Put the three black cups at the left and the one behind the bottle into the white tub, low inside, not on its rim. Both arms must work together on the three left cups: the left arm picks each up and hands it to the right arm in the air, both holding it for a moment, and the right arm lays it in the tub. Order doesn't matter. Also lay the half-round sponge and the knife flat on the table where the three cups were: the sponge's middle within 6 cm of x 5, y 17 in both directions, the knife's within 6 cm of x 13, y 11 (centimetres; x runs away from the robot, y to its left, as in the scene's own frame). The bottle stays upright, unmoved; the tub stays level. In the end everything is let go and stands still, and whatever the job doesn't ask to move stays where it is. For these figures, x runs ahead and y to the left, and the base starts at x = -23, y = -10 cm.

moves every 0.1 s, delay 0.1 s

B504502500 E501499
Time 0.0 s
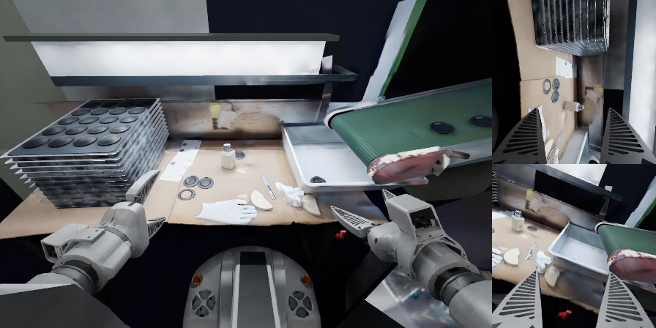C537 R573593339500538592594469513119e552555179 L446592343502535594502406535119e457555177 E500539

B508505499
B512508498
B515510498
B517511498
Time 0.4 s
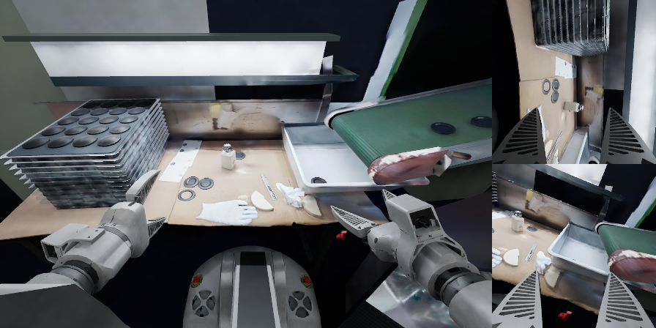C537 R571595334501538592594469512119e548558174 L444595339502535594502406535119e454558173 E500539

B518512498
B518512498
B518512498
B518512498
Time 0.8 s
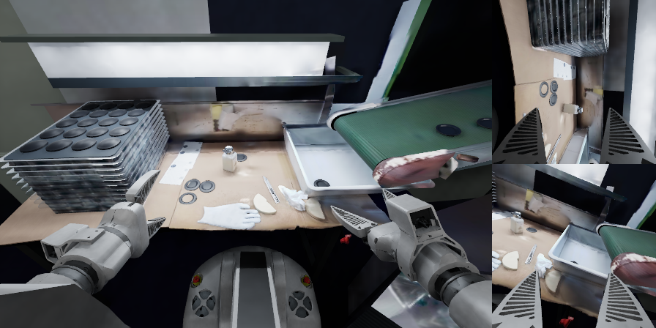C538 R574600333501538592594469512119e552563173 L447600338502535594502406535119e457563172 E500539

B518512497
B519512497
B519512498
B519513498
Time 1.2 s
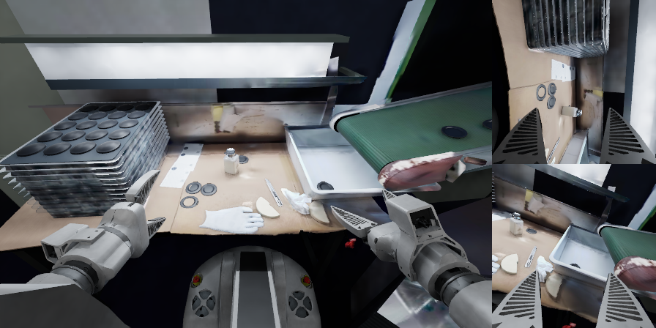C538 R576601334501538592594469512119e553563174 L449600340503535594503406535119e458563174 E500539

B519513498
B518513498
B518512498
B518512497
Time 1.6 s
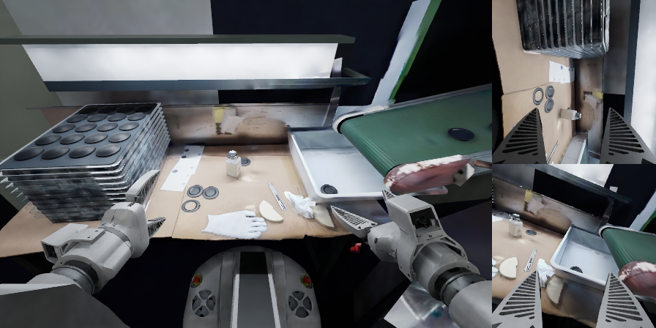C538 R573596334501538592594469512119e550559174 L447595339503535594503406535119e456558174 E500539

B518512497
B518512498
B518512498
B518512498
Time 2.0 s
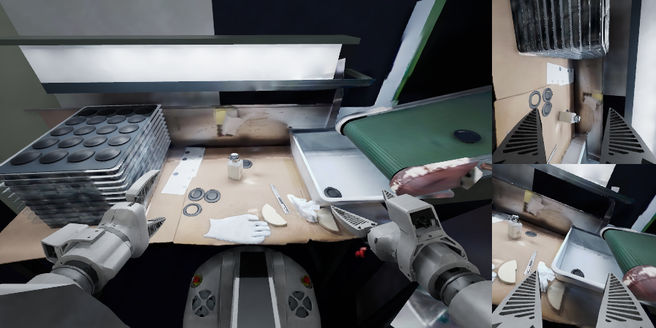C539 R573597334501538592594469512119e551560174 L446597338502535594502406535119e457560173 E500539

B518512498
B518512498
B519512497
B519513498
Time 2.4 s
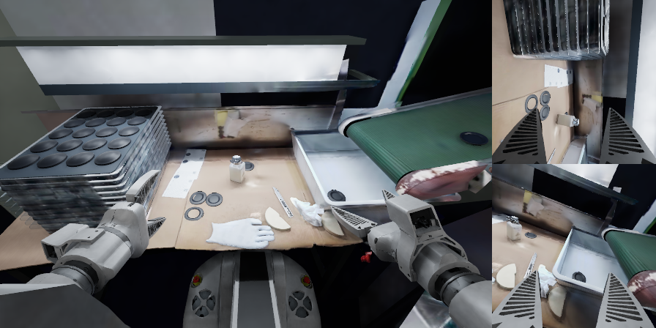C538 R573596334501538592594469512119e551559174 L446596339502535594502406535119e457559173 E500539

B515510498
B510507499
B506505499
hold
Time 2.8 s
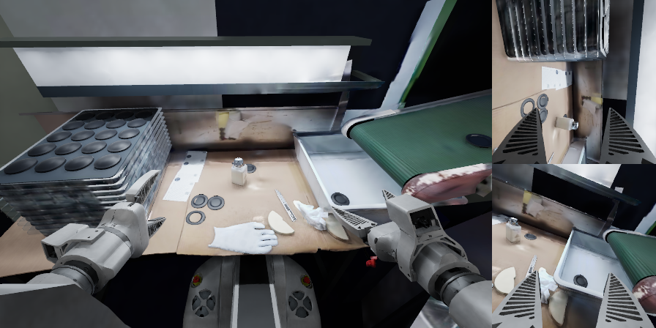C538 R573596333501538592594469512119e551559173 L447596338502535594502406535119e457559172 E500539

hold
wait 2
R497498509499495502500
R494496517498489504500
R491490530497483507500
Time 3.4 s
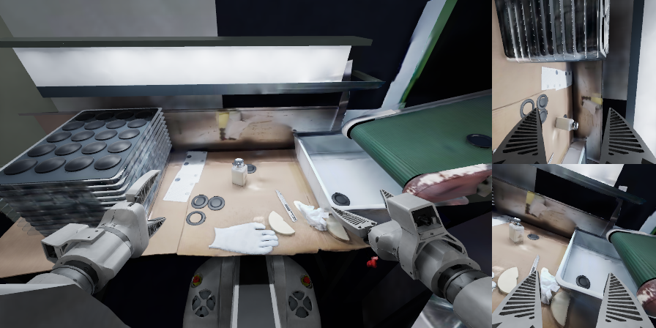C538 R573597334495540592594471517119e554565177 L447596338502535594502406535119e457559172 E500539

R488487538496479509500
R487483545497477509500
R487481548497476509500
R487484554496476509500
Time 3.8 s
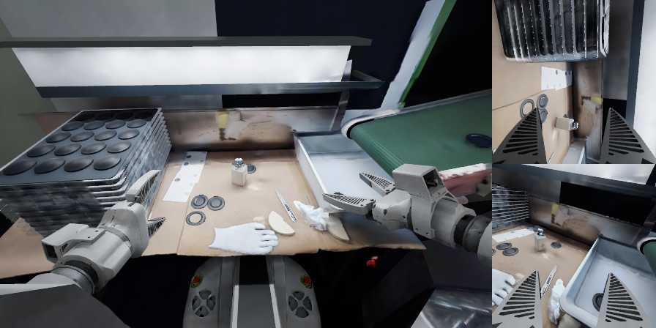C538 R567594347462543582587486548119e574589207 L447596338502535594502406535119e457559172 E500539

R487486559496476508500
R483492564496480505500
R483496569497485502500e540477587
R482501569497490499500e527475576
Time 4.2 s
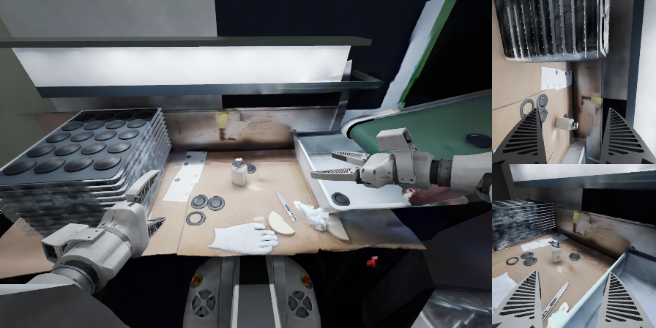C538 R559593370434543562568501573119e595591246 L447596338502535594502406535119e457559172 E500539

R488505570498495496500
R484505569499497496500
R483506569499499495500
R479507567499499495500e484474562
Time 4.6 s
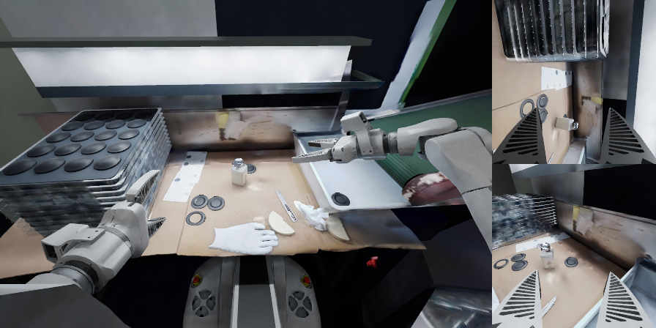C538 R551600397430549552561503579119e599584274 L447597338502535594502406535119e458559172 E500539

R475508564499498495500e478471560
R467514554498498494494
R458518546497498493494
R449524528495497492485
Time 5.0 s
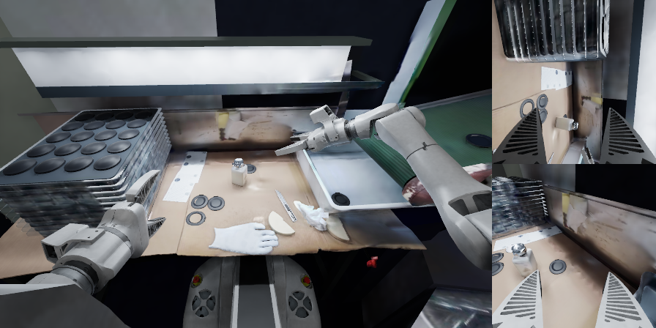C538 R538610418433558547559501581114e589575295 L447597338502535594502406535119e458559172 E500539

R445526516495497492488
R445529506495498492485
R446530500495498492491
R456525498495498493490
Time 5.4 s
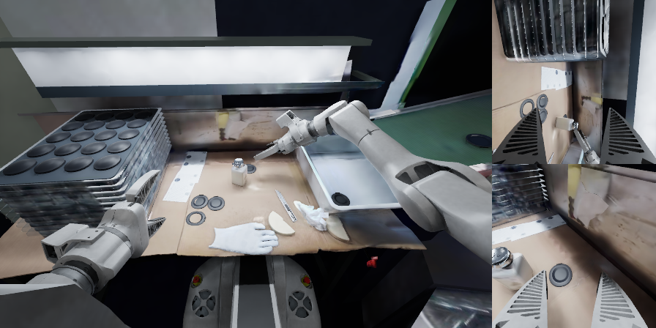C538 R517622424439568540556500583092e573569306 L447597338502535594502406535119e458559172 E500539

R466519499496498495495
R483509501498499497500
R494501501
hold
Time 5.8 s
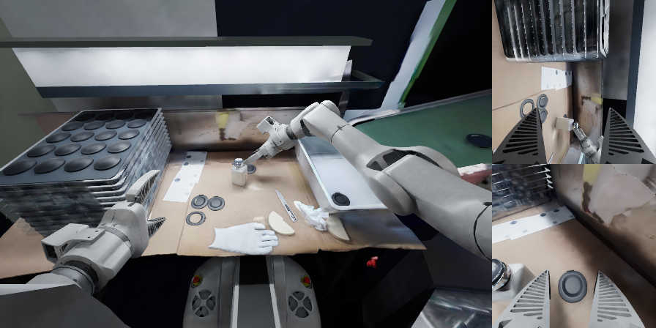C538 R505629423442573536554502584083e563565310 L447597338502535594502406535119e458559172 E500539

hold
hold
hold
hold
hold
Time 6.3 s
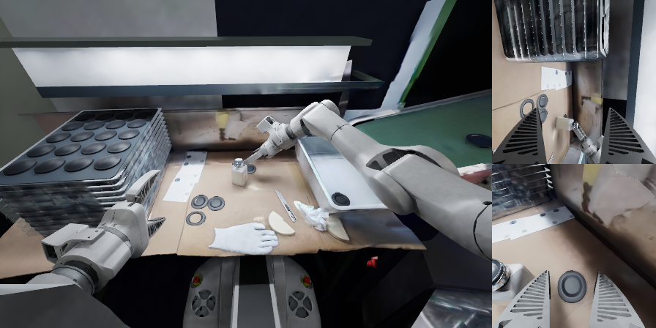C538 R506629423443574536554501584083e563565310 L447597338502535594502406535119e458559172 E500539

hold
R499512500
R498523499
R497525498
R497524497
R497517498
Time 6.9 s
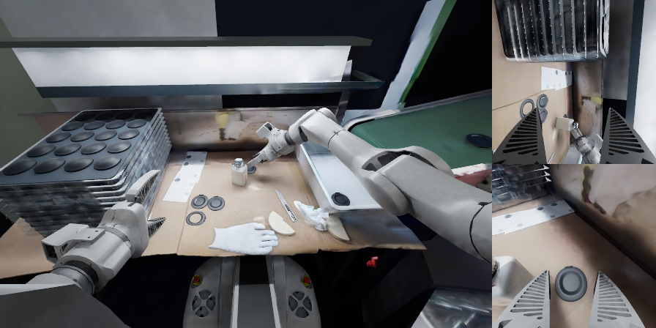C538 R506636424443574536554501584083e561565310 L447597338502535594502406535119e458559172 E500539

R498510498
R498504499500500500495
R499501500501500500495
R499501499500500500490
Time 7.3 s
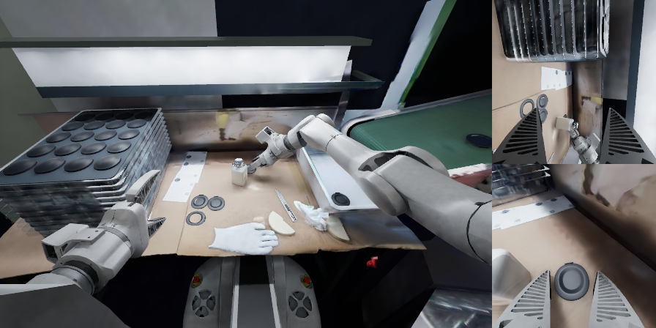C538 R505639423443574536554500584080e559565310 L447597338502535594502406535119e458559172 E500539

R500502498500500500490
R500502499500500500490
R500502499500500500490
R501501500500500500490
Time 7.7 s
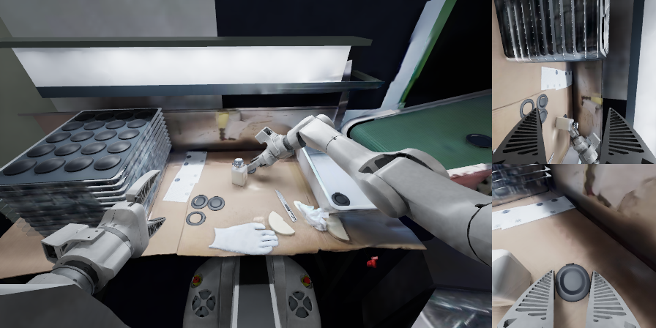C538 R505640423443574537554500584063e560566309 L447597338502535594502406535119e458559172 E500539

R501501500500500500490
R501501500500500500490
R501501500500500500495
R501501500500500500495
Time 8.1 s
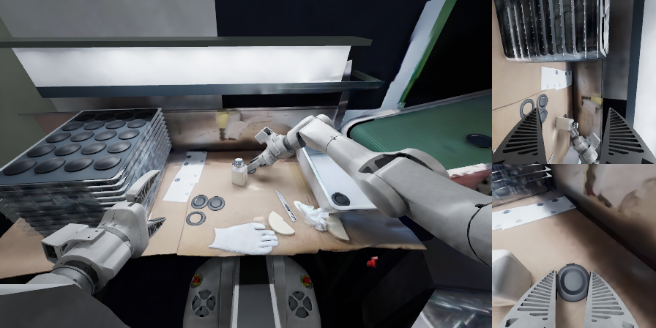C538 R504640423443574536554500584058e560566309 L447597338502535594502406535119e458560172 E500539

R501501500500500500495
R501501500500500500505
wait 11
R502491500500500501500 L501502502500503503500
R503481500501500503500 L502504503499505506500
R510472498503502505500 L505505505499508508500e459505503
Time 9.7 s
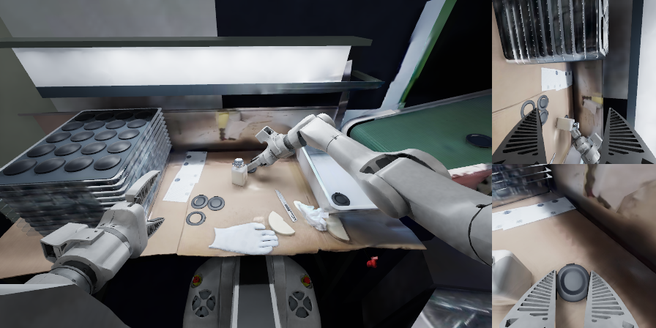C538 R505637423442573537554500584058e561567308 L447597338502536593506407536119e455560172 E500539

R518470495503503506500 L505506506500509510500e451504504
R530470490504503506500 L505508507500510512500
R538467488505504507500 L504508507499511513500
R547466485505505508500 L505509508499513514500
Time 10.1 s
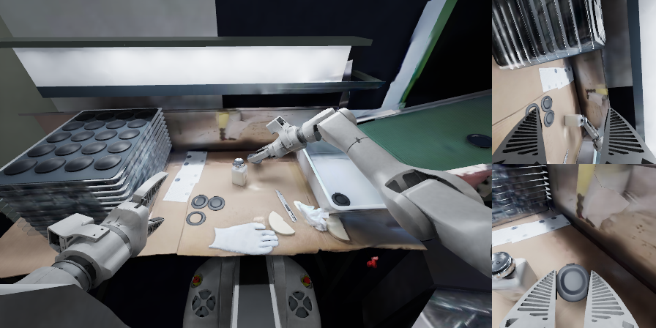C538 R513623422438565544557499582058e573574302 L448600340509538592523409535119e441562174 E500539

R550467483505505508500 L507508508499514515500
R552466482506506507500 L508509508499514515500
R551466482506506508500 L508508509500513514500
R551469482505508508500 L506509508500513515500
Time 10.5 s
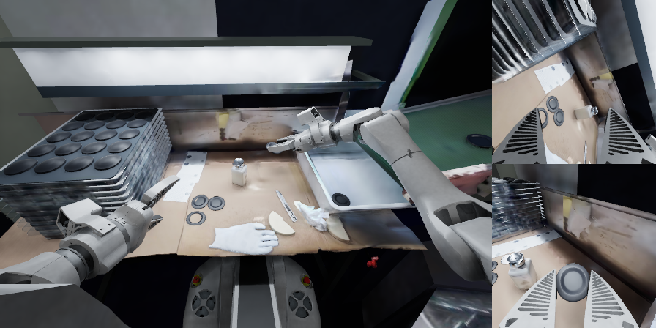C538 R534606417435553555564499577058e587581290 L450604343517542589547417530119e427565180 E500539

R552472483505510507500 L505509508499513515500
R551482485504516505500 L505509508499513515500
R549491487502520503500 L506508509499513515500
R538504488500523502500e476524467 L504509508499513516500
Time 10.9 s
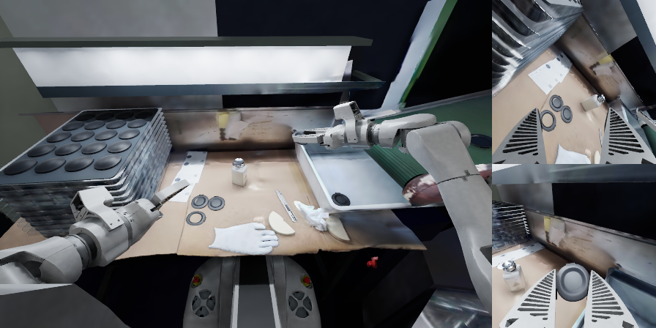C538 R557594413444542571578499562058e592587277 L452608345523547585568429521119e414566189 E500539

R533510492499525501500e463524473 L504509508500513516500
R528513493498526502500 L504510508499513515500
R530511494498527502500 L504510509499513515500
R530514497497526501500 L503511510500513515500
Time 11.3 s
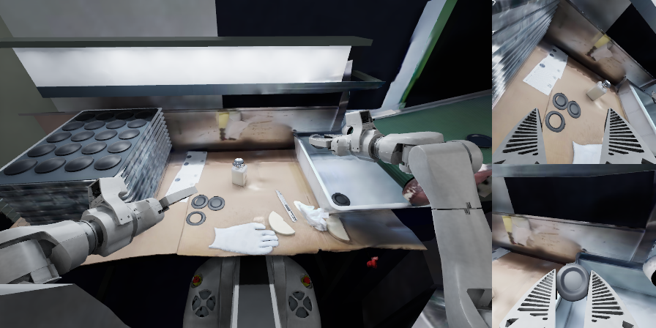C538 R572597410474543586596500529058e579595268 L453612348528554579583446508119e403565199 E500539

R529517501496524501500 L503513509500513516500
R522528511492519501500 L505514509499514515500
R519536522489515501500 L504514510499513515500
R511543531486506501500 L503516511500513516490
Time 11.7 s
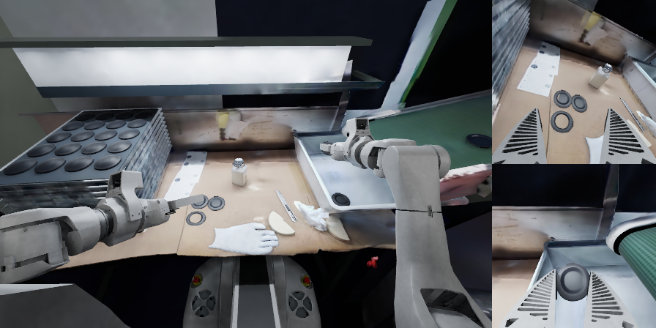C538 R584608412503551586600500497058e564595271 L455618351530561573593464492119e393562212 E500539

R503545536485499501500 L503517510500513516490
R504541535485496500500 L503517510499512515491
R503536534487496501500 L502516511500512514500
R504527529491497501500 L499513512501511514494
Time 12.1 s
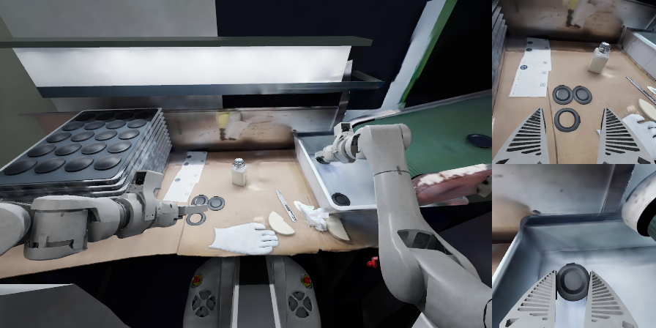C538 R586628425502569572600500497058e564586289 L457626353529568567595483476105e387558227 E500539

R502520524495498500500 L500513510500510512500
R501513517 L499510510500508510495
R499510513 L499507510501506509500
R499504507 L499502508501503505500
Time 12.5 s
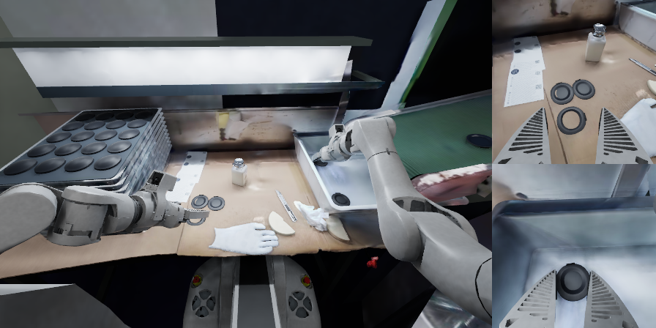C538 R587637432501574567600500499058e566578299 L458633356527573562593497463097e384554238 E500539

R498500504 L497498506
R499498502 L497499502
R499498502
R499498502
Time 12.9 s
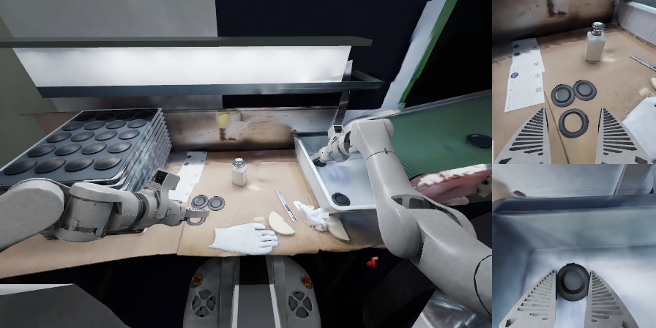C538 R587638434501574567600500499058e566577300 L458632357526573563592500462097e384554241 E500539

R499498502
hold
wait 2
R500500500500500500524 L500512501
R500500500500500500524 L500524501
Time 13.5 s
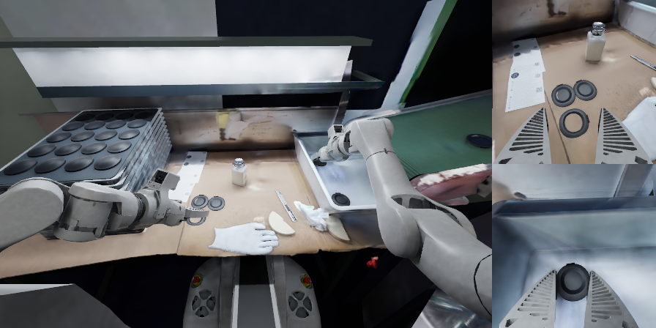C538 R587637434501574568600500499062e566577300 L458633357526574563592500462097e384554241 E500539

R500500500500500501515 L502524500
L502520500
R500493496502500500500 L502513501
R501486491503500499500 L502507501
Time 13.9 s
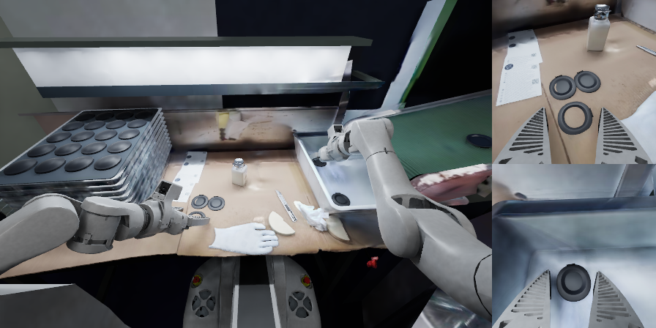C538 R587636434500573568600500499081e566578299 L457642357526574562592501461097e385556241 E500539

R502484482505499497500 L502502501500500500495
R503482477506497495500 L502500501500500500495
R503481469508494493500 L501500500500500500490
R502479464509492490500 L501500499500500500490
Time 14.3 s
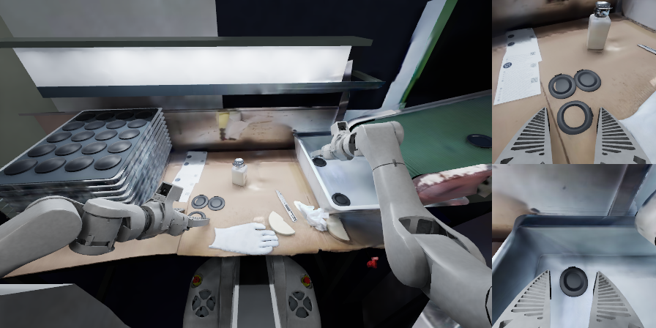C538 R586627428501566575600495503081e569585289 L458643357526574562592500461089e385556242 E500539

R502476458511490488500 L501499499500500500490
R501472454513489486500 L500500500500500500490
R502472453513489485500 L500500500500500500490
R503473453512489486500 L500500500500500500490
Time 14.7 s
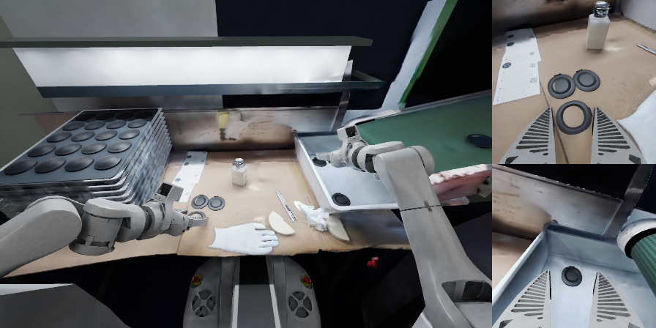C538 R586614413500551586596477514081e578595266 L458643357526574562592500461072e385556241 E500539

R502479461510490489500 L499500500500500500490
R501485469508492491500 L499500500500499500490
R501494482504496495500 L500500500500499500490
R501501492 L500500500500500500490
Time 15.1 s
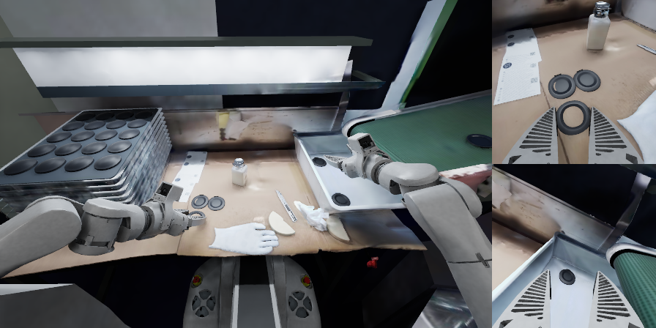C538 R586605400495539592590461521081e587597245 L458643357525574563592501462061e385556241 E500539

R502501498 L502501499500501499495
R502499499 L502500499500500499495
R502499500 L500500500500500500495
R502500500 L500500500500500500505
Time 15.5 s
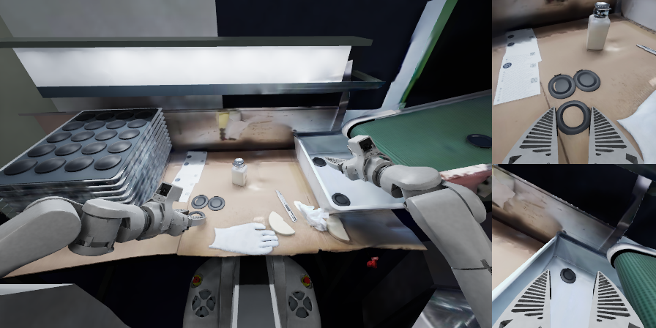C538 R586605399495539592589461522081e587597242 L458643357526574563592500461061e385556241 E500539

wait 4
R495494489499497505500 L501492500501501499500
R490488478499494510500 L502484500501501498500
R482483463499490515500 L507479499502502496500
R476480454499488519500 L510478497502502495500
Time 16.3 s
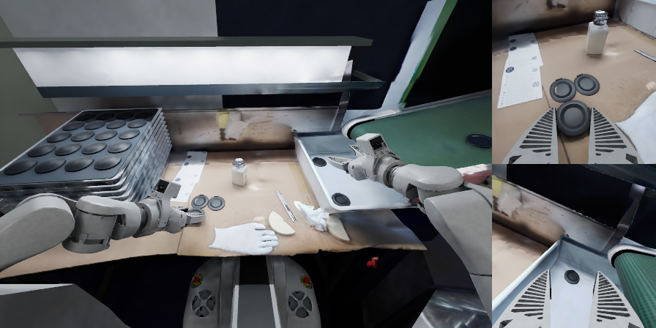C538 R585601393486539591591469527081e588596239 L458639358528572563592499460061e384554240 E500539

R474479450498487522500 L516477496503503493500
R473478449498486524500 L521474496504504492500
R475479455496488524506 L524473495505504491500
R476481460493489524506 L527472495505504491500
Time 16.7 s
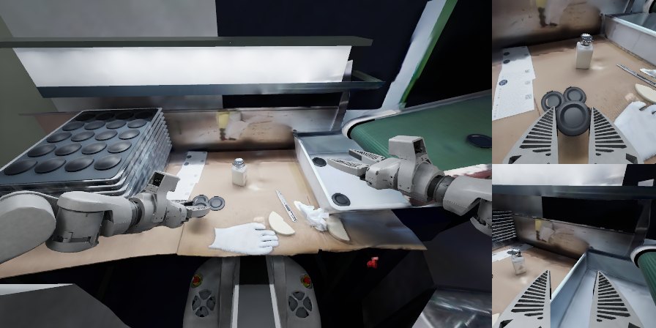C538 R576591374458531585589499545082e587596230 L465628357538566565589493456061e384552235 E500539

R478484468490491525500 L530473494505504490500
R481485476489493525500 L530471496506504490500
R484488485487494523500 L530471496506504490500
R485490490486494523500 L530471496506504490500
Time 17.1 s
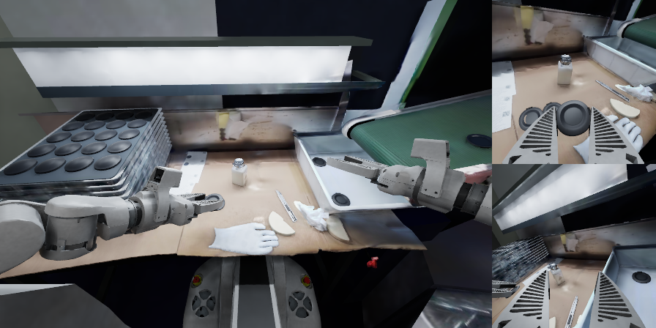C538 R568585361438524574577536553086e587596234 L477617354550555567585484449061e385553230 E500539

R486490494486495521500 L530470497506504489500
R487491496487496519500 L530470497506504489500
R489492497488497516500e520493507 L530470497506504489500
R493496497489497514500e527490496 L530470497506505489500
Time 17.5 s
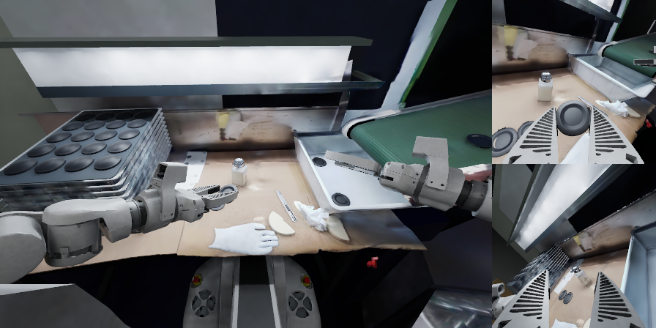C538 R562581358427517566559565548086e589596244 L490606353561542567579477443061e386556227 E500539

R495499496488497513500 L530469498507505489500
R493500497488497513500 L529468500508505488500
R489499495488496515500 L529468502508505488500
R489499495487496516500e513493496 L527468503507504488500
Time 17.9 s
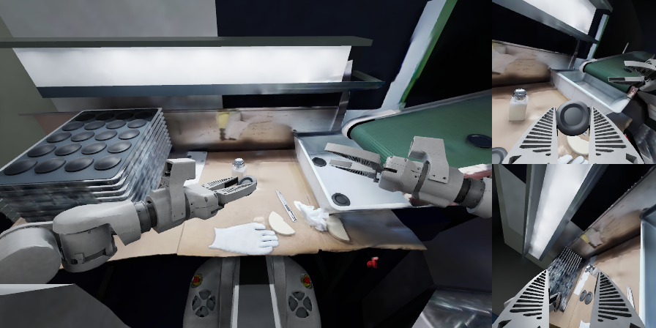C538 R559578357421511560541582539086e597593244 L503595350572525564569470434061e388561227 E500539

R488499494485496518500e515492493 L527467503508504487500
R489498495484496519500 L528467503509505486500
R489498495484496520500 L527467505509505486500
R489497495484496520500e523484485 L525467506509505487500
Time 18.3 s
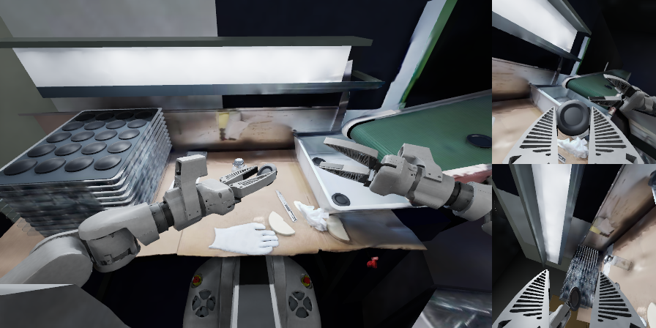C538 R553575354416499554514596523086e602590241 L516584349580505559557465426061e393569230 E500539

R488498495483495521500e526481484 L524468505508504487500
R489500495482495520500 L524469505508504488500
R490498496483496519500 L521472505507504489500
R489498496485496518500 L517474505507503490500
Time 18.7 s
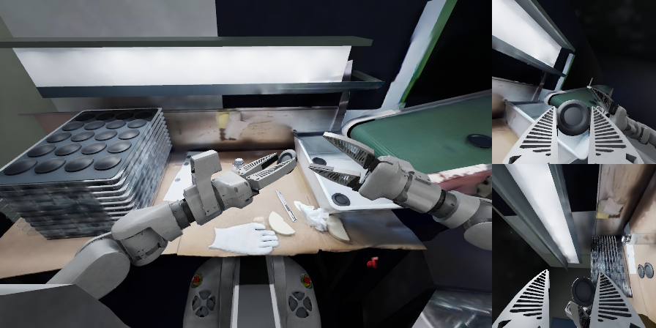C538 R547572352414484549482598500086e610584237 L527573349584486553545464418061e400578235 E500539

R491500496488496515500 L514478504506502492500
R493500497490497512500e512489496 L513481504505502493500
R496500499495499506500e511490497 L507487503503501495500
R498502499 L501493504
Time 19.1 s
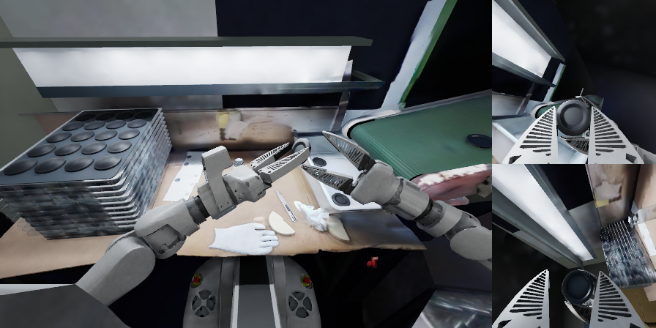C538 R544571350417474549463591484086e612582235 L534566350584474548538465414061e406584240 E500539

R498501499 L500497502
L500497501
L499497501
L499497501
L500498501
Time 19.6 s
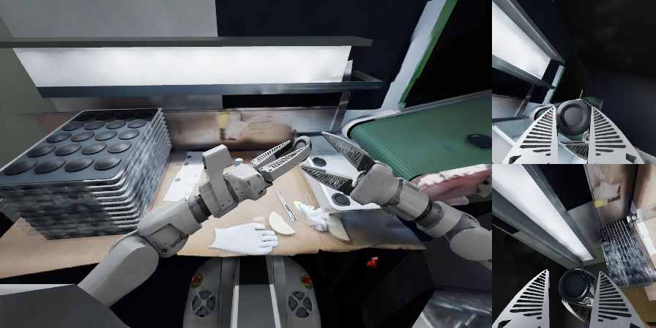C538 R544571350417475549462591484086e614581235 L534565350583473548538465414061e407585240 E500539

hold
hold
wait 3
R493497498
R487494497
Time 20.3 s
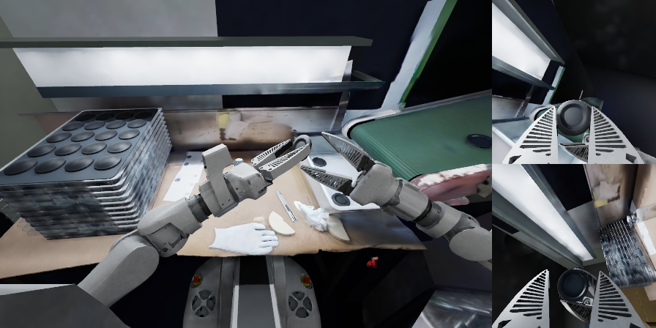C538 R543571350417475549463591483086e614581234 L534565350583472548538465414061e407585240 E500539

R484493496
R484493496e504495492
R486493496e505494493
R487496496
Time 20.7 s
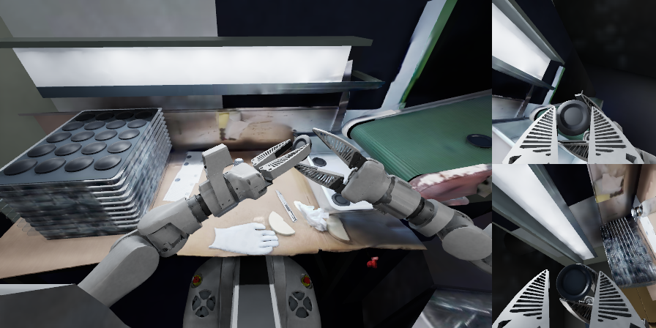C538 R536567349417474549462591484086e614580232 L534565350583472548538465414061e407585240 E500539

R493499497499500500495
R498501499499500500495
R500502500499500500493
R500501500500500500493
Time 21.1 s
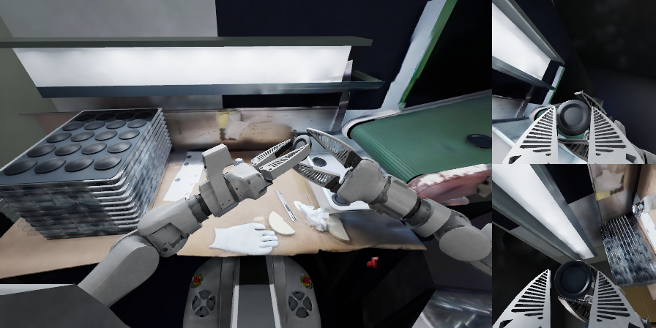C538 R534567348417475549462591483080e614579230 L534565350583472548538465414061e407585240 E500539

R500501500500500500493
R500501500500500500493
R500501500500500500493
R500501500500500500493
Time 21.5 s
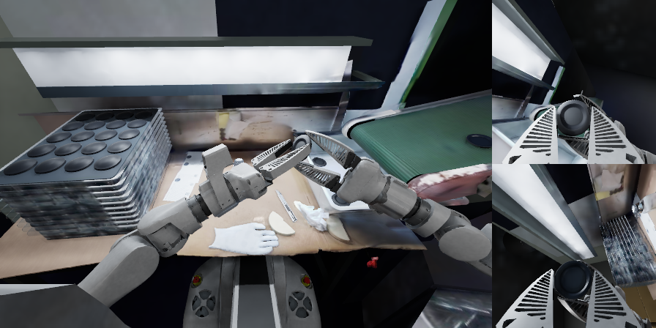C538 R534567348417475549462591483068e614579230 L534565350583472548538465414061e407585240 E500539

R500500500500500500493
R500500500500500500495
R500500500500500500495
R500500500500500500507
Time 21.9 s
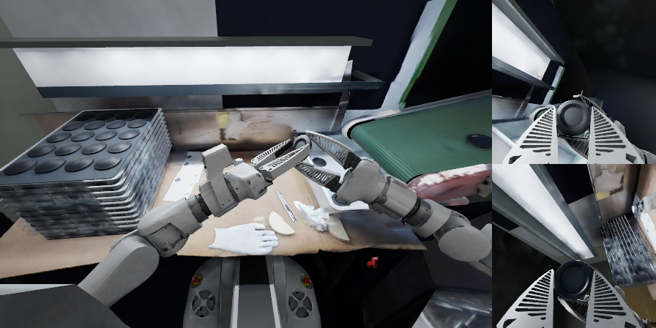C538 R534567348417474549462591483067e614579230 L534565350583472548538465414061e407585240 E500539

hold
hold
hold
L500500500500500500522
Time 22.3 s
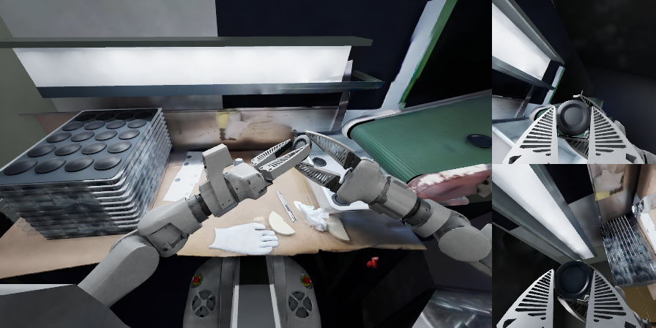C538 R534567348417474549462591483067e614579230 L534565350583472548538465414061e407585240 E500539

L500500500500500500522
L500500500500500500514
hold
hold
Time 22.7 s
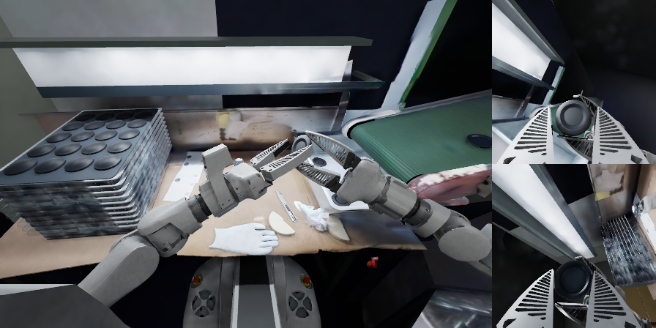C538 R534567348417474549462591483067e614579230 L534565350583472548538465414081e407585240 E500539

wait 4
R511505502500500498500 L494497498
R521510505 L488495497
R525511507504503490500 L483501498499501504500
R524512506506505483500 L481508500498502508500
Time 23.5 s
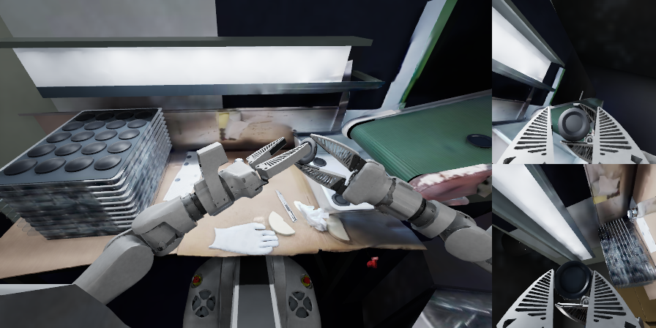C538 R539570349416478550466593484067e616578231 L530563350583472548538466414081e405583240 E500539

R522514504507507480500 L482517502497503511500
R521518503507507478500 L482522503496503513500
R521516503506508478500e505488480 L481524505496503515506
R522516503506508477500 L480525506496503516506
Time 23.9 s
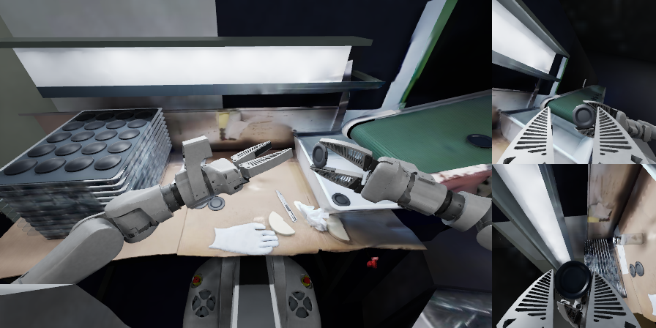C538 R550575352418499557498600498067e618574226 L521570353588490546541469414084e395573241 E500539

R521517502507508477500 L478525507496503516506
R521516503507508478500 L478525507496503516500
R522514503507508478500 L478525507495503516505
R522513504507508477500 L477525508496503516500
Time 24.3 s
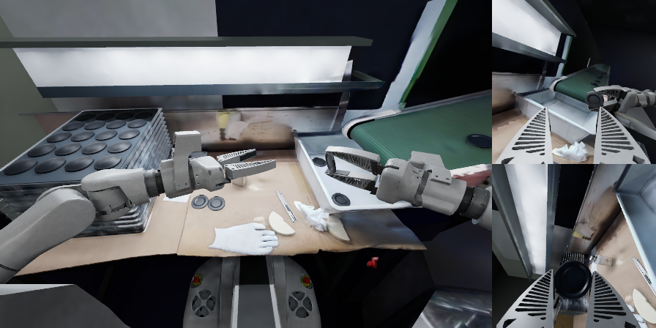C538 R558581353427517566528596506067e618572219 L513579355590509543544473414089e388563245 E500539

R522513505507507478500 L476525509496503516505
R522512506508507478500 L474524510496502516500
R522511511507508477500 L473523511497502516500
R521510515506508477500 L474523510497503516500
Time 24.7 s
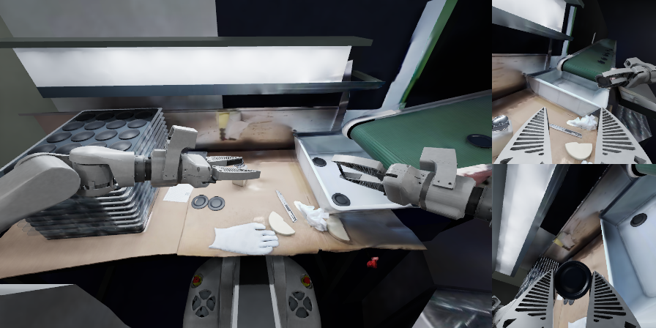C538 R568587355443533575559580511067e615572214 L504589358587531539546478414093e384552252 E500539

R520509522506508477500 L473525511496503516500
R519509528505508477500 L471523514497502516500
R516507533504508477500 L471522515498502516500
R516505537504508476500 L471522515498502516500
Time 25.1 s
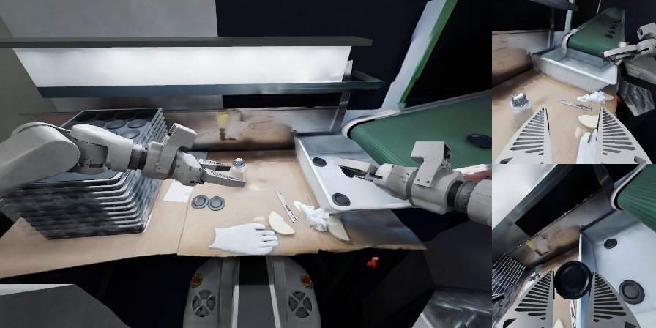C538 R577593364466544583584554506067e616573216 L494601361580551532546483413093e383544260 E500539

R516503538504508476500 L470521516498501516500e504495523
R516502539505507477500 L470520517498501515500e505497524
R515504541503506479500 L474520515497502514500
R516508543501506480500 L473519516497502514500
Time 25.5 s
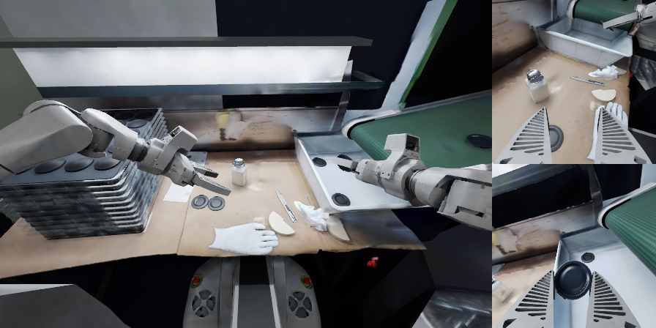C538 R582600377491549587597524497067e620573230 L482614365567569527546489412093e384541269 E500539

R516509548500503484500 L473516518498502514500
R515510551498502487500 L473517518498502514500
R513517551495500492500 L475516517498501514500
R508518553493498496500e480511559 L477515517498501513500
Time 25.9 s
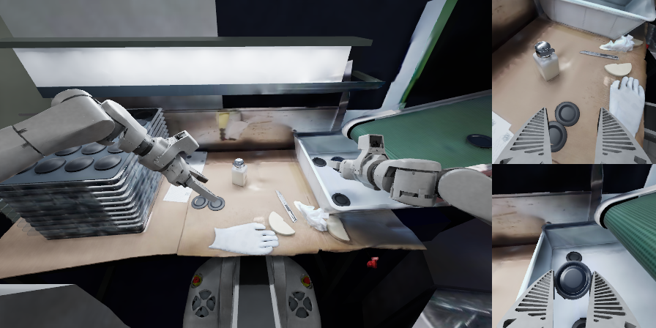C538 R586613395505556582600501493067e620573254 L469626370549585520545495411093e388539281 E500539

R505525552490498499500e474510561 L480513514499501511500
R500530550489497501500 L482510514499501509500
R501525547490497501500 L486509510499501507500
R501523543491498501500 L489506509499501506500
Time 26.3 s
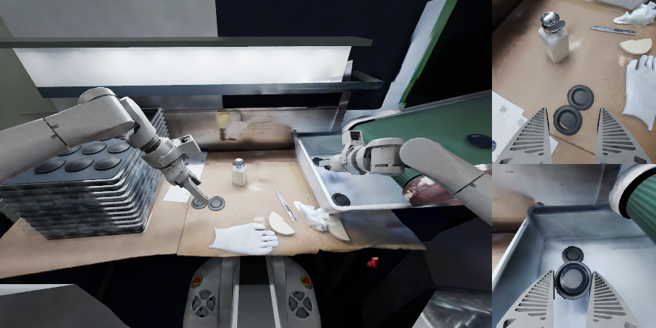C538 R588627411502568573600500497067e612575273 L462632374539591517543499410093e391537288 E500539

R500517534494499501500 L493503505499500504500
R499512525 L498499504
R499510516
R499510511
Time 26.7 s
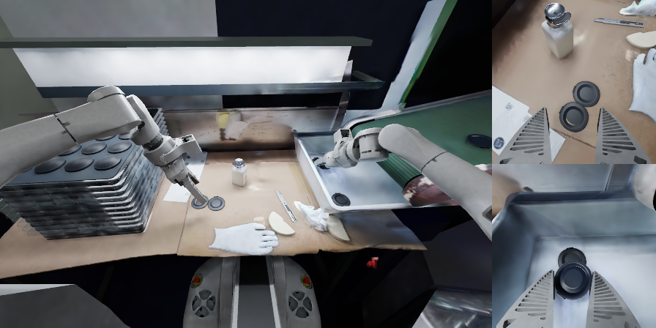C538 R588636422501574568600500499067e604573287 L460633375535592516542500409093e393536291 E500539

R499504506 L498501500
R499500503 L498501500
R499498502
R500499502
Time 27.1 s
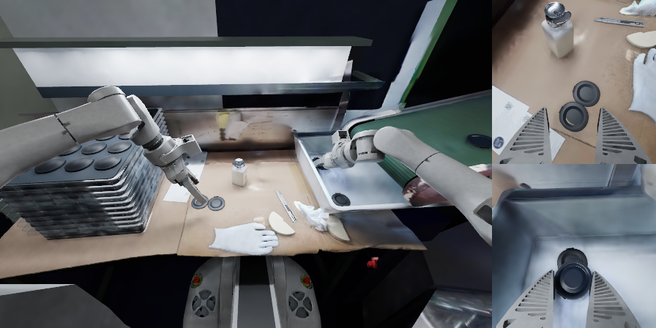C538 R588638424501574568600500499067e602574289 L460633375535592516543500410093e393536291 E500539

hold
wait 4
R500500500499499500515 L500511499
R500500500499499500515 L499522499
R501500499500500500509 L501525497
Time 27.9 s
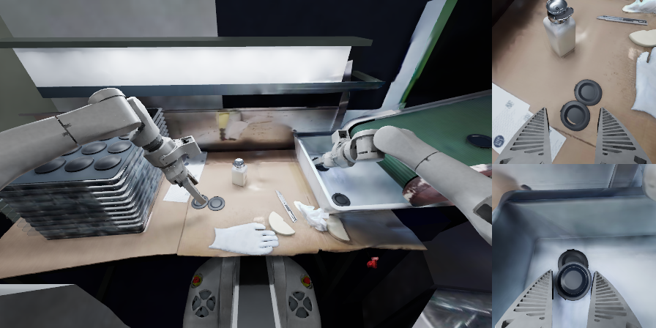C538 R588637425500574568600501499076e602573289 L459636376534593517543500410093e393537291 E500539

L502523497
R500489493502501500500 L503516498
R501475487505502501500 L503510498
R500469471508504503500 L502504499500501499495
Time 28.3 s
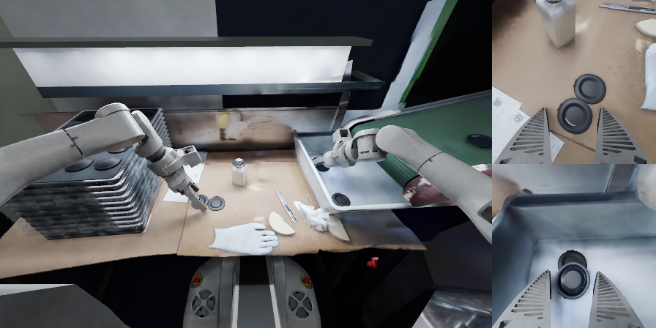C538 R588634423501572569600501498080e604574286 L459643375534593516543500410093e394540291 E500539

R501467457509506505500 L502502499500501499495
R500469446509506507500 L502501499500501499490
R499470443510507507500 L501500498500500500490
R498473443509507506500e513506431 L501500498500500500490
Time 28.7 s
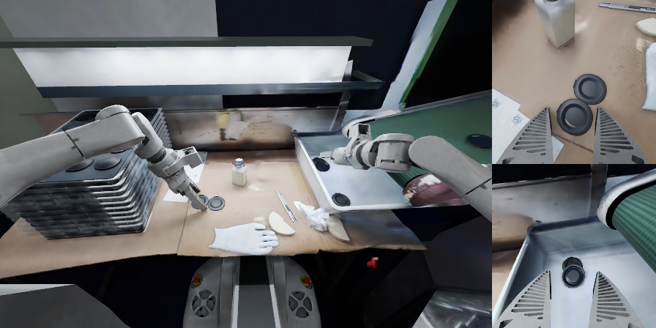C538 R589615408502560580599510490080e614576266 L460644375534592516543500410081e394541291 E500539

R496476444508506507500e505507434 L501500499500500500490
R495485453506504506500 L500500500500500499490
R495492463504503505500 L500500500500500499490
R497497480502502503500 L501500500500500500490
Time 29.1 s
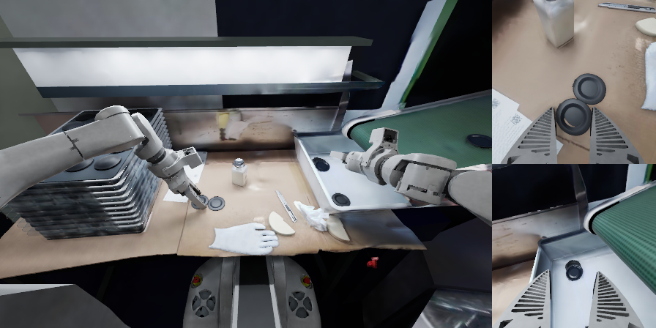C538 R589603390505549587597520483080e618578244 L459644375535592516543500410065e394541290 E500539

R498502491 L501500500500500500490
L501500500500500500490
L501500500500500500495
R501498501 L501500500500500500495
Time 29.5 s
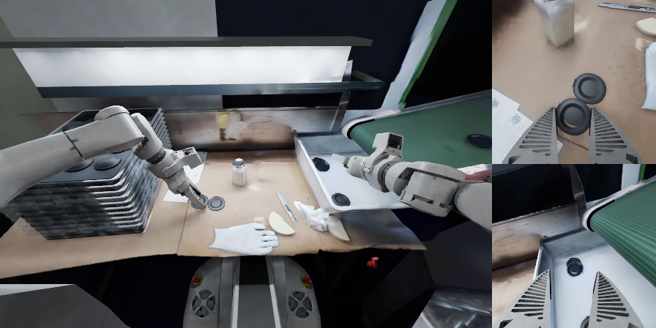C538 R588604386505549587596522482080e617578239 L459644375535592516543500410062e394541290 E500539

R501498501 L501500500500500500495
L501500500500500500505
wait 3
R494497494499498504500 L495495500
R489494488497496508500 L490490501500500499500
R480496478495493513500 L496475501502499495500
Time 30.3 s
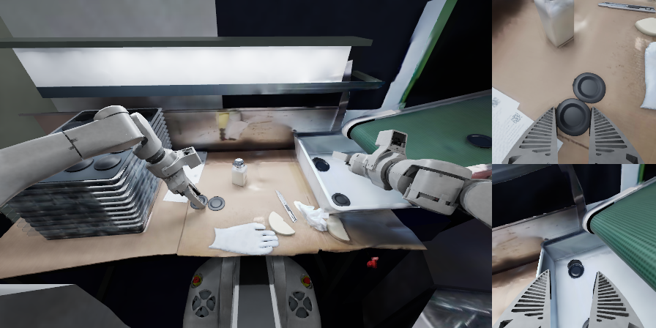C538 R588601386502549587595525483080e618577237 L459643375535592516543500410062e393540289 E500539

R476496473495491516500 L504462501503499491500
R473497469494490518500 L522462491503499488500
R471497467493490519500 L538462485503498485500
R472495468493489520505 L546466479503498484500
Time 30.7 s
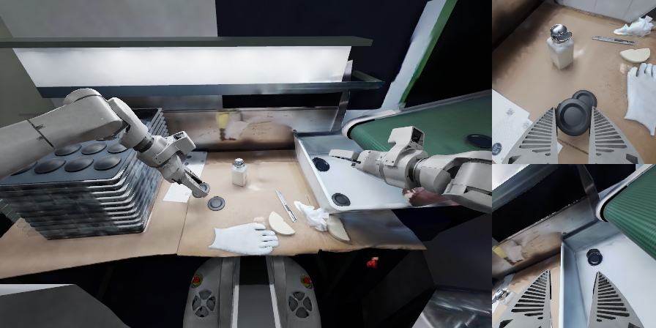C538 R579595376480551583588547493080e619575231 L465626375548585522545498411062e389537283 E500539

R474494470493489520505 L547469477502497484500
R475492473492490520500 L549470475502497484500
R476489475493490520500 L549471476502498484500
R478486479494490520500 L551470475502498482500
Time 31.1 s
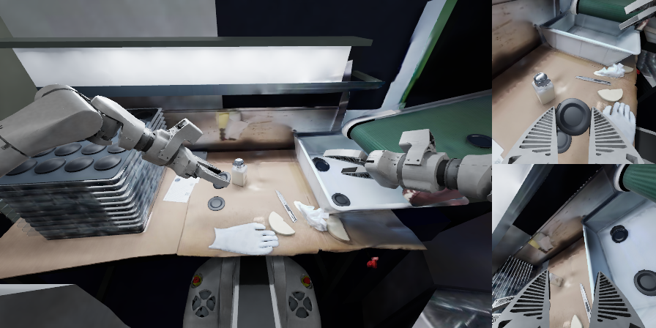C538 R568590365453548574571570499085e620573228 L486609369566569529547492412062e385541273 E500539

R478485482494490521500 L553466477503498479500
R480482485494489520500 L551467477504497477500
R479482487494489520500 L549466478505497475500e508544463
R479481489494489520500 L544469478504497473500e513548460
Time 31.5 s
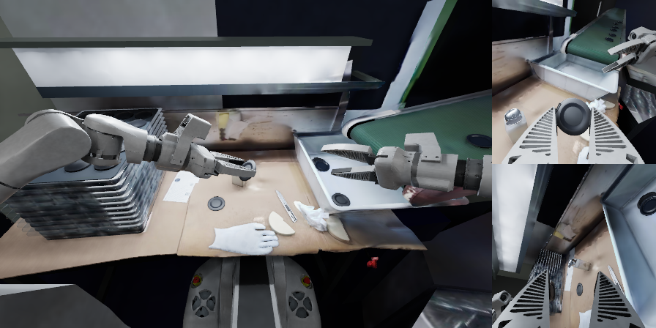C538 R560583359430536562547588501085e622571231 L506592362582544537547484413062e386552262 E500539

R480479490494490520500 L539470481504496472500
R482477491495490520500 L534470484505495473500
R482478491495490520500 L532468485505495473500
R483478492496491519500 L530468486505496473500
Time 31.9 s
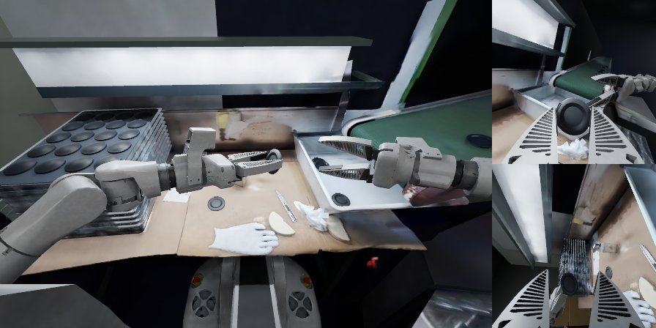C538 R551576355414517548518598498085e624570239 L522578355590508543544474414062e393570248 E500539

R485477493496491517500e505494521 L528468488506496474500
R488480495497493514500e506492518 L521474493505496480500
R492485497498494510500 L515479495503497484500
R495491498499497506500 L507489498502498491500
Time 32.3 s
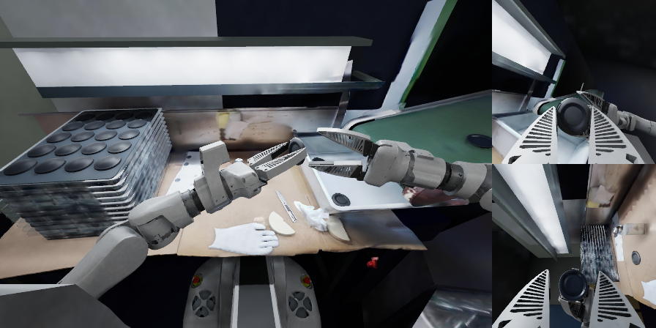C538 R545570352407499537496600493085e625569246 L533567351585477547538466414062e406584240 E500539

R499493500 L500496501501499497500
R500497500 L499499500
R500498500
R500498500
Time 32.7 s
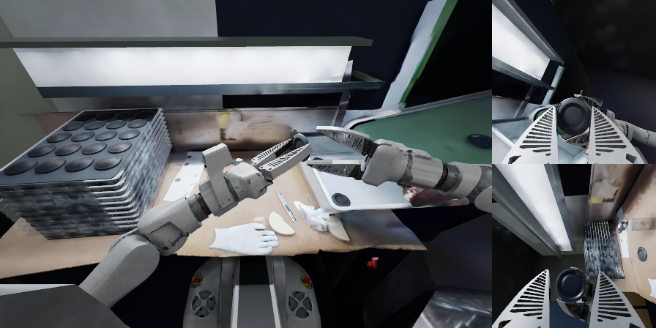C538 R544568352407497536493600493085e624569247 L534564350584472547537465414062e409587239 E500539

R500498500
hold
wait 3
R490499496
R479497492
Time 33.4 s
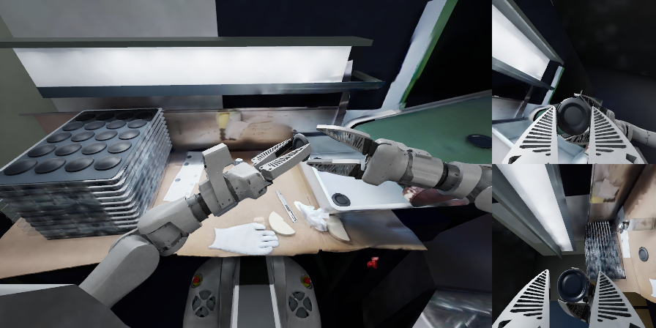C538 R544567352407496536493599493085e624569247 L534564350584472547537465414062e409587239 E500539

R476498490
R478499491e504494490
R488500495500500500495e504493495
R496502497500499499495
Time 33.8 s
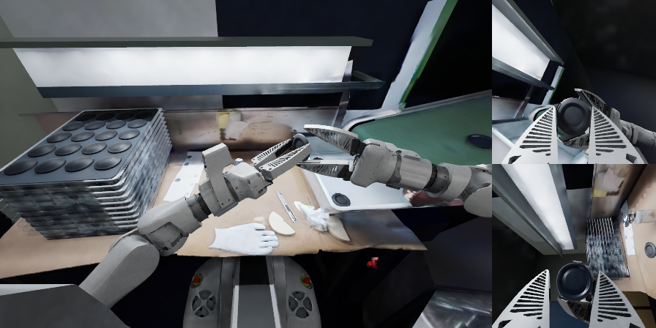C538 R536566349407495536492599493084e625568243 L534564350584472547537465414062e409587239 E500539

R500503499500499499493
R500502499500500500493
R499502499500500500493
R499502499500500499493
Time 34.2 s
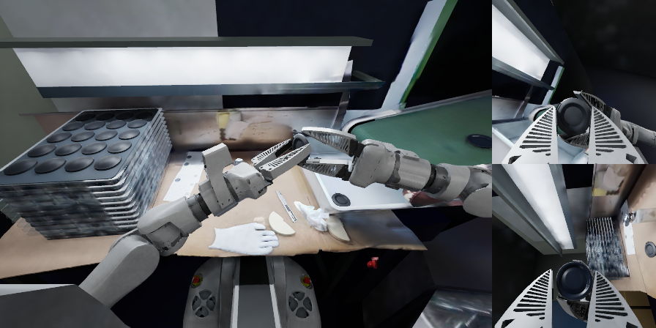C538 R535566348407495536492599493072e625567243 L534564350584472547537465414062e409587239 E500539

R500500500500500499493
R500500500500500500493
R500500500500500500493
R500500500500500500495
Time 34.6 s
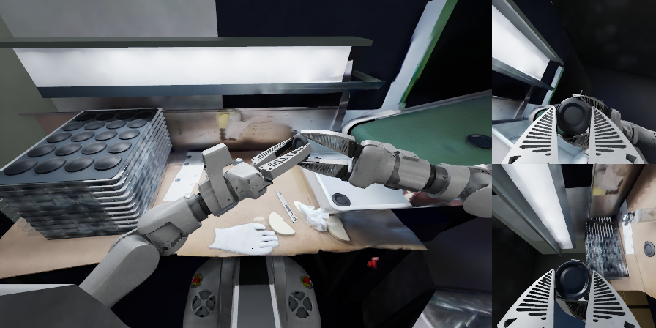C538 R535566348407496536493599493065e625567243 L534564350584472547537466414062e409587239 E500539

R500500500500500500495
R500500500500500500507
hold
hold
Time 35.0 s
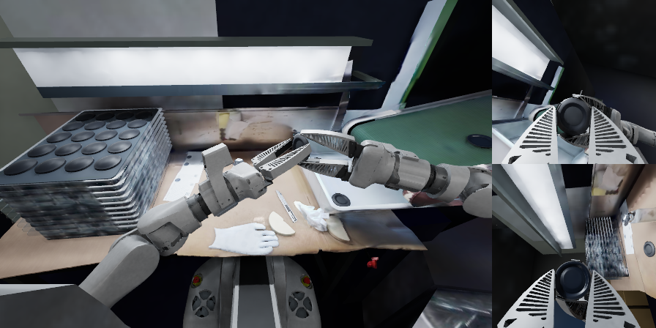C538 R535566348407496536493599493064e625567243 L534564350584472547537466414062e409587239 E500539

hold
L500501500500500500521
L500501500500500500521
L500500500500500500513
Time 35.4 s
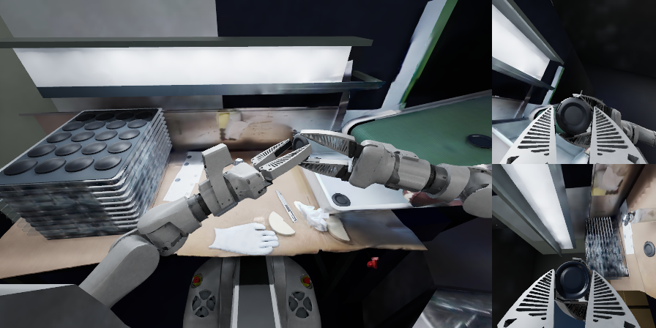C538 R535566348407496536493599493065e625567243 L534565350584472547537465414074e409587239 E500539

hold
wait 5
R513502505500501499500 L493499498
R525504511501501498500 L487499495
R530511513506505490500 L483506497498499504500
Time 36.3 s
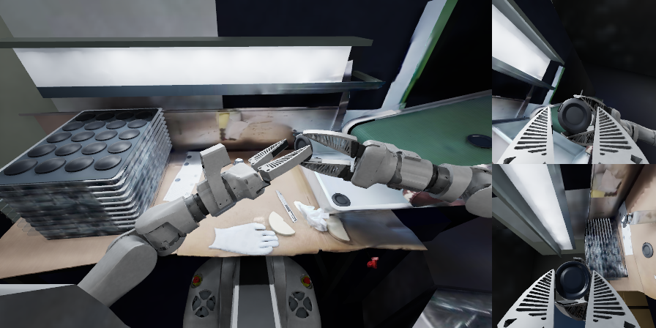C538 R538567349407497536494600493065e626567242 L532565350584472547538466414081e408585238 E500539

R528518513510509483500 L481513501496498508500
R526524511511512481500 L481522504494498512506
R525528510511513480500 L481527506493498514506
R526527510511513481500e490510468 L480530507493498515506
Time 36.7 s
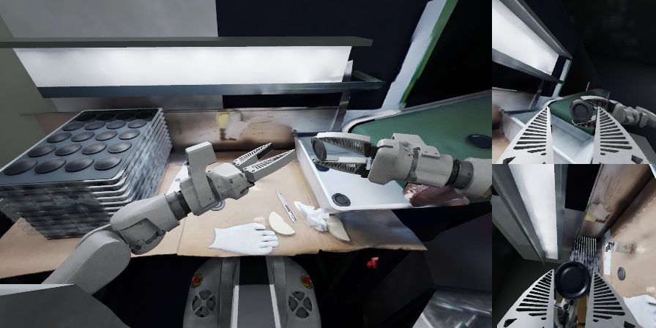C538 R550573355414512549519598508065e625568238 L523570352584485552545467417084e401579236 E500539

R526525510511512481500e488511470 L479531508493498515500
R526523510511512480500 L479531508492498516506
R527521511512513480500 L479531508492498516505
R526519513510512479500 L479531508493498516506
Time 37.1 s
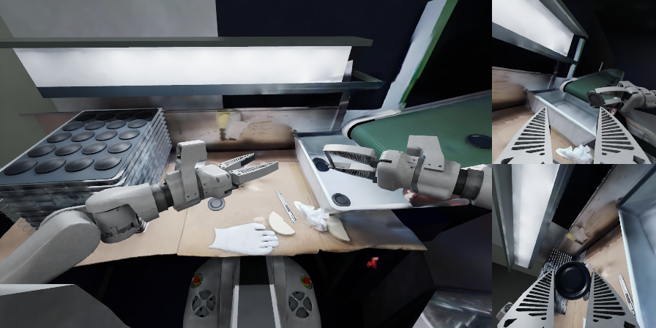C538 R562583360430526567549585518064e620572227 L514583356583509555555469423090e393570237 E500539

R525517514508512478500 L477531510493498516500
R523514517506512477500 L476530511493498516500
R521511517504512477500 L475530512494497516500
R519511517503511476500 L474531513494497515500
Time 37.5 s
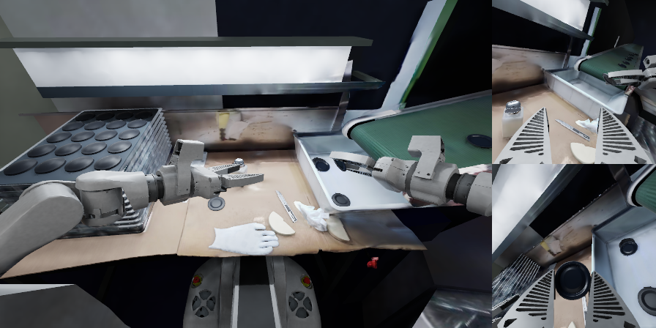C538 R572590367455538580577562514064e616575221 L504596361576533556565475428094e388563243 E500539

R519511518503510476500 L475531513494497515500
R519508519503510476500 L474531513494497515500
R519506520503510475500 L474529514495498514500
R518512526502509475500 L474530515495498514500
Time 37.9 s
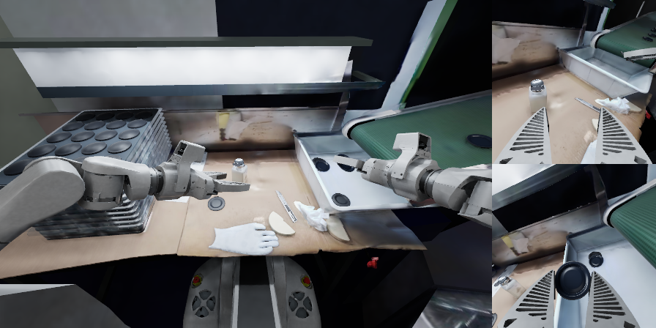C538 R581596373484548586595530501064e617575226 L493610365564553556572483433094e387559251 E500539

R519517532500509476500 L473529515494497514500
R517525543496504484500 L474526515495497513500
R513529552492500491500 L475524516496497513500
R512534554489498495500 L479522514496498511500
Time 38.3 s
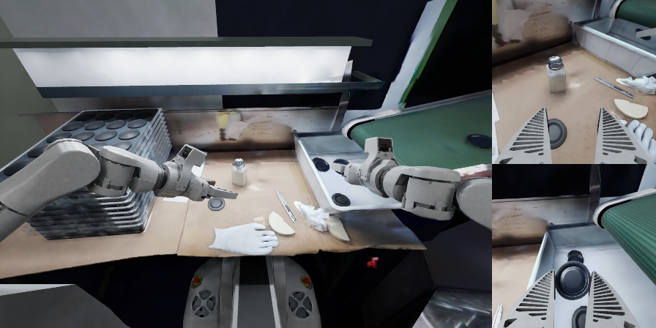C538 R585610385504555583600504493064e619575243 L482624369550569552577492436094e387557261 E500539

R510532555489497498500e482506568 L482517513496498509500
R507531553489497501500e475505565 L484514512497498508500e501488521
R503532549488497501500 L488511509498499506500e499485519
R502524539492498500500 L490500511501499504500
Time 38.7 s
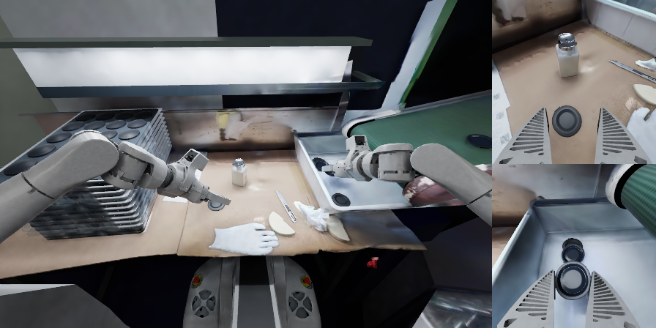C538 R588629404501570571600500498064e613577267 L476633372540578549579498438094e389556269 E500539

R501516531497499500500 L497497506
R500514518 Le497489504
R499512511 L502500498e496486504
R499506506 L498496504
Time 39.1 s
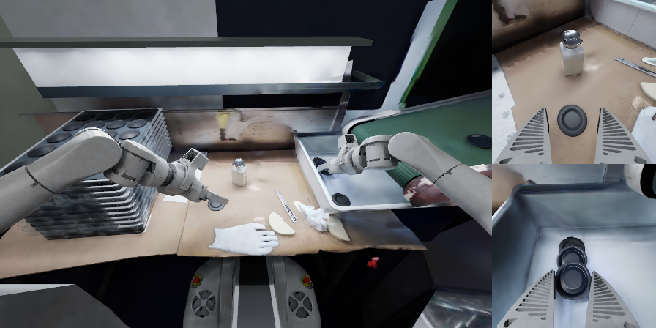C538 R589636414500574568600500499064e607576280 L474633374538578549579500439094e389553272 E500539

R499503502
L501501499
hold
hold
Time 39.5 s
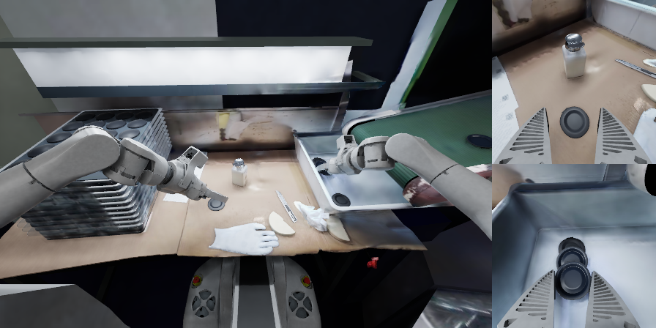C538 R589637415500574568600500499064e606576281 L474633374538578550579501439094e388551272 E500539

hold
hold
hold
hold
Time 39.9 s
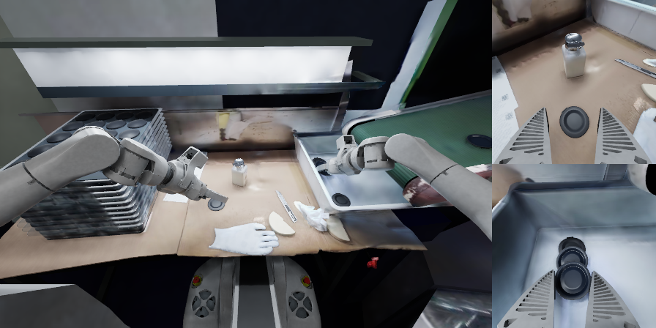C538 R589637415500574568600500499064e606576280 L474633374538578550579501439094e388551272 E500539

R500500500500500500518 L501512499
R500500500500500500518 L501523499
R500500500500500500511 L500526498
L501523499
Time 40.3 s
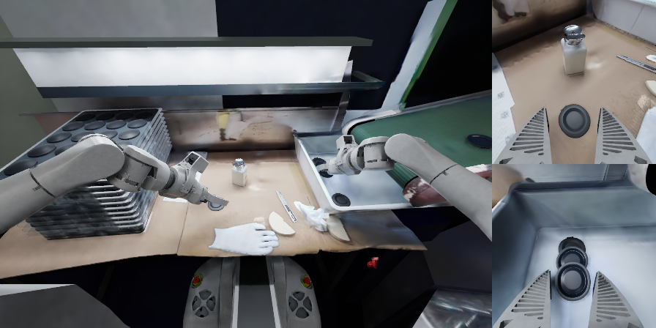C538 R589637415500574568600500499080e606576280 L474638374538578550579501439094e388552272 E500539

R500488494502501501500 L501516499
R500477487505501501500 L501509499
R502468472508503502500 L500505500499500499495
R502466459509505503500 L500503499499500499495
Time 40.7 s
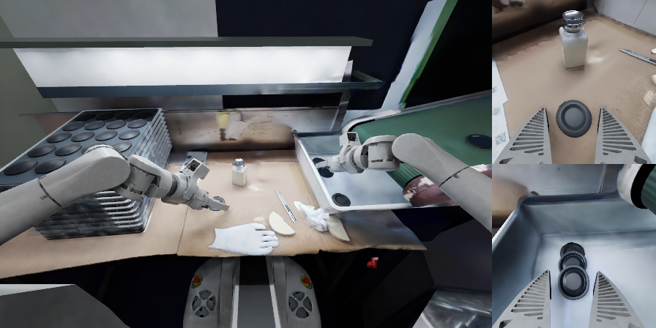C538 R588630412500569572600502498081e609577274 L474643374538578550579500439093e389554272 E500539

R501466449510506504500 L500501500500500500490
R499467445510506505500e514504431 L500500500500500500490
R497471445509506505500e506504433 L500501500500500500490
R495477446508505505500 L501501499500500500490
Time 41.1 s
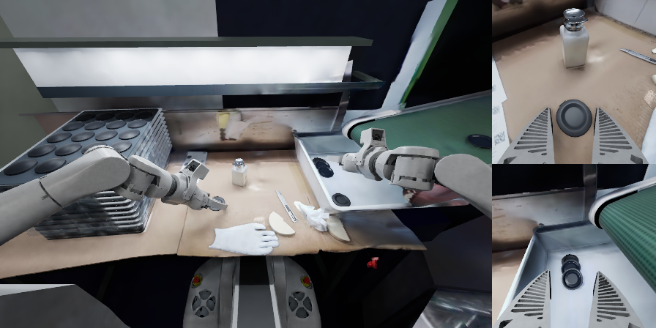C538 R590610396504556583599510489081e617577252 L474643374538578549579500439078e389554272 E500539

R496481457507504504500 L501501499500500500490
R497487465505504503500 L501501499500500500490
R499494480502502502500 L501501499500500500490
R499501492 L501501499500500500490
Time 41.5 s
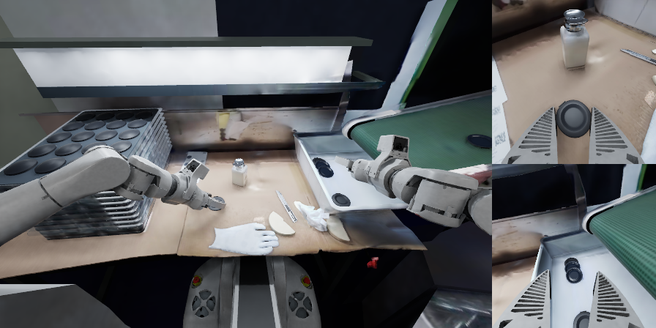C538 R589602381506547588598516485081e617578233 L474643375538578550579500439063e389554272 E500539

L500501499499500500490
L500501499499500500495
L500501499500500500495
L500501499500500500495
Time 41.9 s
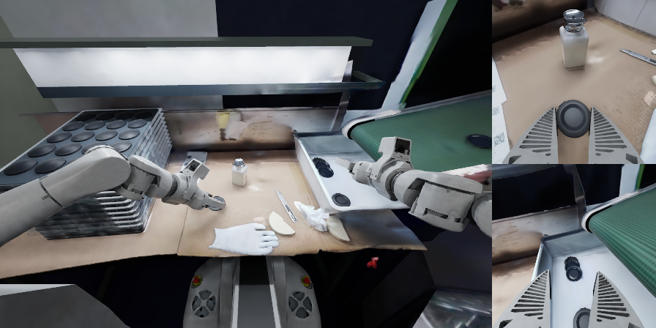C538 R589602380506547588597516484081e616578231 L474643374538578550579500439061e389554272 E500539

L499501499500500500505
hold
hold
hold
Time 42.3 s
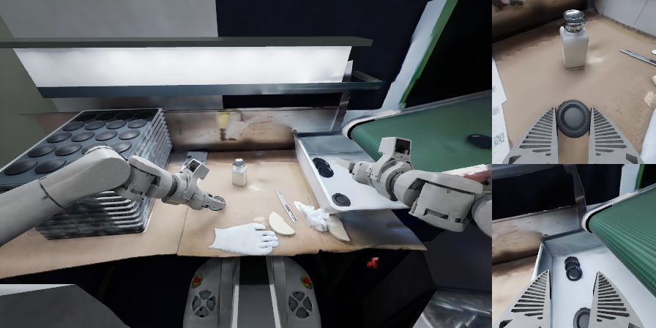C538 R589602380506547588597516484081e616578231 L474643375538578550579500439061e389554271 E500539

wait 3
R495498495499499505500 L501491499500501499500
R489495489498497510500 L502480499501501497500
R482496481496494516500 L507470497503501494500
R477497476495493520500 L513466493504502491500
R475497472494492522500 L520465488505502489500
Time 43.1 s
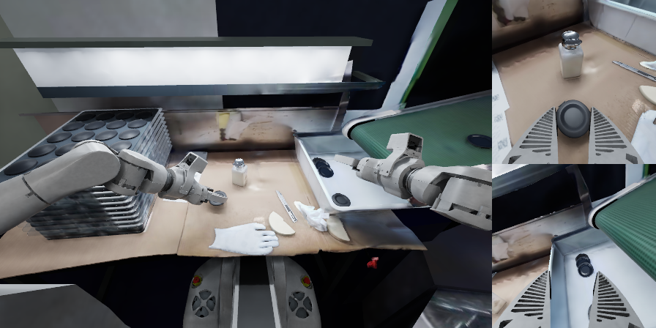C538 R584598375492549587594534489081e616577227 L477634374544573551578496438061e387550268 E500539

R473496471494491524500 L524465485505502488500
R476496472493492524505 L529467480505503487500
R477495474493492524505 L531467480505504486500e496502474
R478492478494492524500 L533468478505504485500e498510473
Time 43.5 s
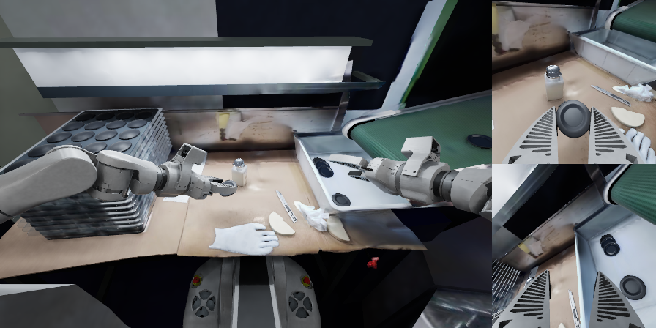C538 R573593365464548580577564497084e615576221 L488617370559559555574488434061e383546260 E500539

R479492480494492524500 L534470478505503485500
R480489484494492524500 L534467479505503484500
R481488487494492523500 L534464482506503483500
R481486490495492523500 L533463484507503482500
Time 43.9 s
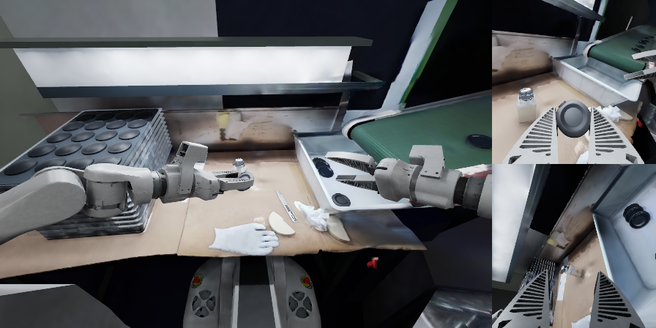C538 R564588357439536571550587499085e616575221 L502602362573540556567478429061e383550251 E500539

R481485492495492524500 L533461485508503481500
R482483493494491524500 L533462487508504481500
R482483494495491524500 L533461488508504481500
R482482495495491523500 L529461493508503481500e522539492
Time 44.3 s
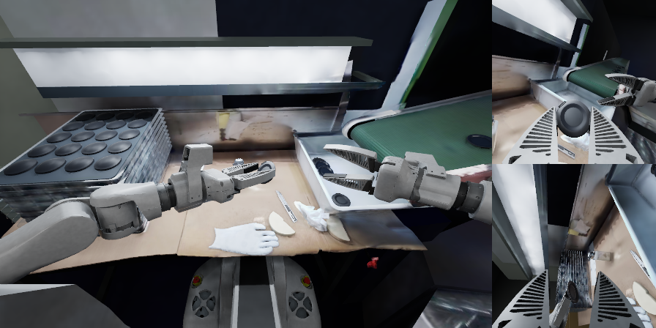C538 R555581354422515560516599496085e617576226 L517587355583513554555470422061e387560245 E500539

R482481495495492524500 L528460495509502481500e526541495
R483481496496492522500 L525463496508502482500
R483482495496492521500 L522464496507502483500
R487484497497494517500e500502516 L518470498506501486500
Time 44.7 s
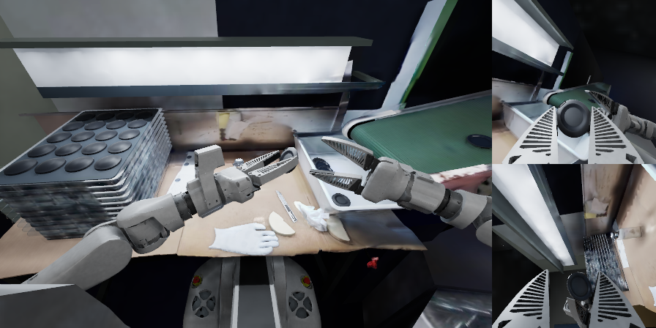C538 R547574351414491550483598488085e616578233 L529573351586486550543465417061e396574244 E500539

R491488498498495513500e502500512 L515475499506501489500
R495495499499497506500 L507486501504500494500
R499498500 L500494503
L499498502
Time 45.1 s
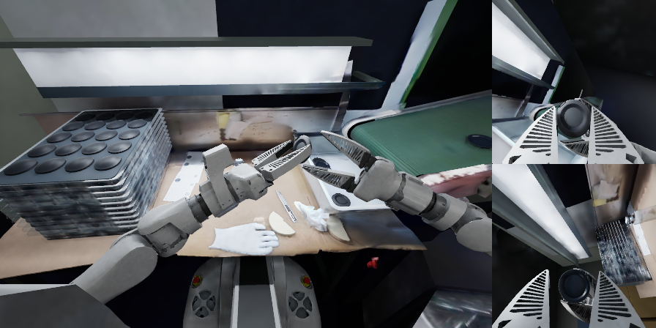C538 R544570350414479546469594484085e616579237 L534565350584473548537465414061e403582245 E500539

hold
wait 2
R489497497
R479493493
R476493492
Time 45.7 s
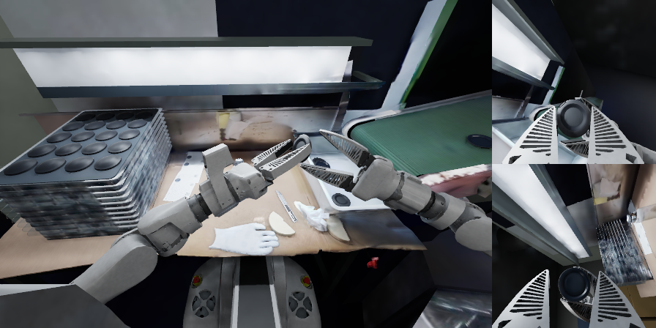C538 R541569349414479546469594484085e616579236 L534565350583472548538465414061e403582245 E500539

R479494494
R488497497500501500495
R497500499500501500495e503496497
R500502501500500500493e505495499
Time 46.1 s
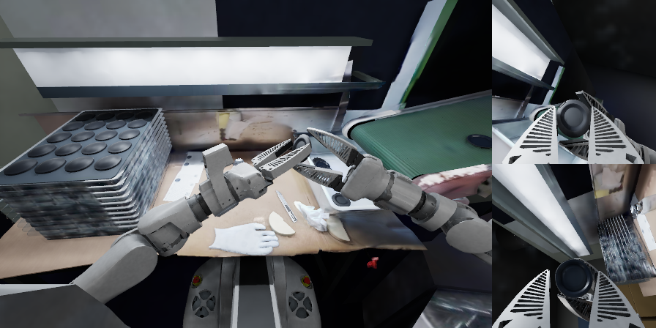C538 R535566347414478546468593485081e615579233 L534564350583472548538466414061e403582245 E500539

R499503500499500499493
R499503500499500499493
R500502500500500500493
R500501501500500500493
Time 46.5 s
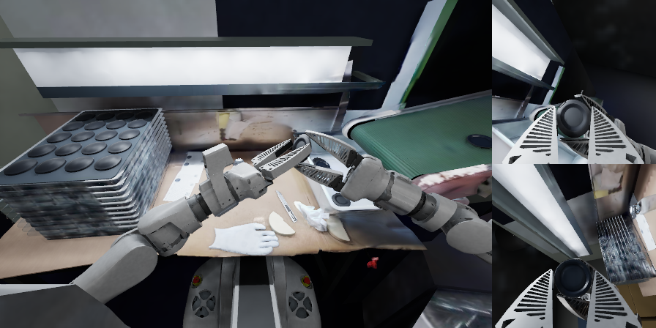C538 R535567347414479546468594484070e617578232 L534564350583472548538466414061e403582245 E500539

R500500500500500500493
R500500500500500500493
R500500500500500500495
R500500500500500500495
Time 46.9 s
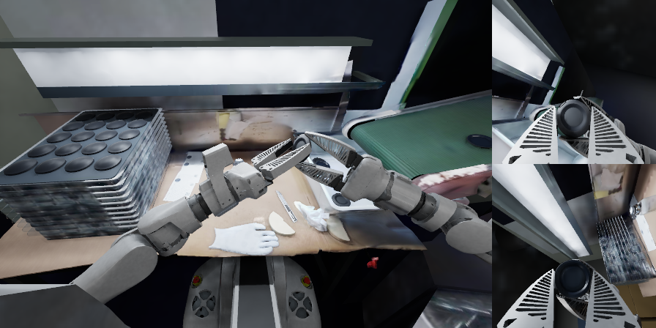C538 R535567347414479546468594484065e617578233 L534564351583472548538466414061e403582245 E500539

R500500500500500500507
hold
hold
hold
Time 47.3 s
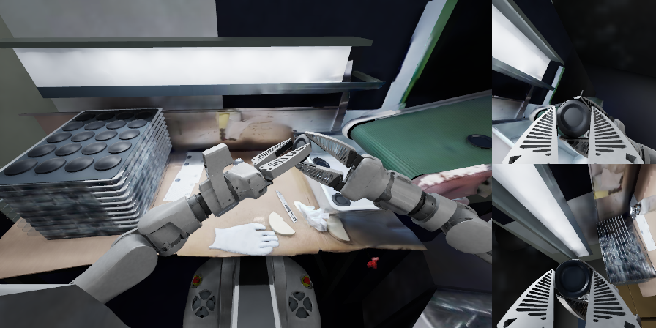C538 R535567347414479546468594484065e617578233 L534564351583472548538466414061e403582245 E500539

L500500500500500500522
L500500500500500500522
L500500500500500500514
hold
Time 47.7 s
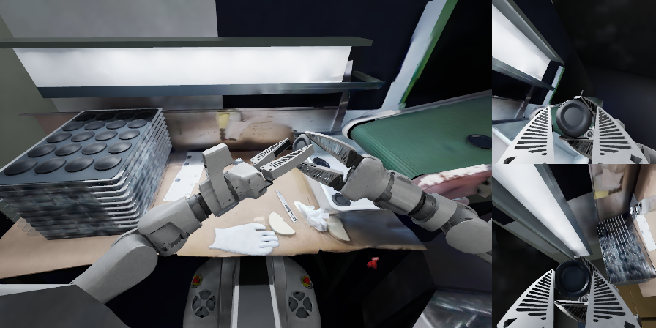C538 R535567347414478546468594484065e617578233 L534564351583472548538466414080e403582245 E500539

hold
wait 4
R511505503500500499500 L495498499
R523510506501501498500 L490497497
R527512506504503489500 L485495494
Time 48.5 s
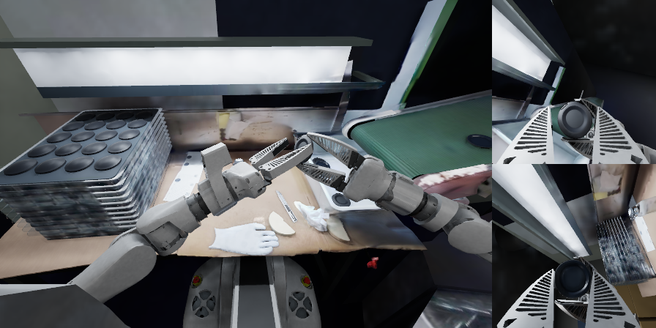C538 R538569348414479546469594484065e617577233 L533564351583472548538466414081e402581244 E500539

R526511505507506481500e513484490 L482494492499499500500
R524517501507507477500 L477493491499496500500
R523520500507507477500 L474494490499494500500
R523520500507507477500 L472495489499493499500
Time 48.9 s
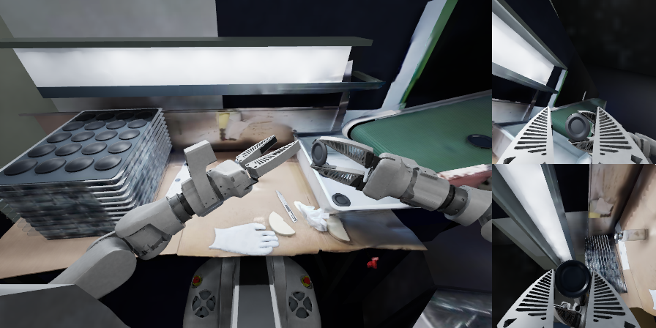C538 R549573350415497552494600496065e621572230 L524561349581473552542466416081e398576238 E500539

R524519501507507477500 L470494488499492499500
R525518501507507477500 L468494488499492499500
R525516501507508477500 L469495487499492500500
R525516501508508476500 L469496487498492500500
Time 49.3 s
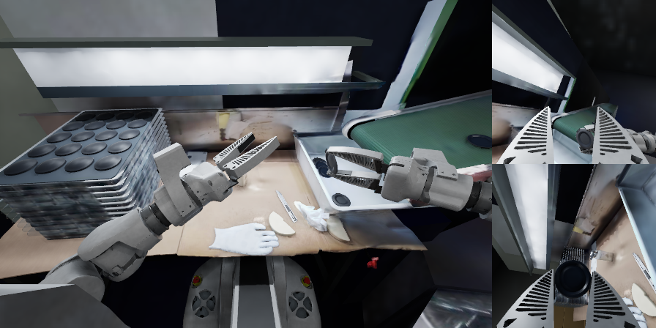C538 R559580351423519561529596506065e620571222 L510557346574472561552467421081e394568226 E500539

R525516501508507476500 L469496487498492499500e499480462
R525514505508507477500 L469497488498492499500e502482463
R524513508508508477500 L467497490499492499500
R523512516507509477500 L467497490499492500500
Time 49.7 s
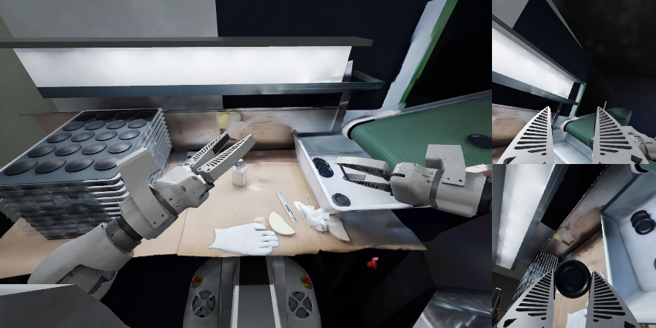C538 R569586352440536572561578511065e617571216 L497555343566472570561466428081e393560212 E500539

R522512522506509477500 L467497490499492500500
R520511530505509477500 L467498491499492499500
R518509535505509476500 L466499492499492499500
R517507538506509476500 L465499492500492499500
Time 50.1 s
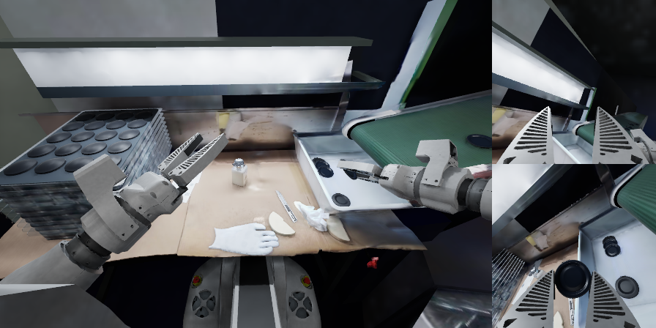C538 R578593361465548581585552506065e616573217 L482553340558473577569466436081e395553200 E500539

R517506539507509476500 L465499493500492499500
R519506541506509476500 L464500494499491500500
R519506543505509476500 L464500494499491500500e516488473
R519518546500505480500 L467499494499492499500e517491475
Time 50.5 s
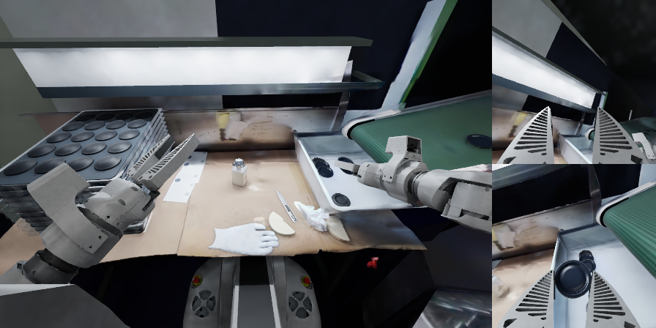C538 R584601375493550586598520496065e619574229 L468553338549473583576467444081e398547191 E500539

R517528548495502484500 L468499495499493499500
R517534547491500490500 L473499496500494499500
R513535545488497496500 L476499496500495499500e514497485
R509535539487496499500 L479500497500496499500e515500486
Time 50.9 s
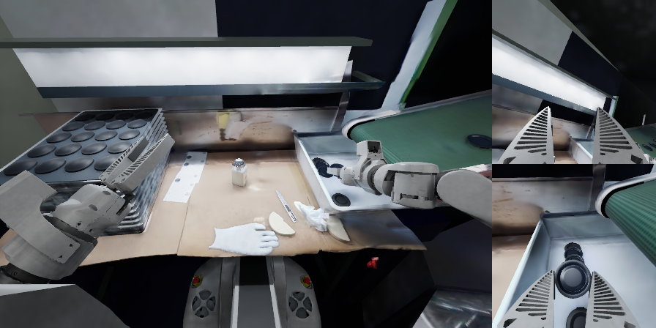C538 R587619390503561579600501495065e620574251 L456552336541472587581466452081e403543184 E500539

R507534536487497500500 L483501498499496499500
R504525530492498501500 L491501499
R503515525496499501500 L497501499
R501513516 Le509505495
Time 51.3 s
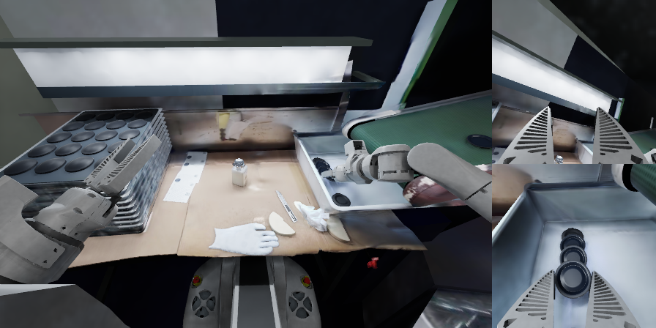C538 R589634402500573568600501499065e615575268 L451552335537473589583466455081e407543180 E500539

R500510511 Le511507494
R500505506 L500498500
R501500503 L501498500
R501499502
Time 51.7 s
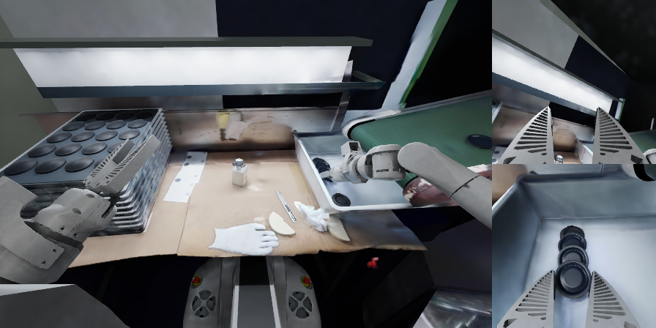C538 R589638405500574567600501500065e612576272 L451552335536473589582465456081e410544179 E500539

R501499502e496503500
R501499502
hold
hold
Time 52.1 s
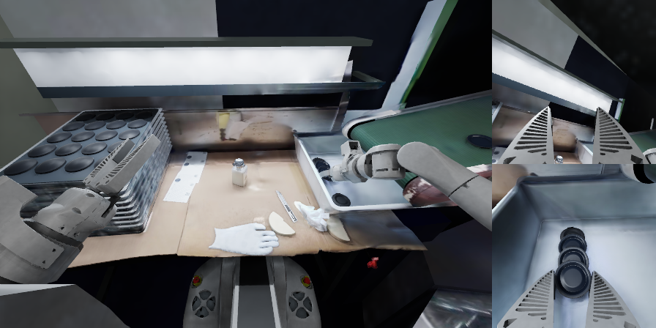C538 R589637405500574567600501500065e611577272 L451552335536473589582465456081e410544179 E500539

hold
hold
hold
hold
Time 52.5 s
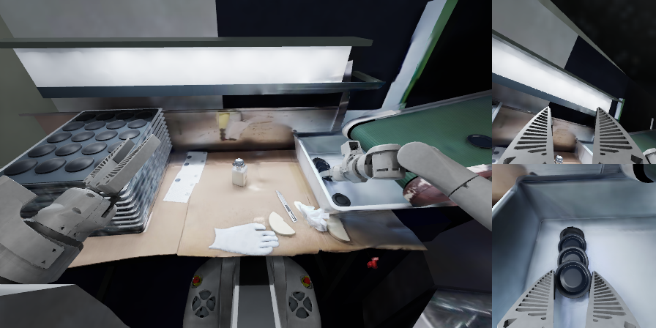C538 R589638405500574567600501500065e611577272 L451552335537473589582465455081e410544179 E500539

hold
R500500500500500500517
R500500500500500500517
R500500500500500500510
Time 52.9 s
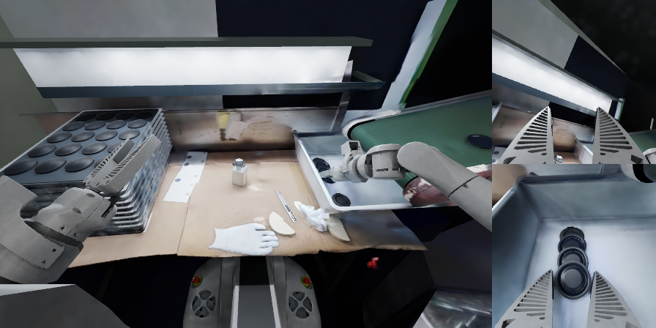C538 R589638405500574567600501499075e611577272 L451552335537473589582465455081e410544179 E500539

hold
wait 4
R500488494501500500500
R501477488
R500465478506501499500
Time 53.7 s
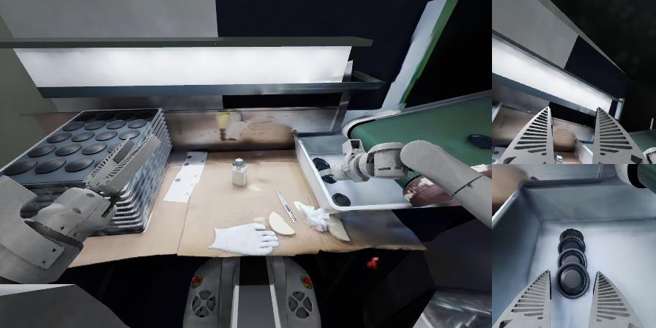C538 R589634404500573568600501499081e613576270 L451552335537473589582465455081e410544179 E500539

R500457471511503499500
R497456464513503499500
R497457460513503499500e512499442
R488459459512502500500e505502445
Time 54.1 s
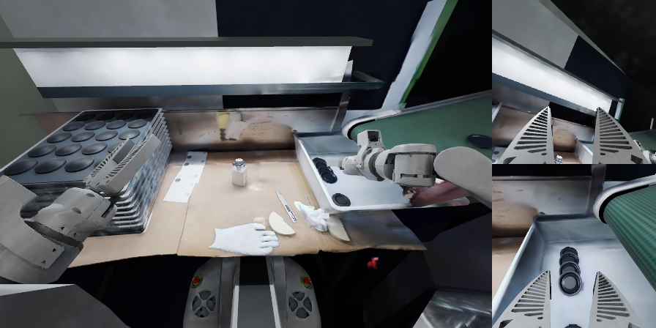C538 R591612395504560580600500494081e620574255 L451552335537473589582465455081e410544179 E500539

R479464458511500500500
R460472468507494501495
R444482476503489502495
R437488488500487502493
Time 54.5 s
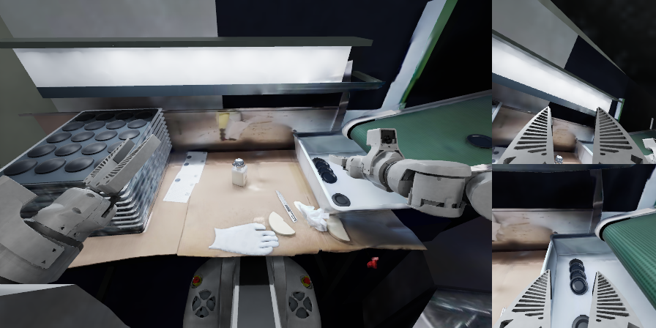C538 R581597382501548588600501498077e621574240 L451552335537473589582465455081e410544179 E500539

R434495494498485502493e496505524
R436504497496485500493e493507530
R437512496495485500493
R453525496494489498493
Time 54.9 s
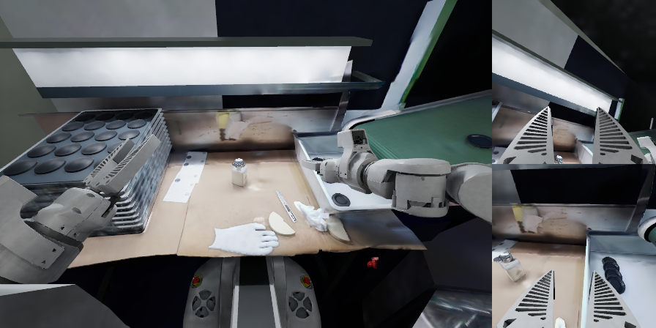C538 R555600378482553583598503519065e619575247 L451552335537473589582465455081e410544179 E500539

R464540494492492497493
R475546493492495496494
R483546493493497496500
R487539493494498497500e481516504
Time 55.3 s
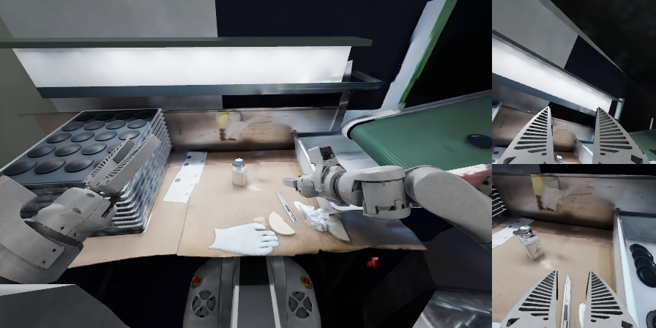C538 R541617374476563574596502529054e614580255 L451552335537473589582465455081e410544179 E500539

R489531494495498497500e482515503
R492517496497498499500
R496504499
hold
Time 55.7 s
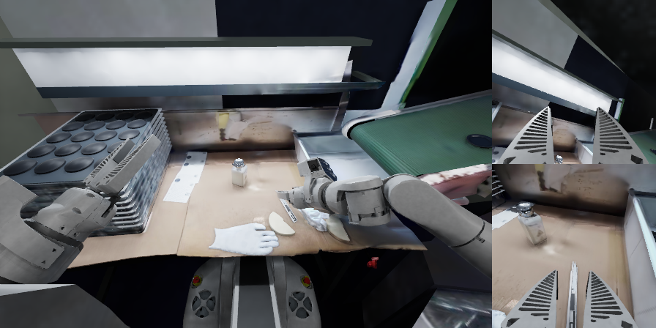C538 R538628372477568570595501531054e609584255 L451552335537473589582465455081e410544179 E500539

hold
hold
R500510500500501500495
R500521500500501500495
R497526498499500501490
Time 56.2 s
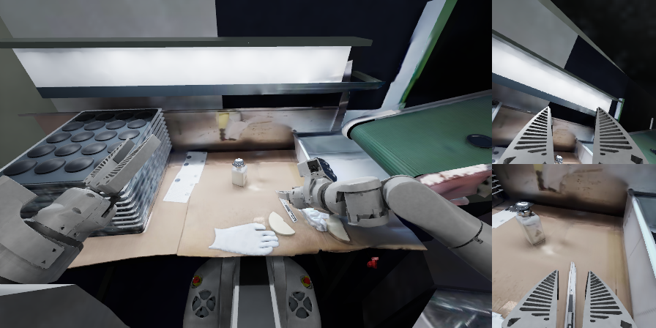C538 R538630373477567570595500531050e609584255 L451552335537473589582465455081e410544179 E500539

R498525498499500501490
R499519498499500500491
R498514497
R498508499e495504494
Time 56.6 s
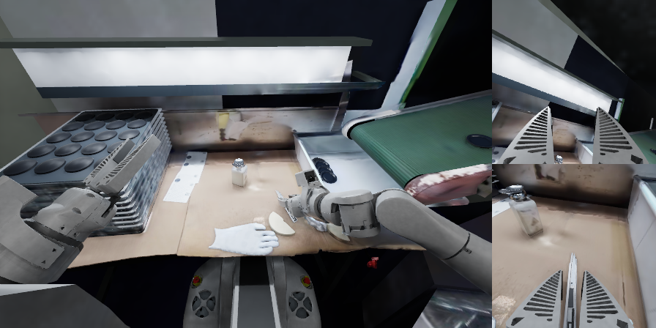C538 R538638373477568570595500531036e608585252 L451552335537473589582465455081e410544179 E500539

R498506499e495504495
R499504498500500501495
R500502498500500500495
R500501499500500500490
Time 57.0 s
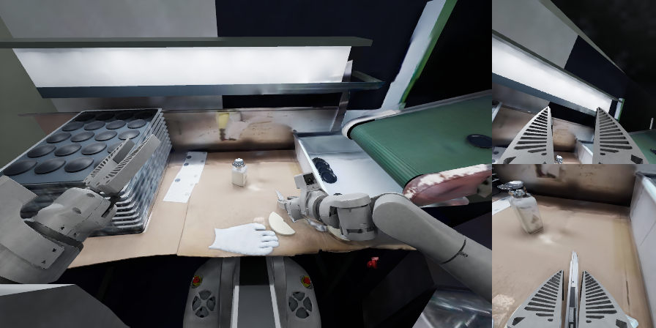C538 R537640373477568570595501531031e607586251 L451552335537473589582465455081e410544179 E500539

R500501499500500500490
R500501499500500500490
R499501499500500500490
R500501499500500500492
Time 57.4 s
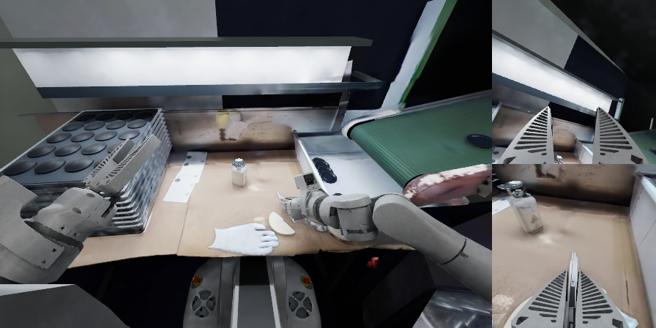C538 R538640372477568570595500531016e607586251 L451552335537473589582465455081e410544179 E500539

R500501499500500500493
R500501499500500500495
R500501499500500500495
R499501499499500500505
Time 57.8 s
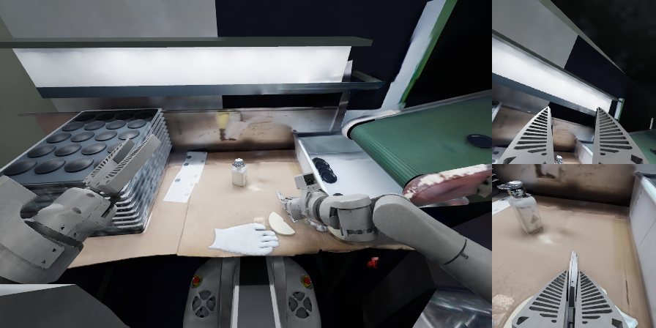C538 R538640372477568570595501531015e607586251 L451552335537473589582465455081e410544179 E500539

R499501499
hold
hold
hold
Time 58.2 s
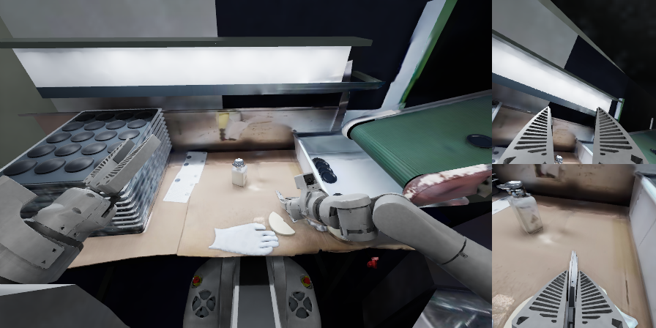C538 R538640372477568570595500531015e607586251 L451552335537473589582465455081e410544179 E500539

R499488499
R499475499
R481469498502496500500
R463471494502493500500
R447480488501490501500e474514515
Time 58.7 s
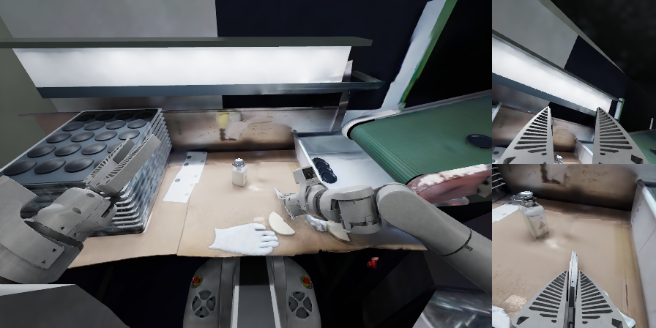C538 R533633370475569568594501534015e606587254 L451552335537473589582465455081e410544179 E500539

R440484487501489501500e469516515
R435491489501488501500
R435491496502488501500
R438495511502489500500
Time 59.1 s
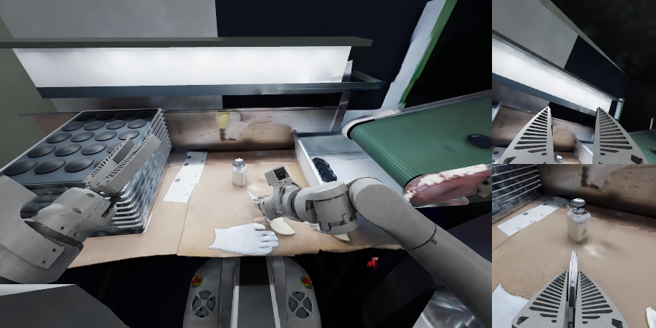C538 R509630364464569563587501549015e595591261 L451552335537473589582465455081e410544179 E500539

R439499521501490500500
R443500526502491501500
R445500527502491501500
R457502523502494501500
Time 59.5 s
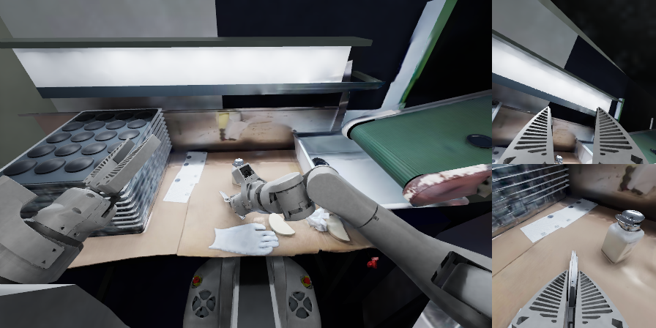C538 R485634369455569556579501562015e583592273 L451552335537473589582465455081e410544179 E500539

R468503520502496501500
R483507512
R494508508
R499506504
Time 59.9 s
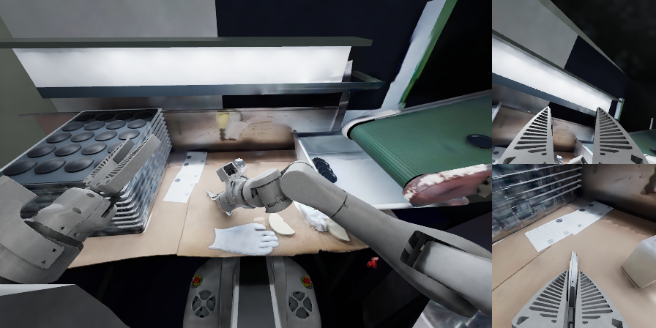C538 R475638374452569554575501566015e577590280 L451552335537473589582465455081e410544179 E500539

R500504503
R500501503
hold
R499498502
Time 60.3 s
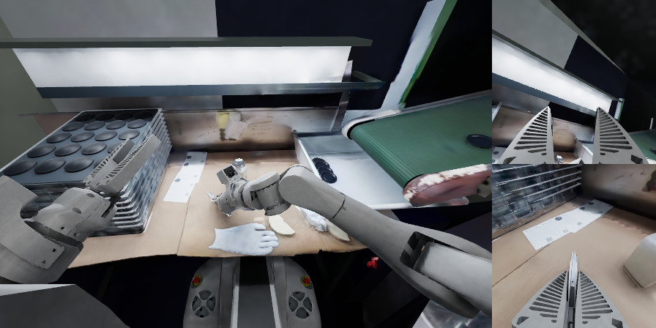C538 R475639374452568555575500566015e577590280 L451552335537473589582465455081e410544179 E500539

R499498502
hold
hold
hold
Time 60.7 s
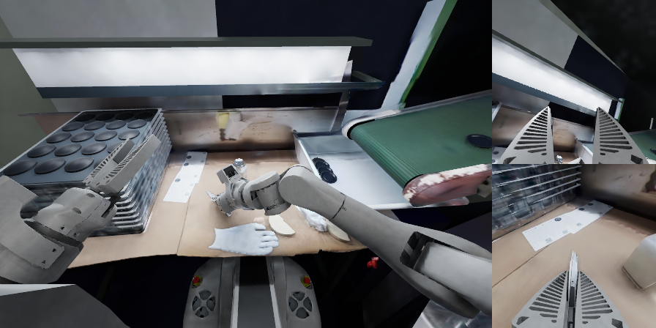C538 R475639375451568555575500566015e577590280 L451552335537473589582465455081e410544179 E500539

hold
R500500500500500500518
R500500500500500500518
R500500500500500500512
hold
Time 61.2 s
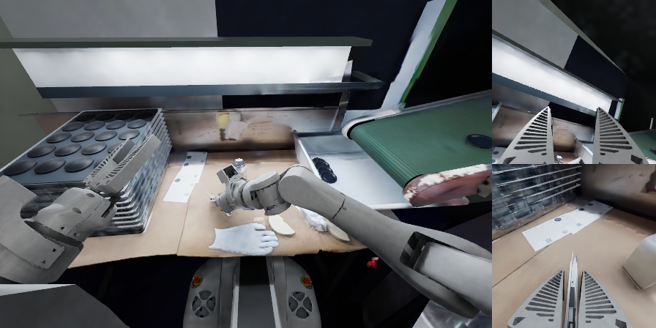C538 R475639375451568555575500566031e577590280 L451552335537473589582465455081e410544179 E500539

hold
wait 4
R501487499
R502474499
R521468493500501501517
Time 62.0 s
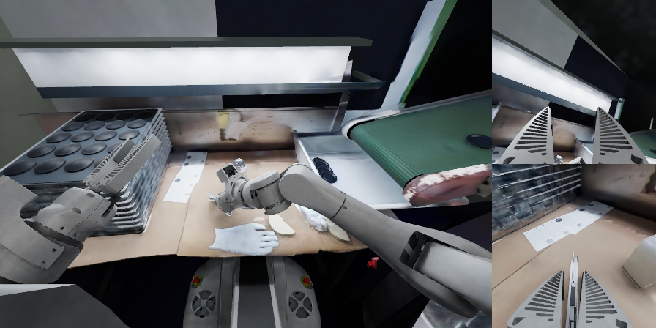C538 R475637374451568555575501566032e578590280 L451552335537473589582465455081e410544179 E500539

R539471486500502501517
R555482478499502501529
R560487474498502501521
R564494470498500499524
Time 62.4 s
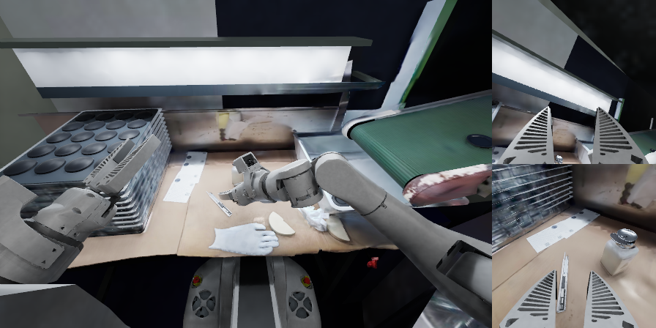C538 R490624369451566556577504564062e589589275 L451552335537473589582465455081e410544179 E500539

R563499467499497498515
R561506464499494497508
R560512461499491496500
R558515462499490496500
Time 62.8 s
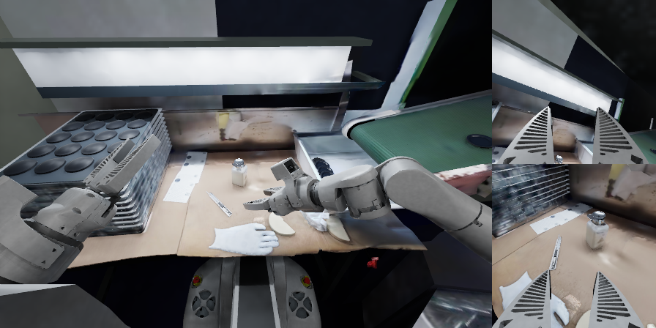C538 R514622357448567552573504568081e613578261 L451552335537473589582465455081e410544179 E500539

R555517461499489496500
R544517465498491496500
R534520468497493496500e513470469
R517517477497496497500e500501477
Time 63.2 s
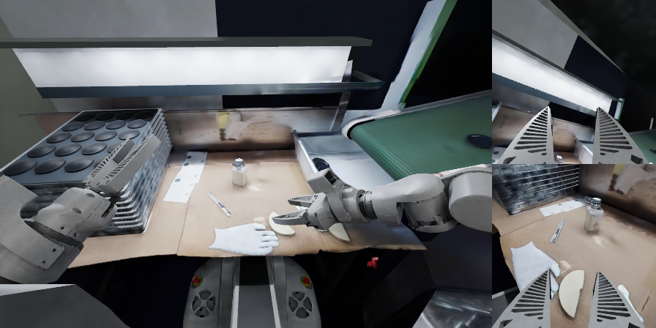C538 R533623348444568547563499577081e632553247 L451552335537473589582465455081e410544179 E500539

R507519481495500499500
R501505494
R500501498
hold
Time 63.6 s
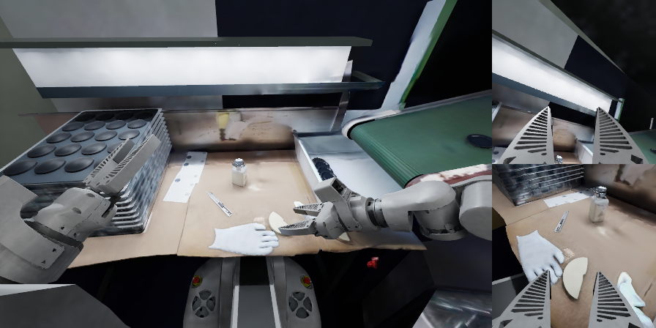C538 R536627343444570544562501578081e632553242 L451552335537473589582465455081e410544179 E500539

hold
hold
hold
R502509499500499500495
R503518497500499500495
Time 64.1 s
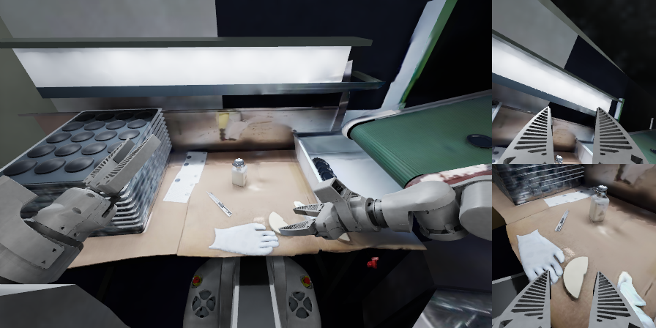C538 R536628342444571543562501579080e632554242 L451552335537473589582465455081e410544179 E500539

R501520499500500501494e490524489
R498517502500500501494e486532490
R494512505500501501494
R492507509500501501494
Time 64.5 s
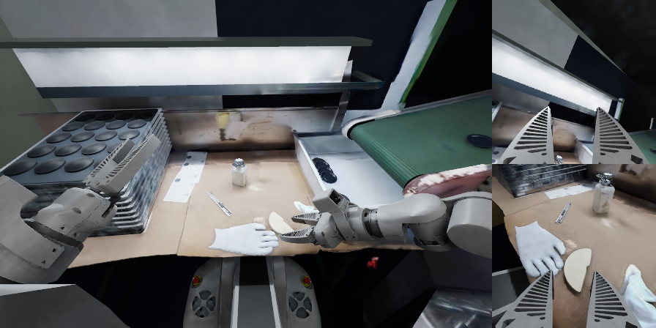C538 R536636341443571542561501579070e629561239 L451552335537473589582465455081e410544179 E500539

R493503511501501500494
R494500513501500500494e488520505
R493500510501500500494e488519504
R492501507
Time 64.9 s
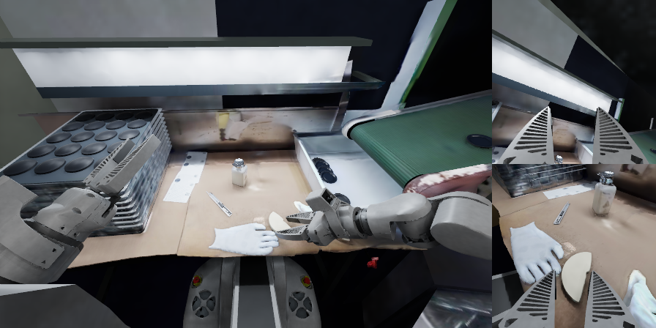C538 R533638344443570543561501579060e626567241 L451552335537473589582465455081e410544179 E500539

R495502505
R498502504
R501504502
R501505500
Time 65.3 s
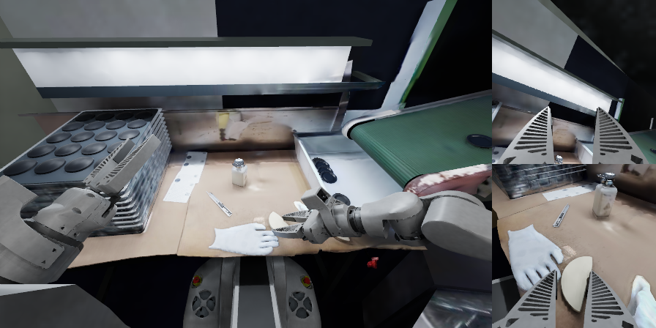C538 R531638346443570543561501579057e624570242 L451552335537473589582465455081e410544179 E500539

R501503500500500500495
R501503500499500500495
R501503500499500500494
R502503500500501500494
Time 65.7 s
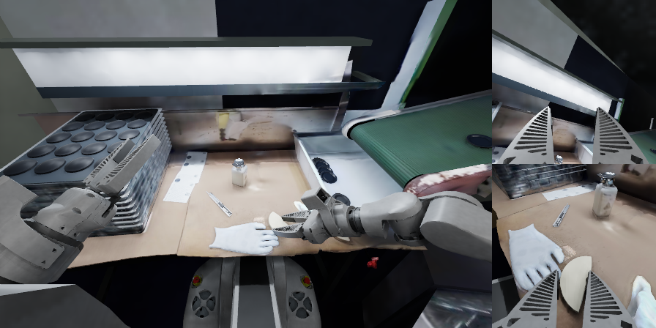C538 R530638346443570543561501579051e624570242 L451552335537473589582465455081e410544179 E500539

R502503499500501500494
R502503499499500499494
R501502499499500499494
R501502498499500499494
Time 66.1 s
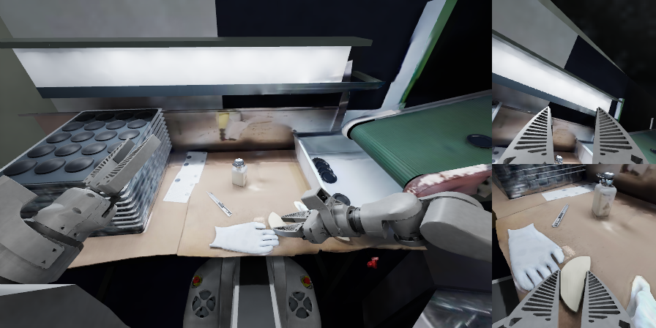C538 R530638346443570543561501579044e623571242 L451552335537473589582465455081e410544179 E500539

R501503498500500500495
R501502499500500500495
R501502499499500500507
hold
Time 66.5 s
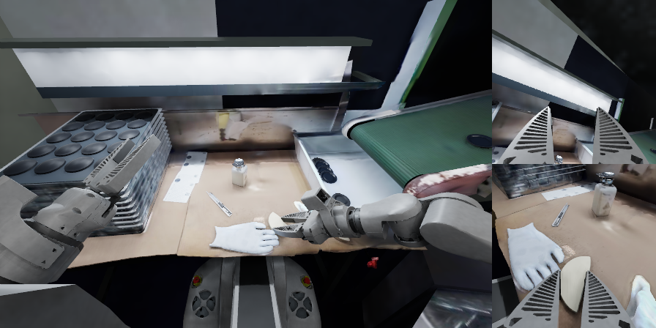C538 R531639346443570544561500579044e623571242 L451552335537473589582465455081e410544179 E500539

hold
hold
hold
hold
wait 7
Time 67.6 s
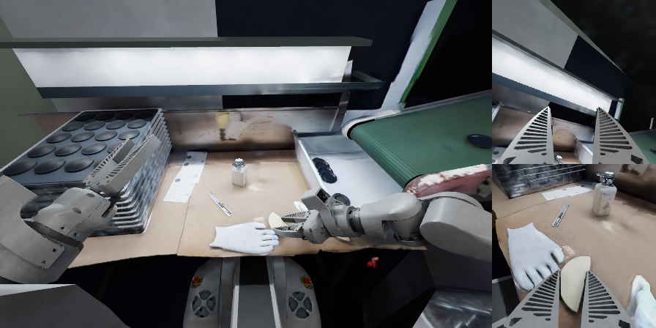C538 R531639346443570543561501579044e624570242 L451552335537473589582465455081e410544179 E500539

R500488499
R498473499
R475470503
R454476504501498500500
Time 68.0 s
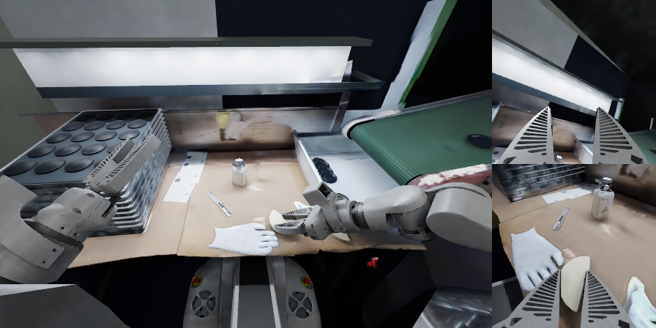C538 R530634345444571542562502579042e622571245 L451552335537473589582465455081e410544179 E500539

R437477510502497501500
R431479515503498501500e447542545
R426482514503498502500
R425485512503497502500
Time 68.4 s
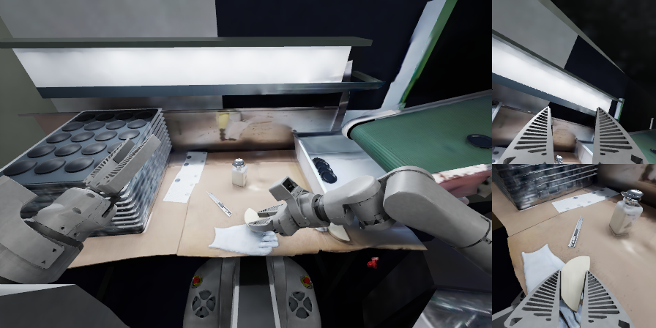C538 R507631346444572540560501580042e607584258 L451552335537473589582465455081e410544179 E500539

R427492510502498502507
R427495509502498502500
R429498506e450506526
R431498506501498502500e454500525
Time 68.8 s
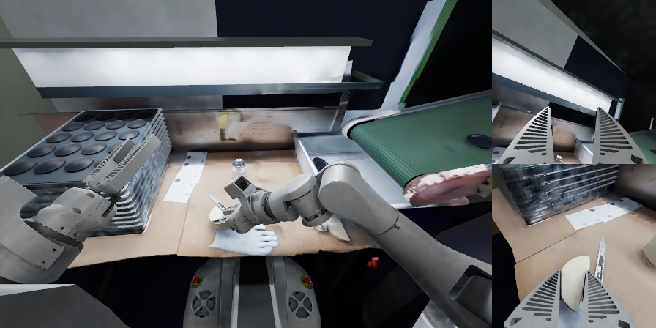C538 R479632347442572539557501582042e584593269 L451552335537473589582465455081e410544179 E500539

R445499508
R457501507
R476506505
R489509504e506496508
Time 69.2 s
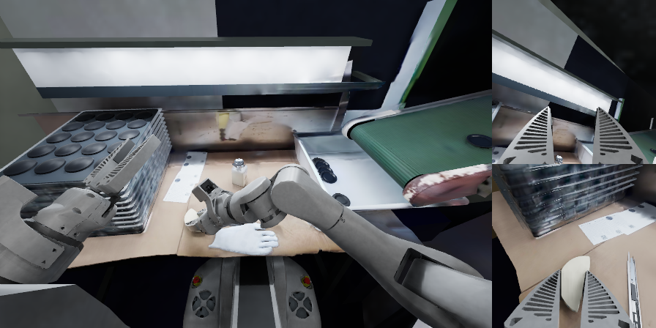C538 R460635348441571538556501583042e571593275 L451552335537473589582465455081e410544179 E500539

R497507504e512495509
R501503507
R500500505
R499498503
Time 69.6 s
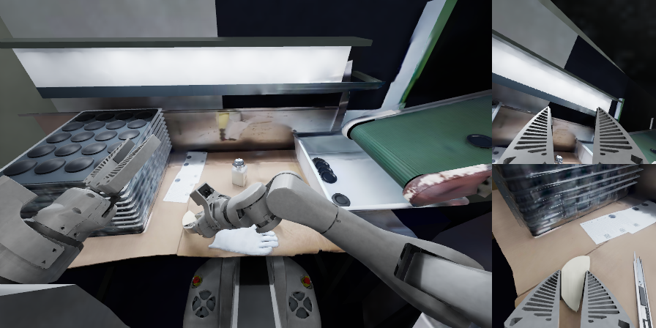C538 R458639348441571539556501583042e573593276 L451552335537473589582465455081e410544179 E500539

R499498502
R499498502
R499498502
R499498502
R499499501
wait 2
R500499501500500500518
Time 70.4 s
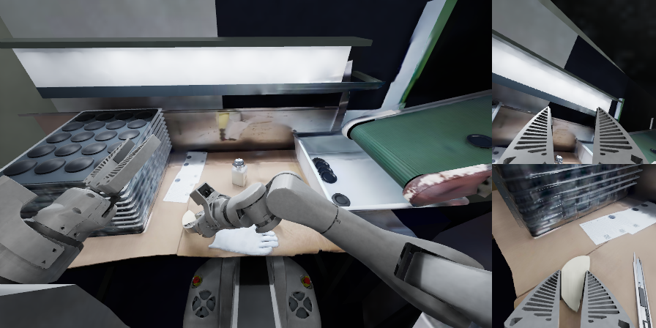C538 R458639349441570539556501583042e573592277 L451552335537473589582465455081e410544179 E500539

R500499501500500500518
R500500500500500500511
hold
hold
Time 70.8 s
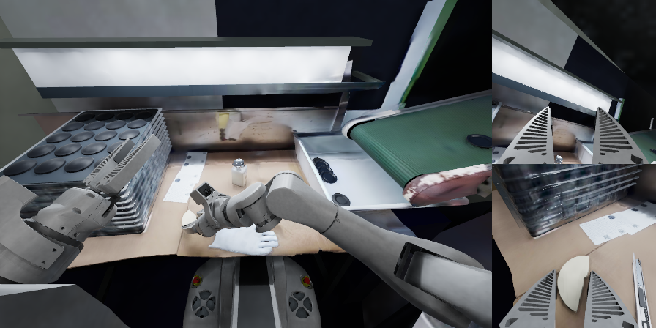C538 R458639349441570539556501583059e573592277 L451552335537473589582465455081e410544179 E500539

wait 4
R500489500501500501500
R500479500
R509469498502499503500
R517465494503498505500e532494501
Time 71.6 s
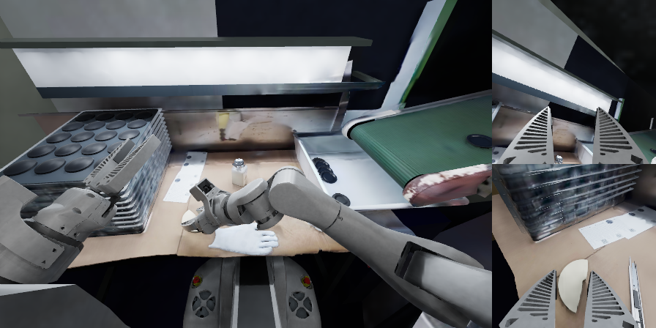C538 R458633349439569540556501583059e575592277 L451552335537473589582465455081e410544179 E500539

R528469491504497506500e551490495
R534470496506497507500
R531477495504498506500
R526484495503499504500
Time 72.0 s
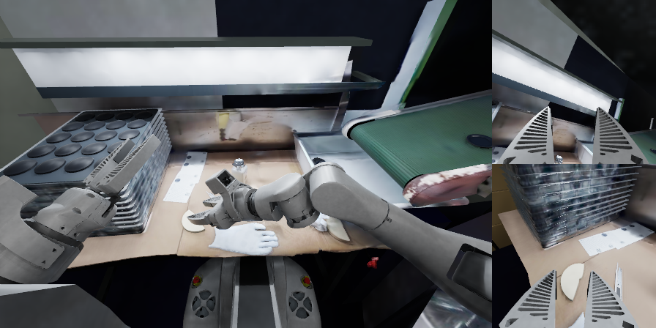C538 R468620346432561540552501586059e590589275 L451552335537473589582465455081e410544179 E500539

R514492496
R505498499
hold
R500498501
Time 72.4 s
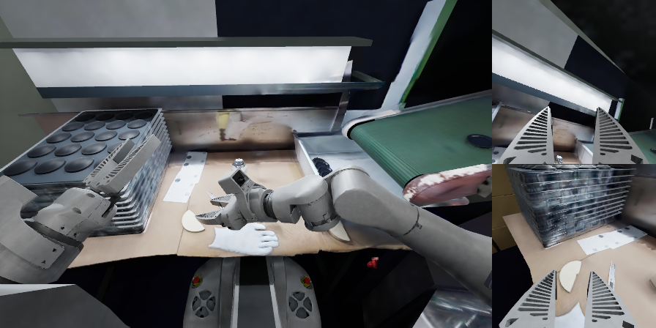C538 R473618344430558541551501586059e599586272 L451552335537473589582465455081e410544179 E500539

R500498501
R500498501
R500498501
hold
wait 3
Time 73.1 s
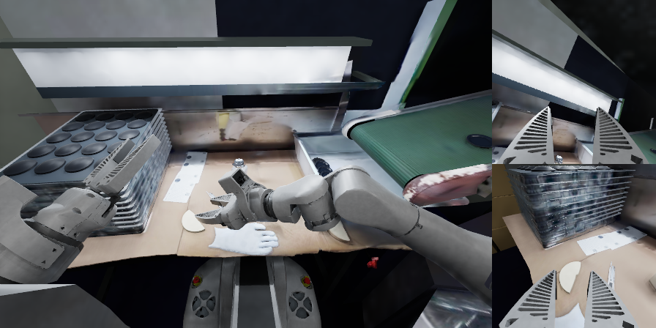C538 R473617344430558541551501586059e599586271 L451552335537473589582465455081e410544179 E500539

hold
hold
hold
hold
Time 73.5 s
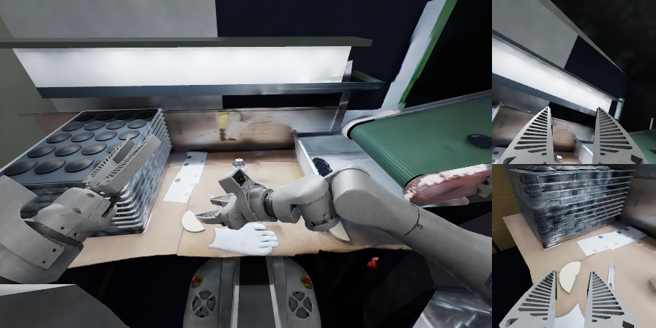C538 R473617344430558541551501586059e599586271 L451552335537473589582465455081e410544179 E500539

hold
hold
hold
hold
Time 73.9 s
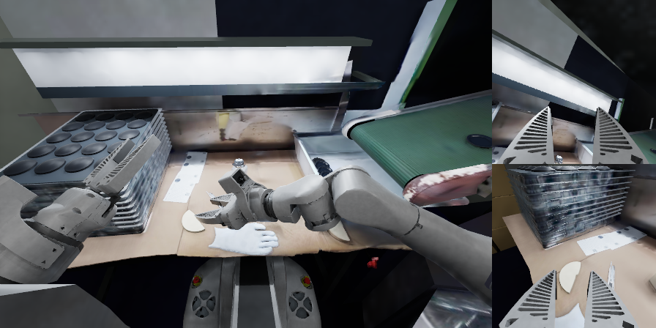C538 R473617344430558541551501586059e599586271 L451552335537473589582465455081e410544179 E500539

done
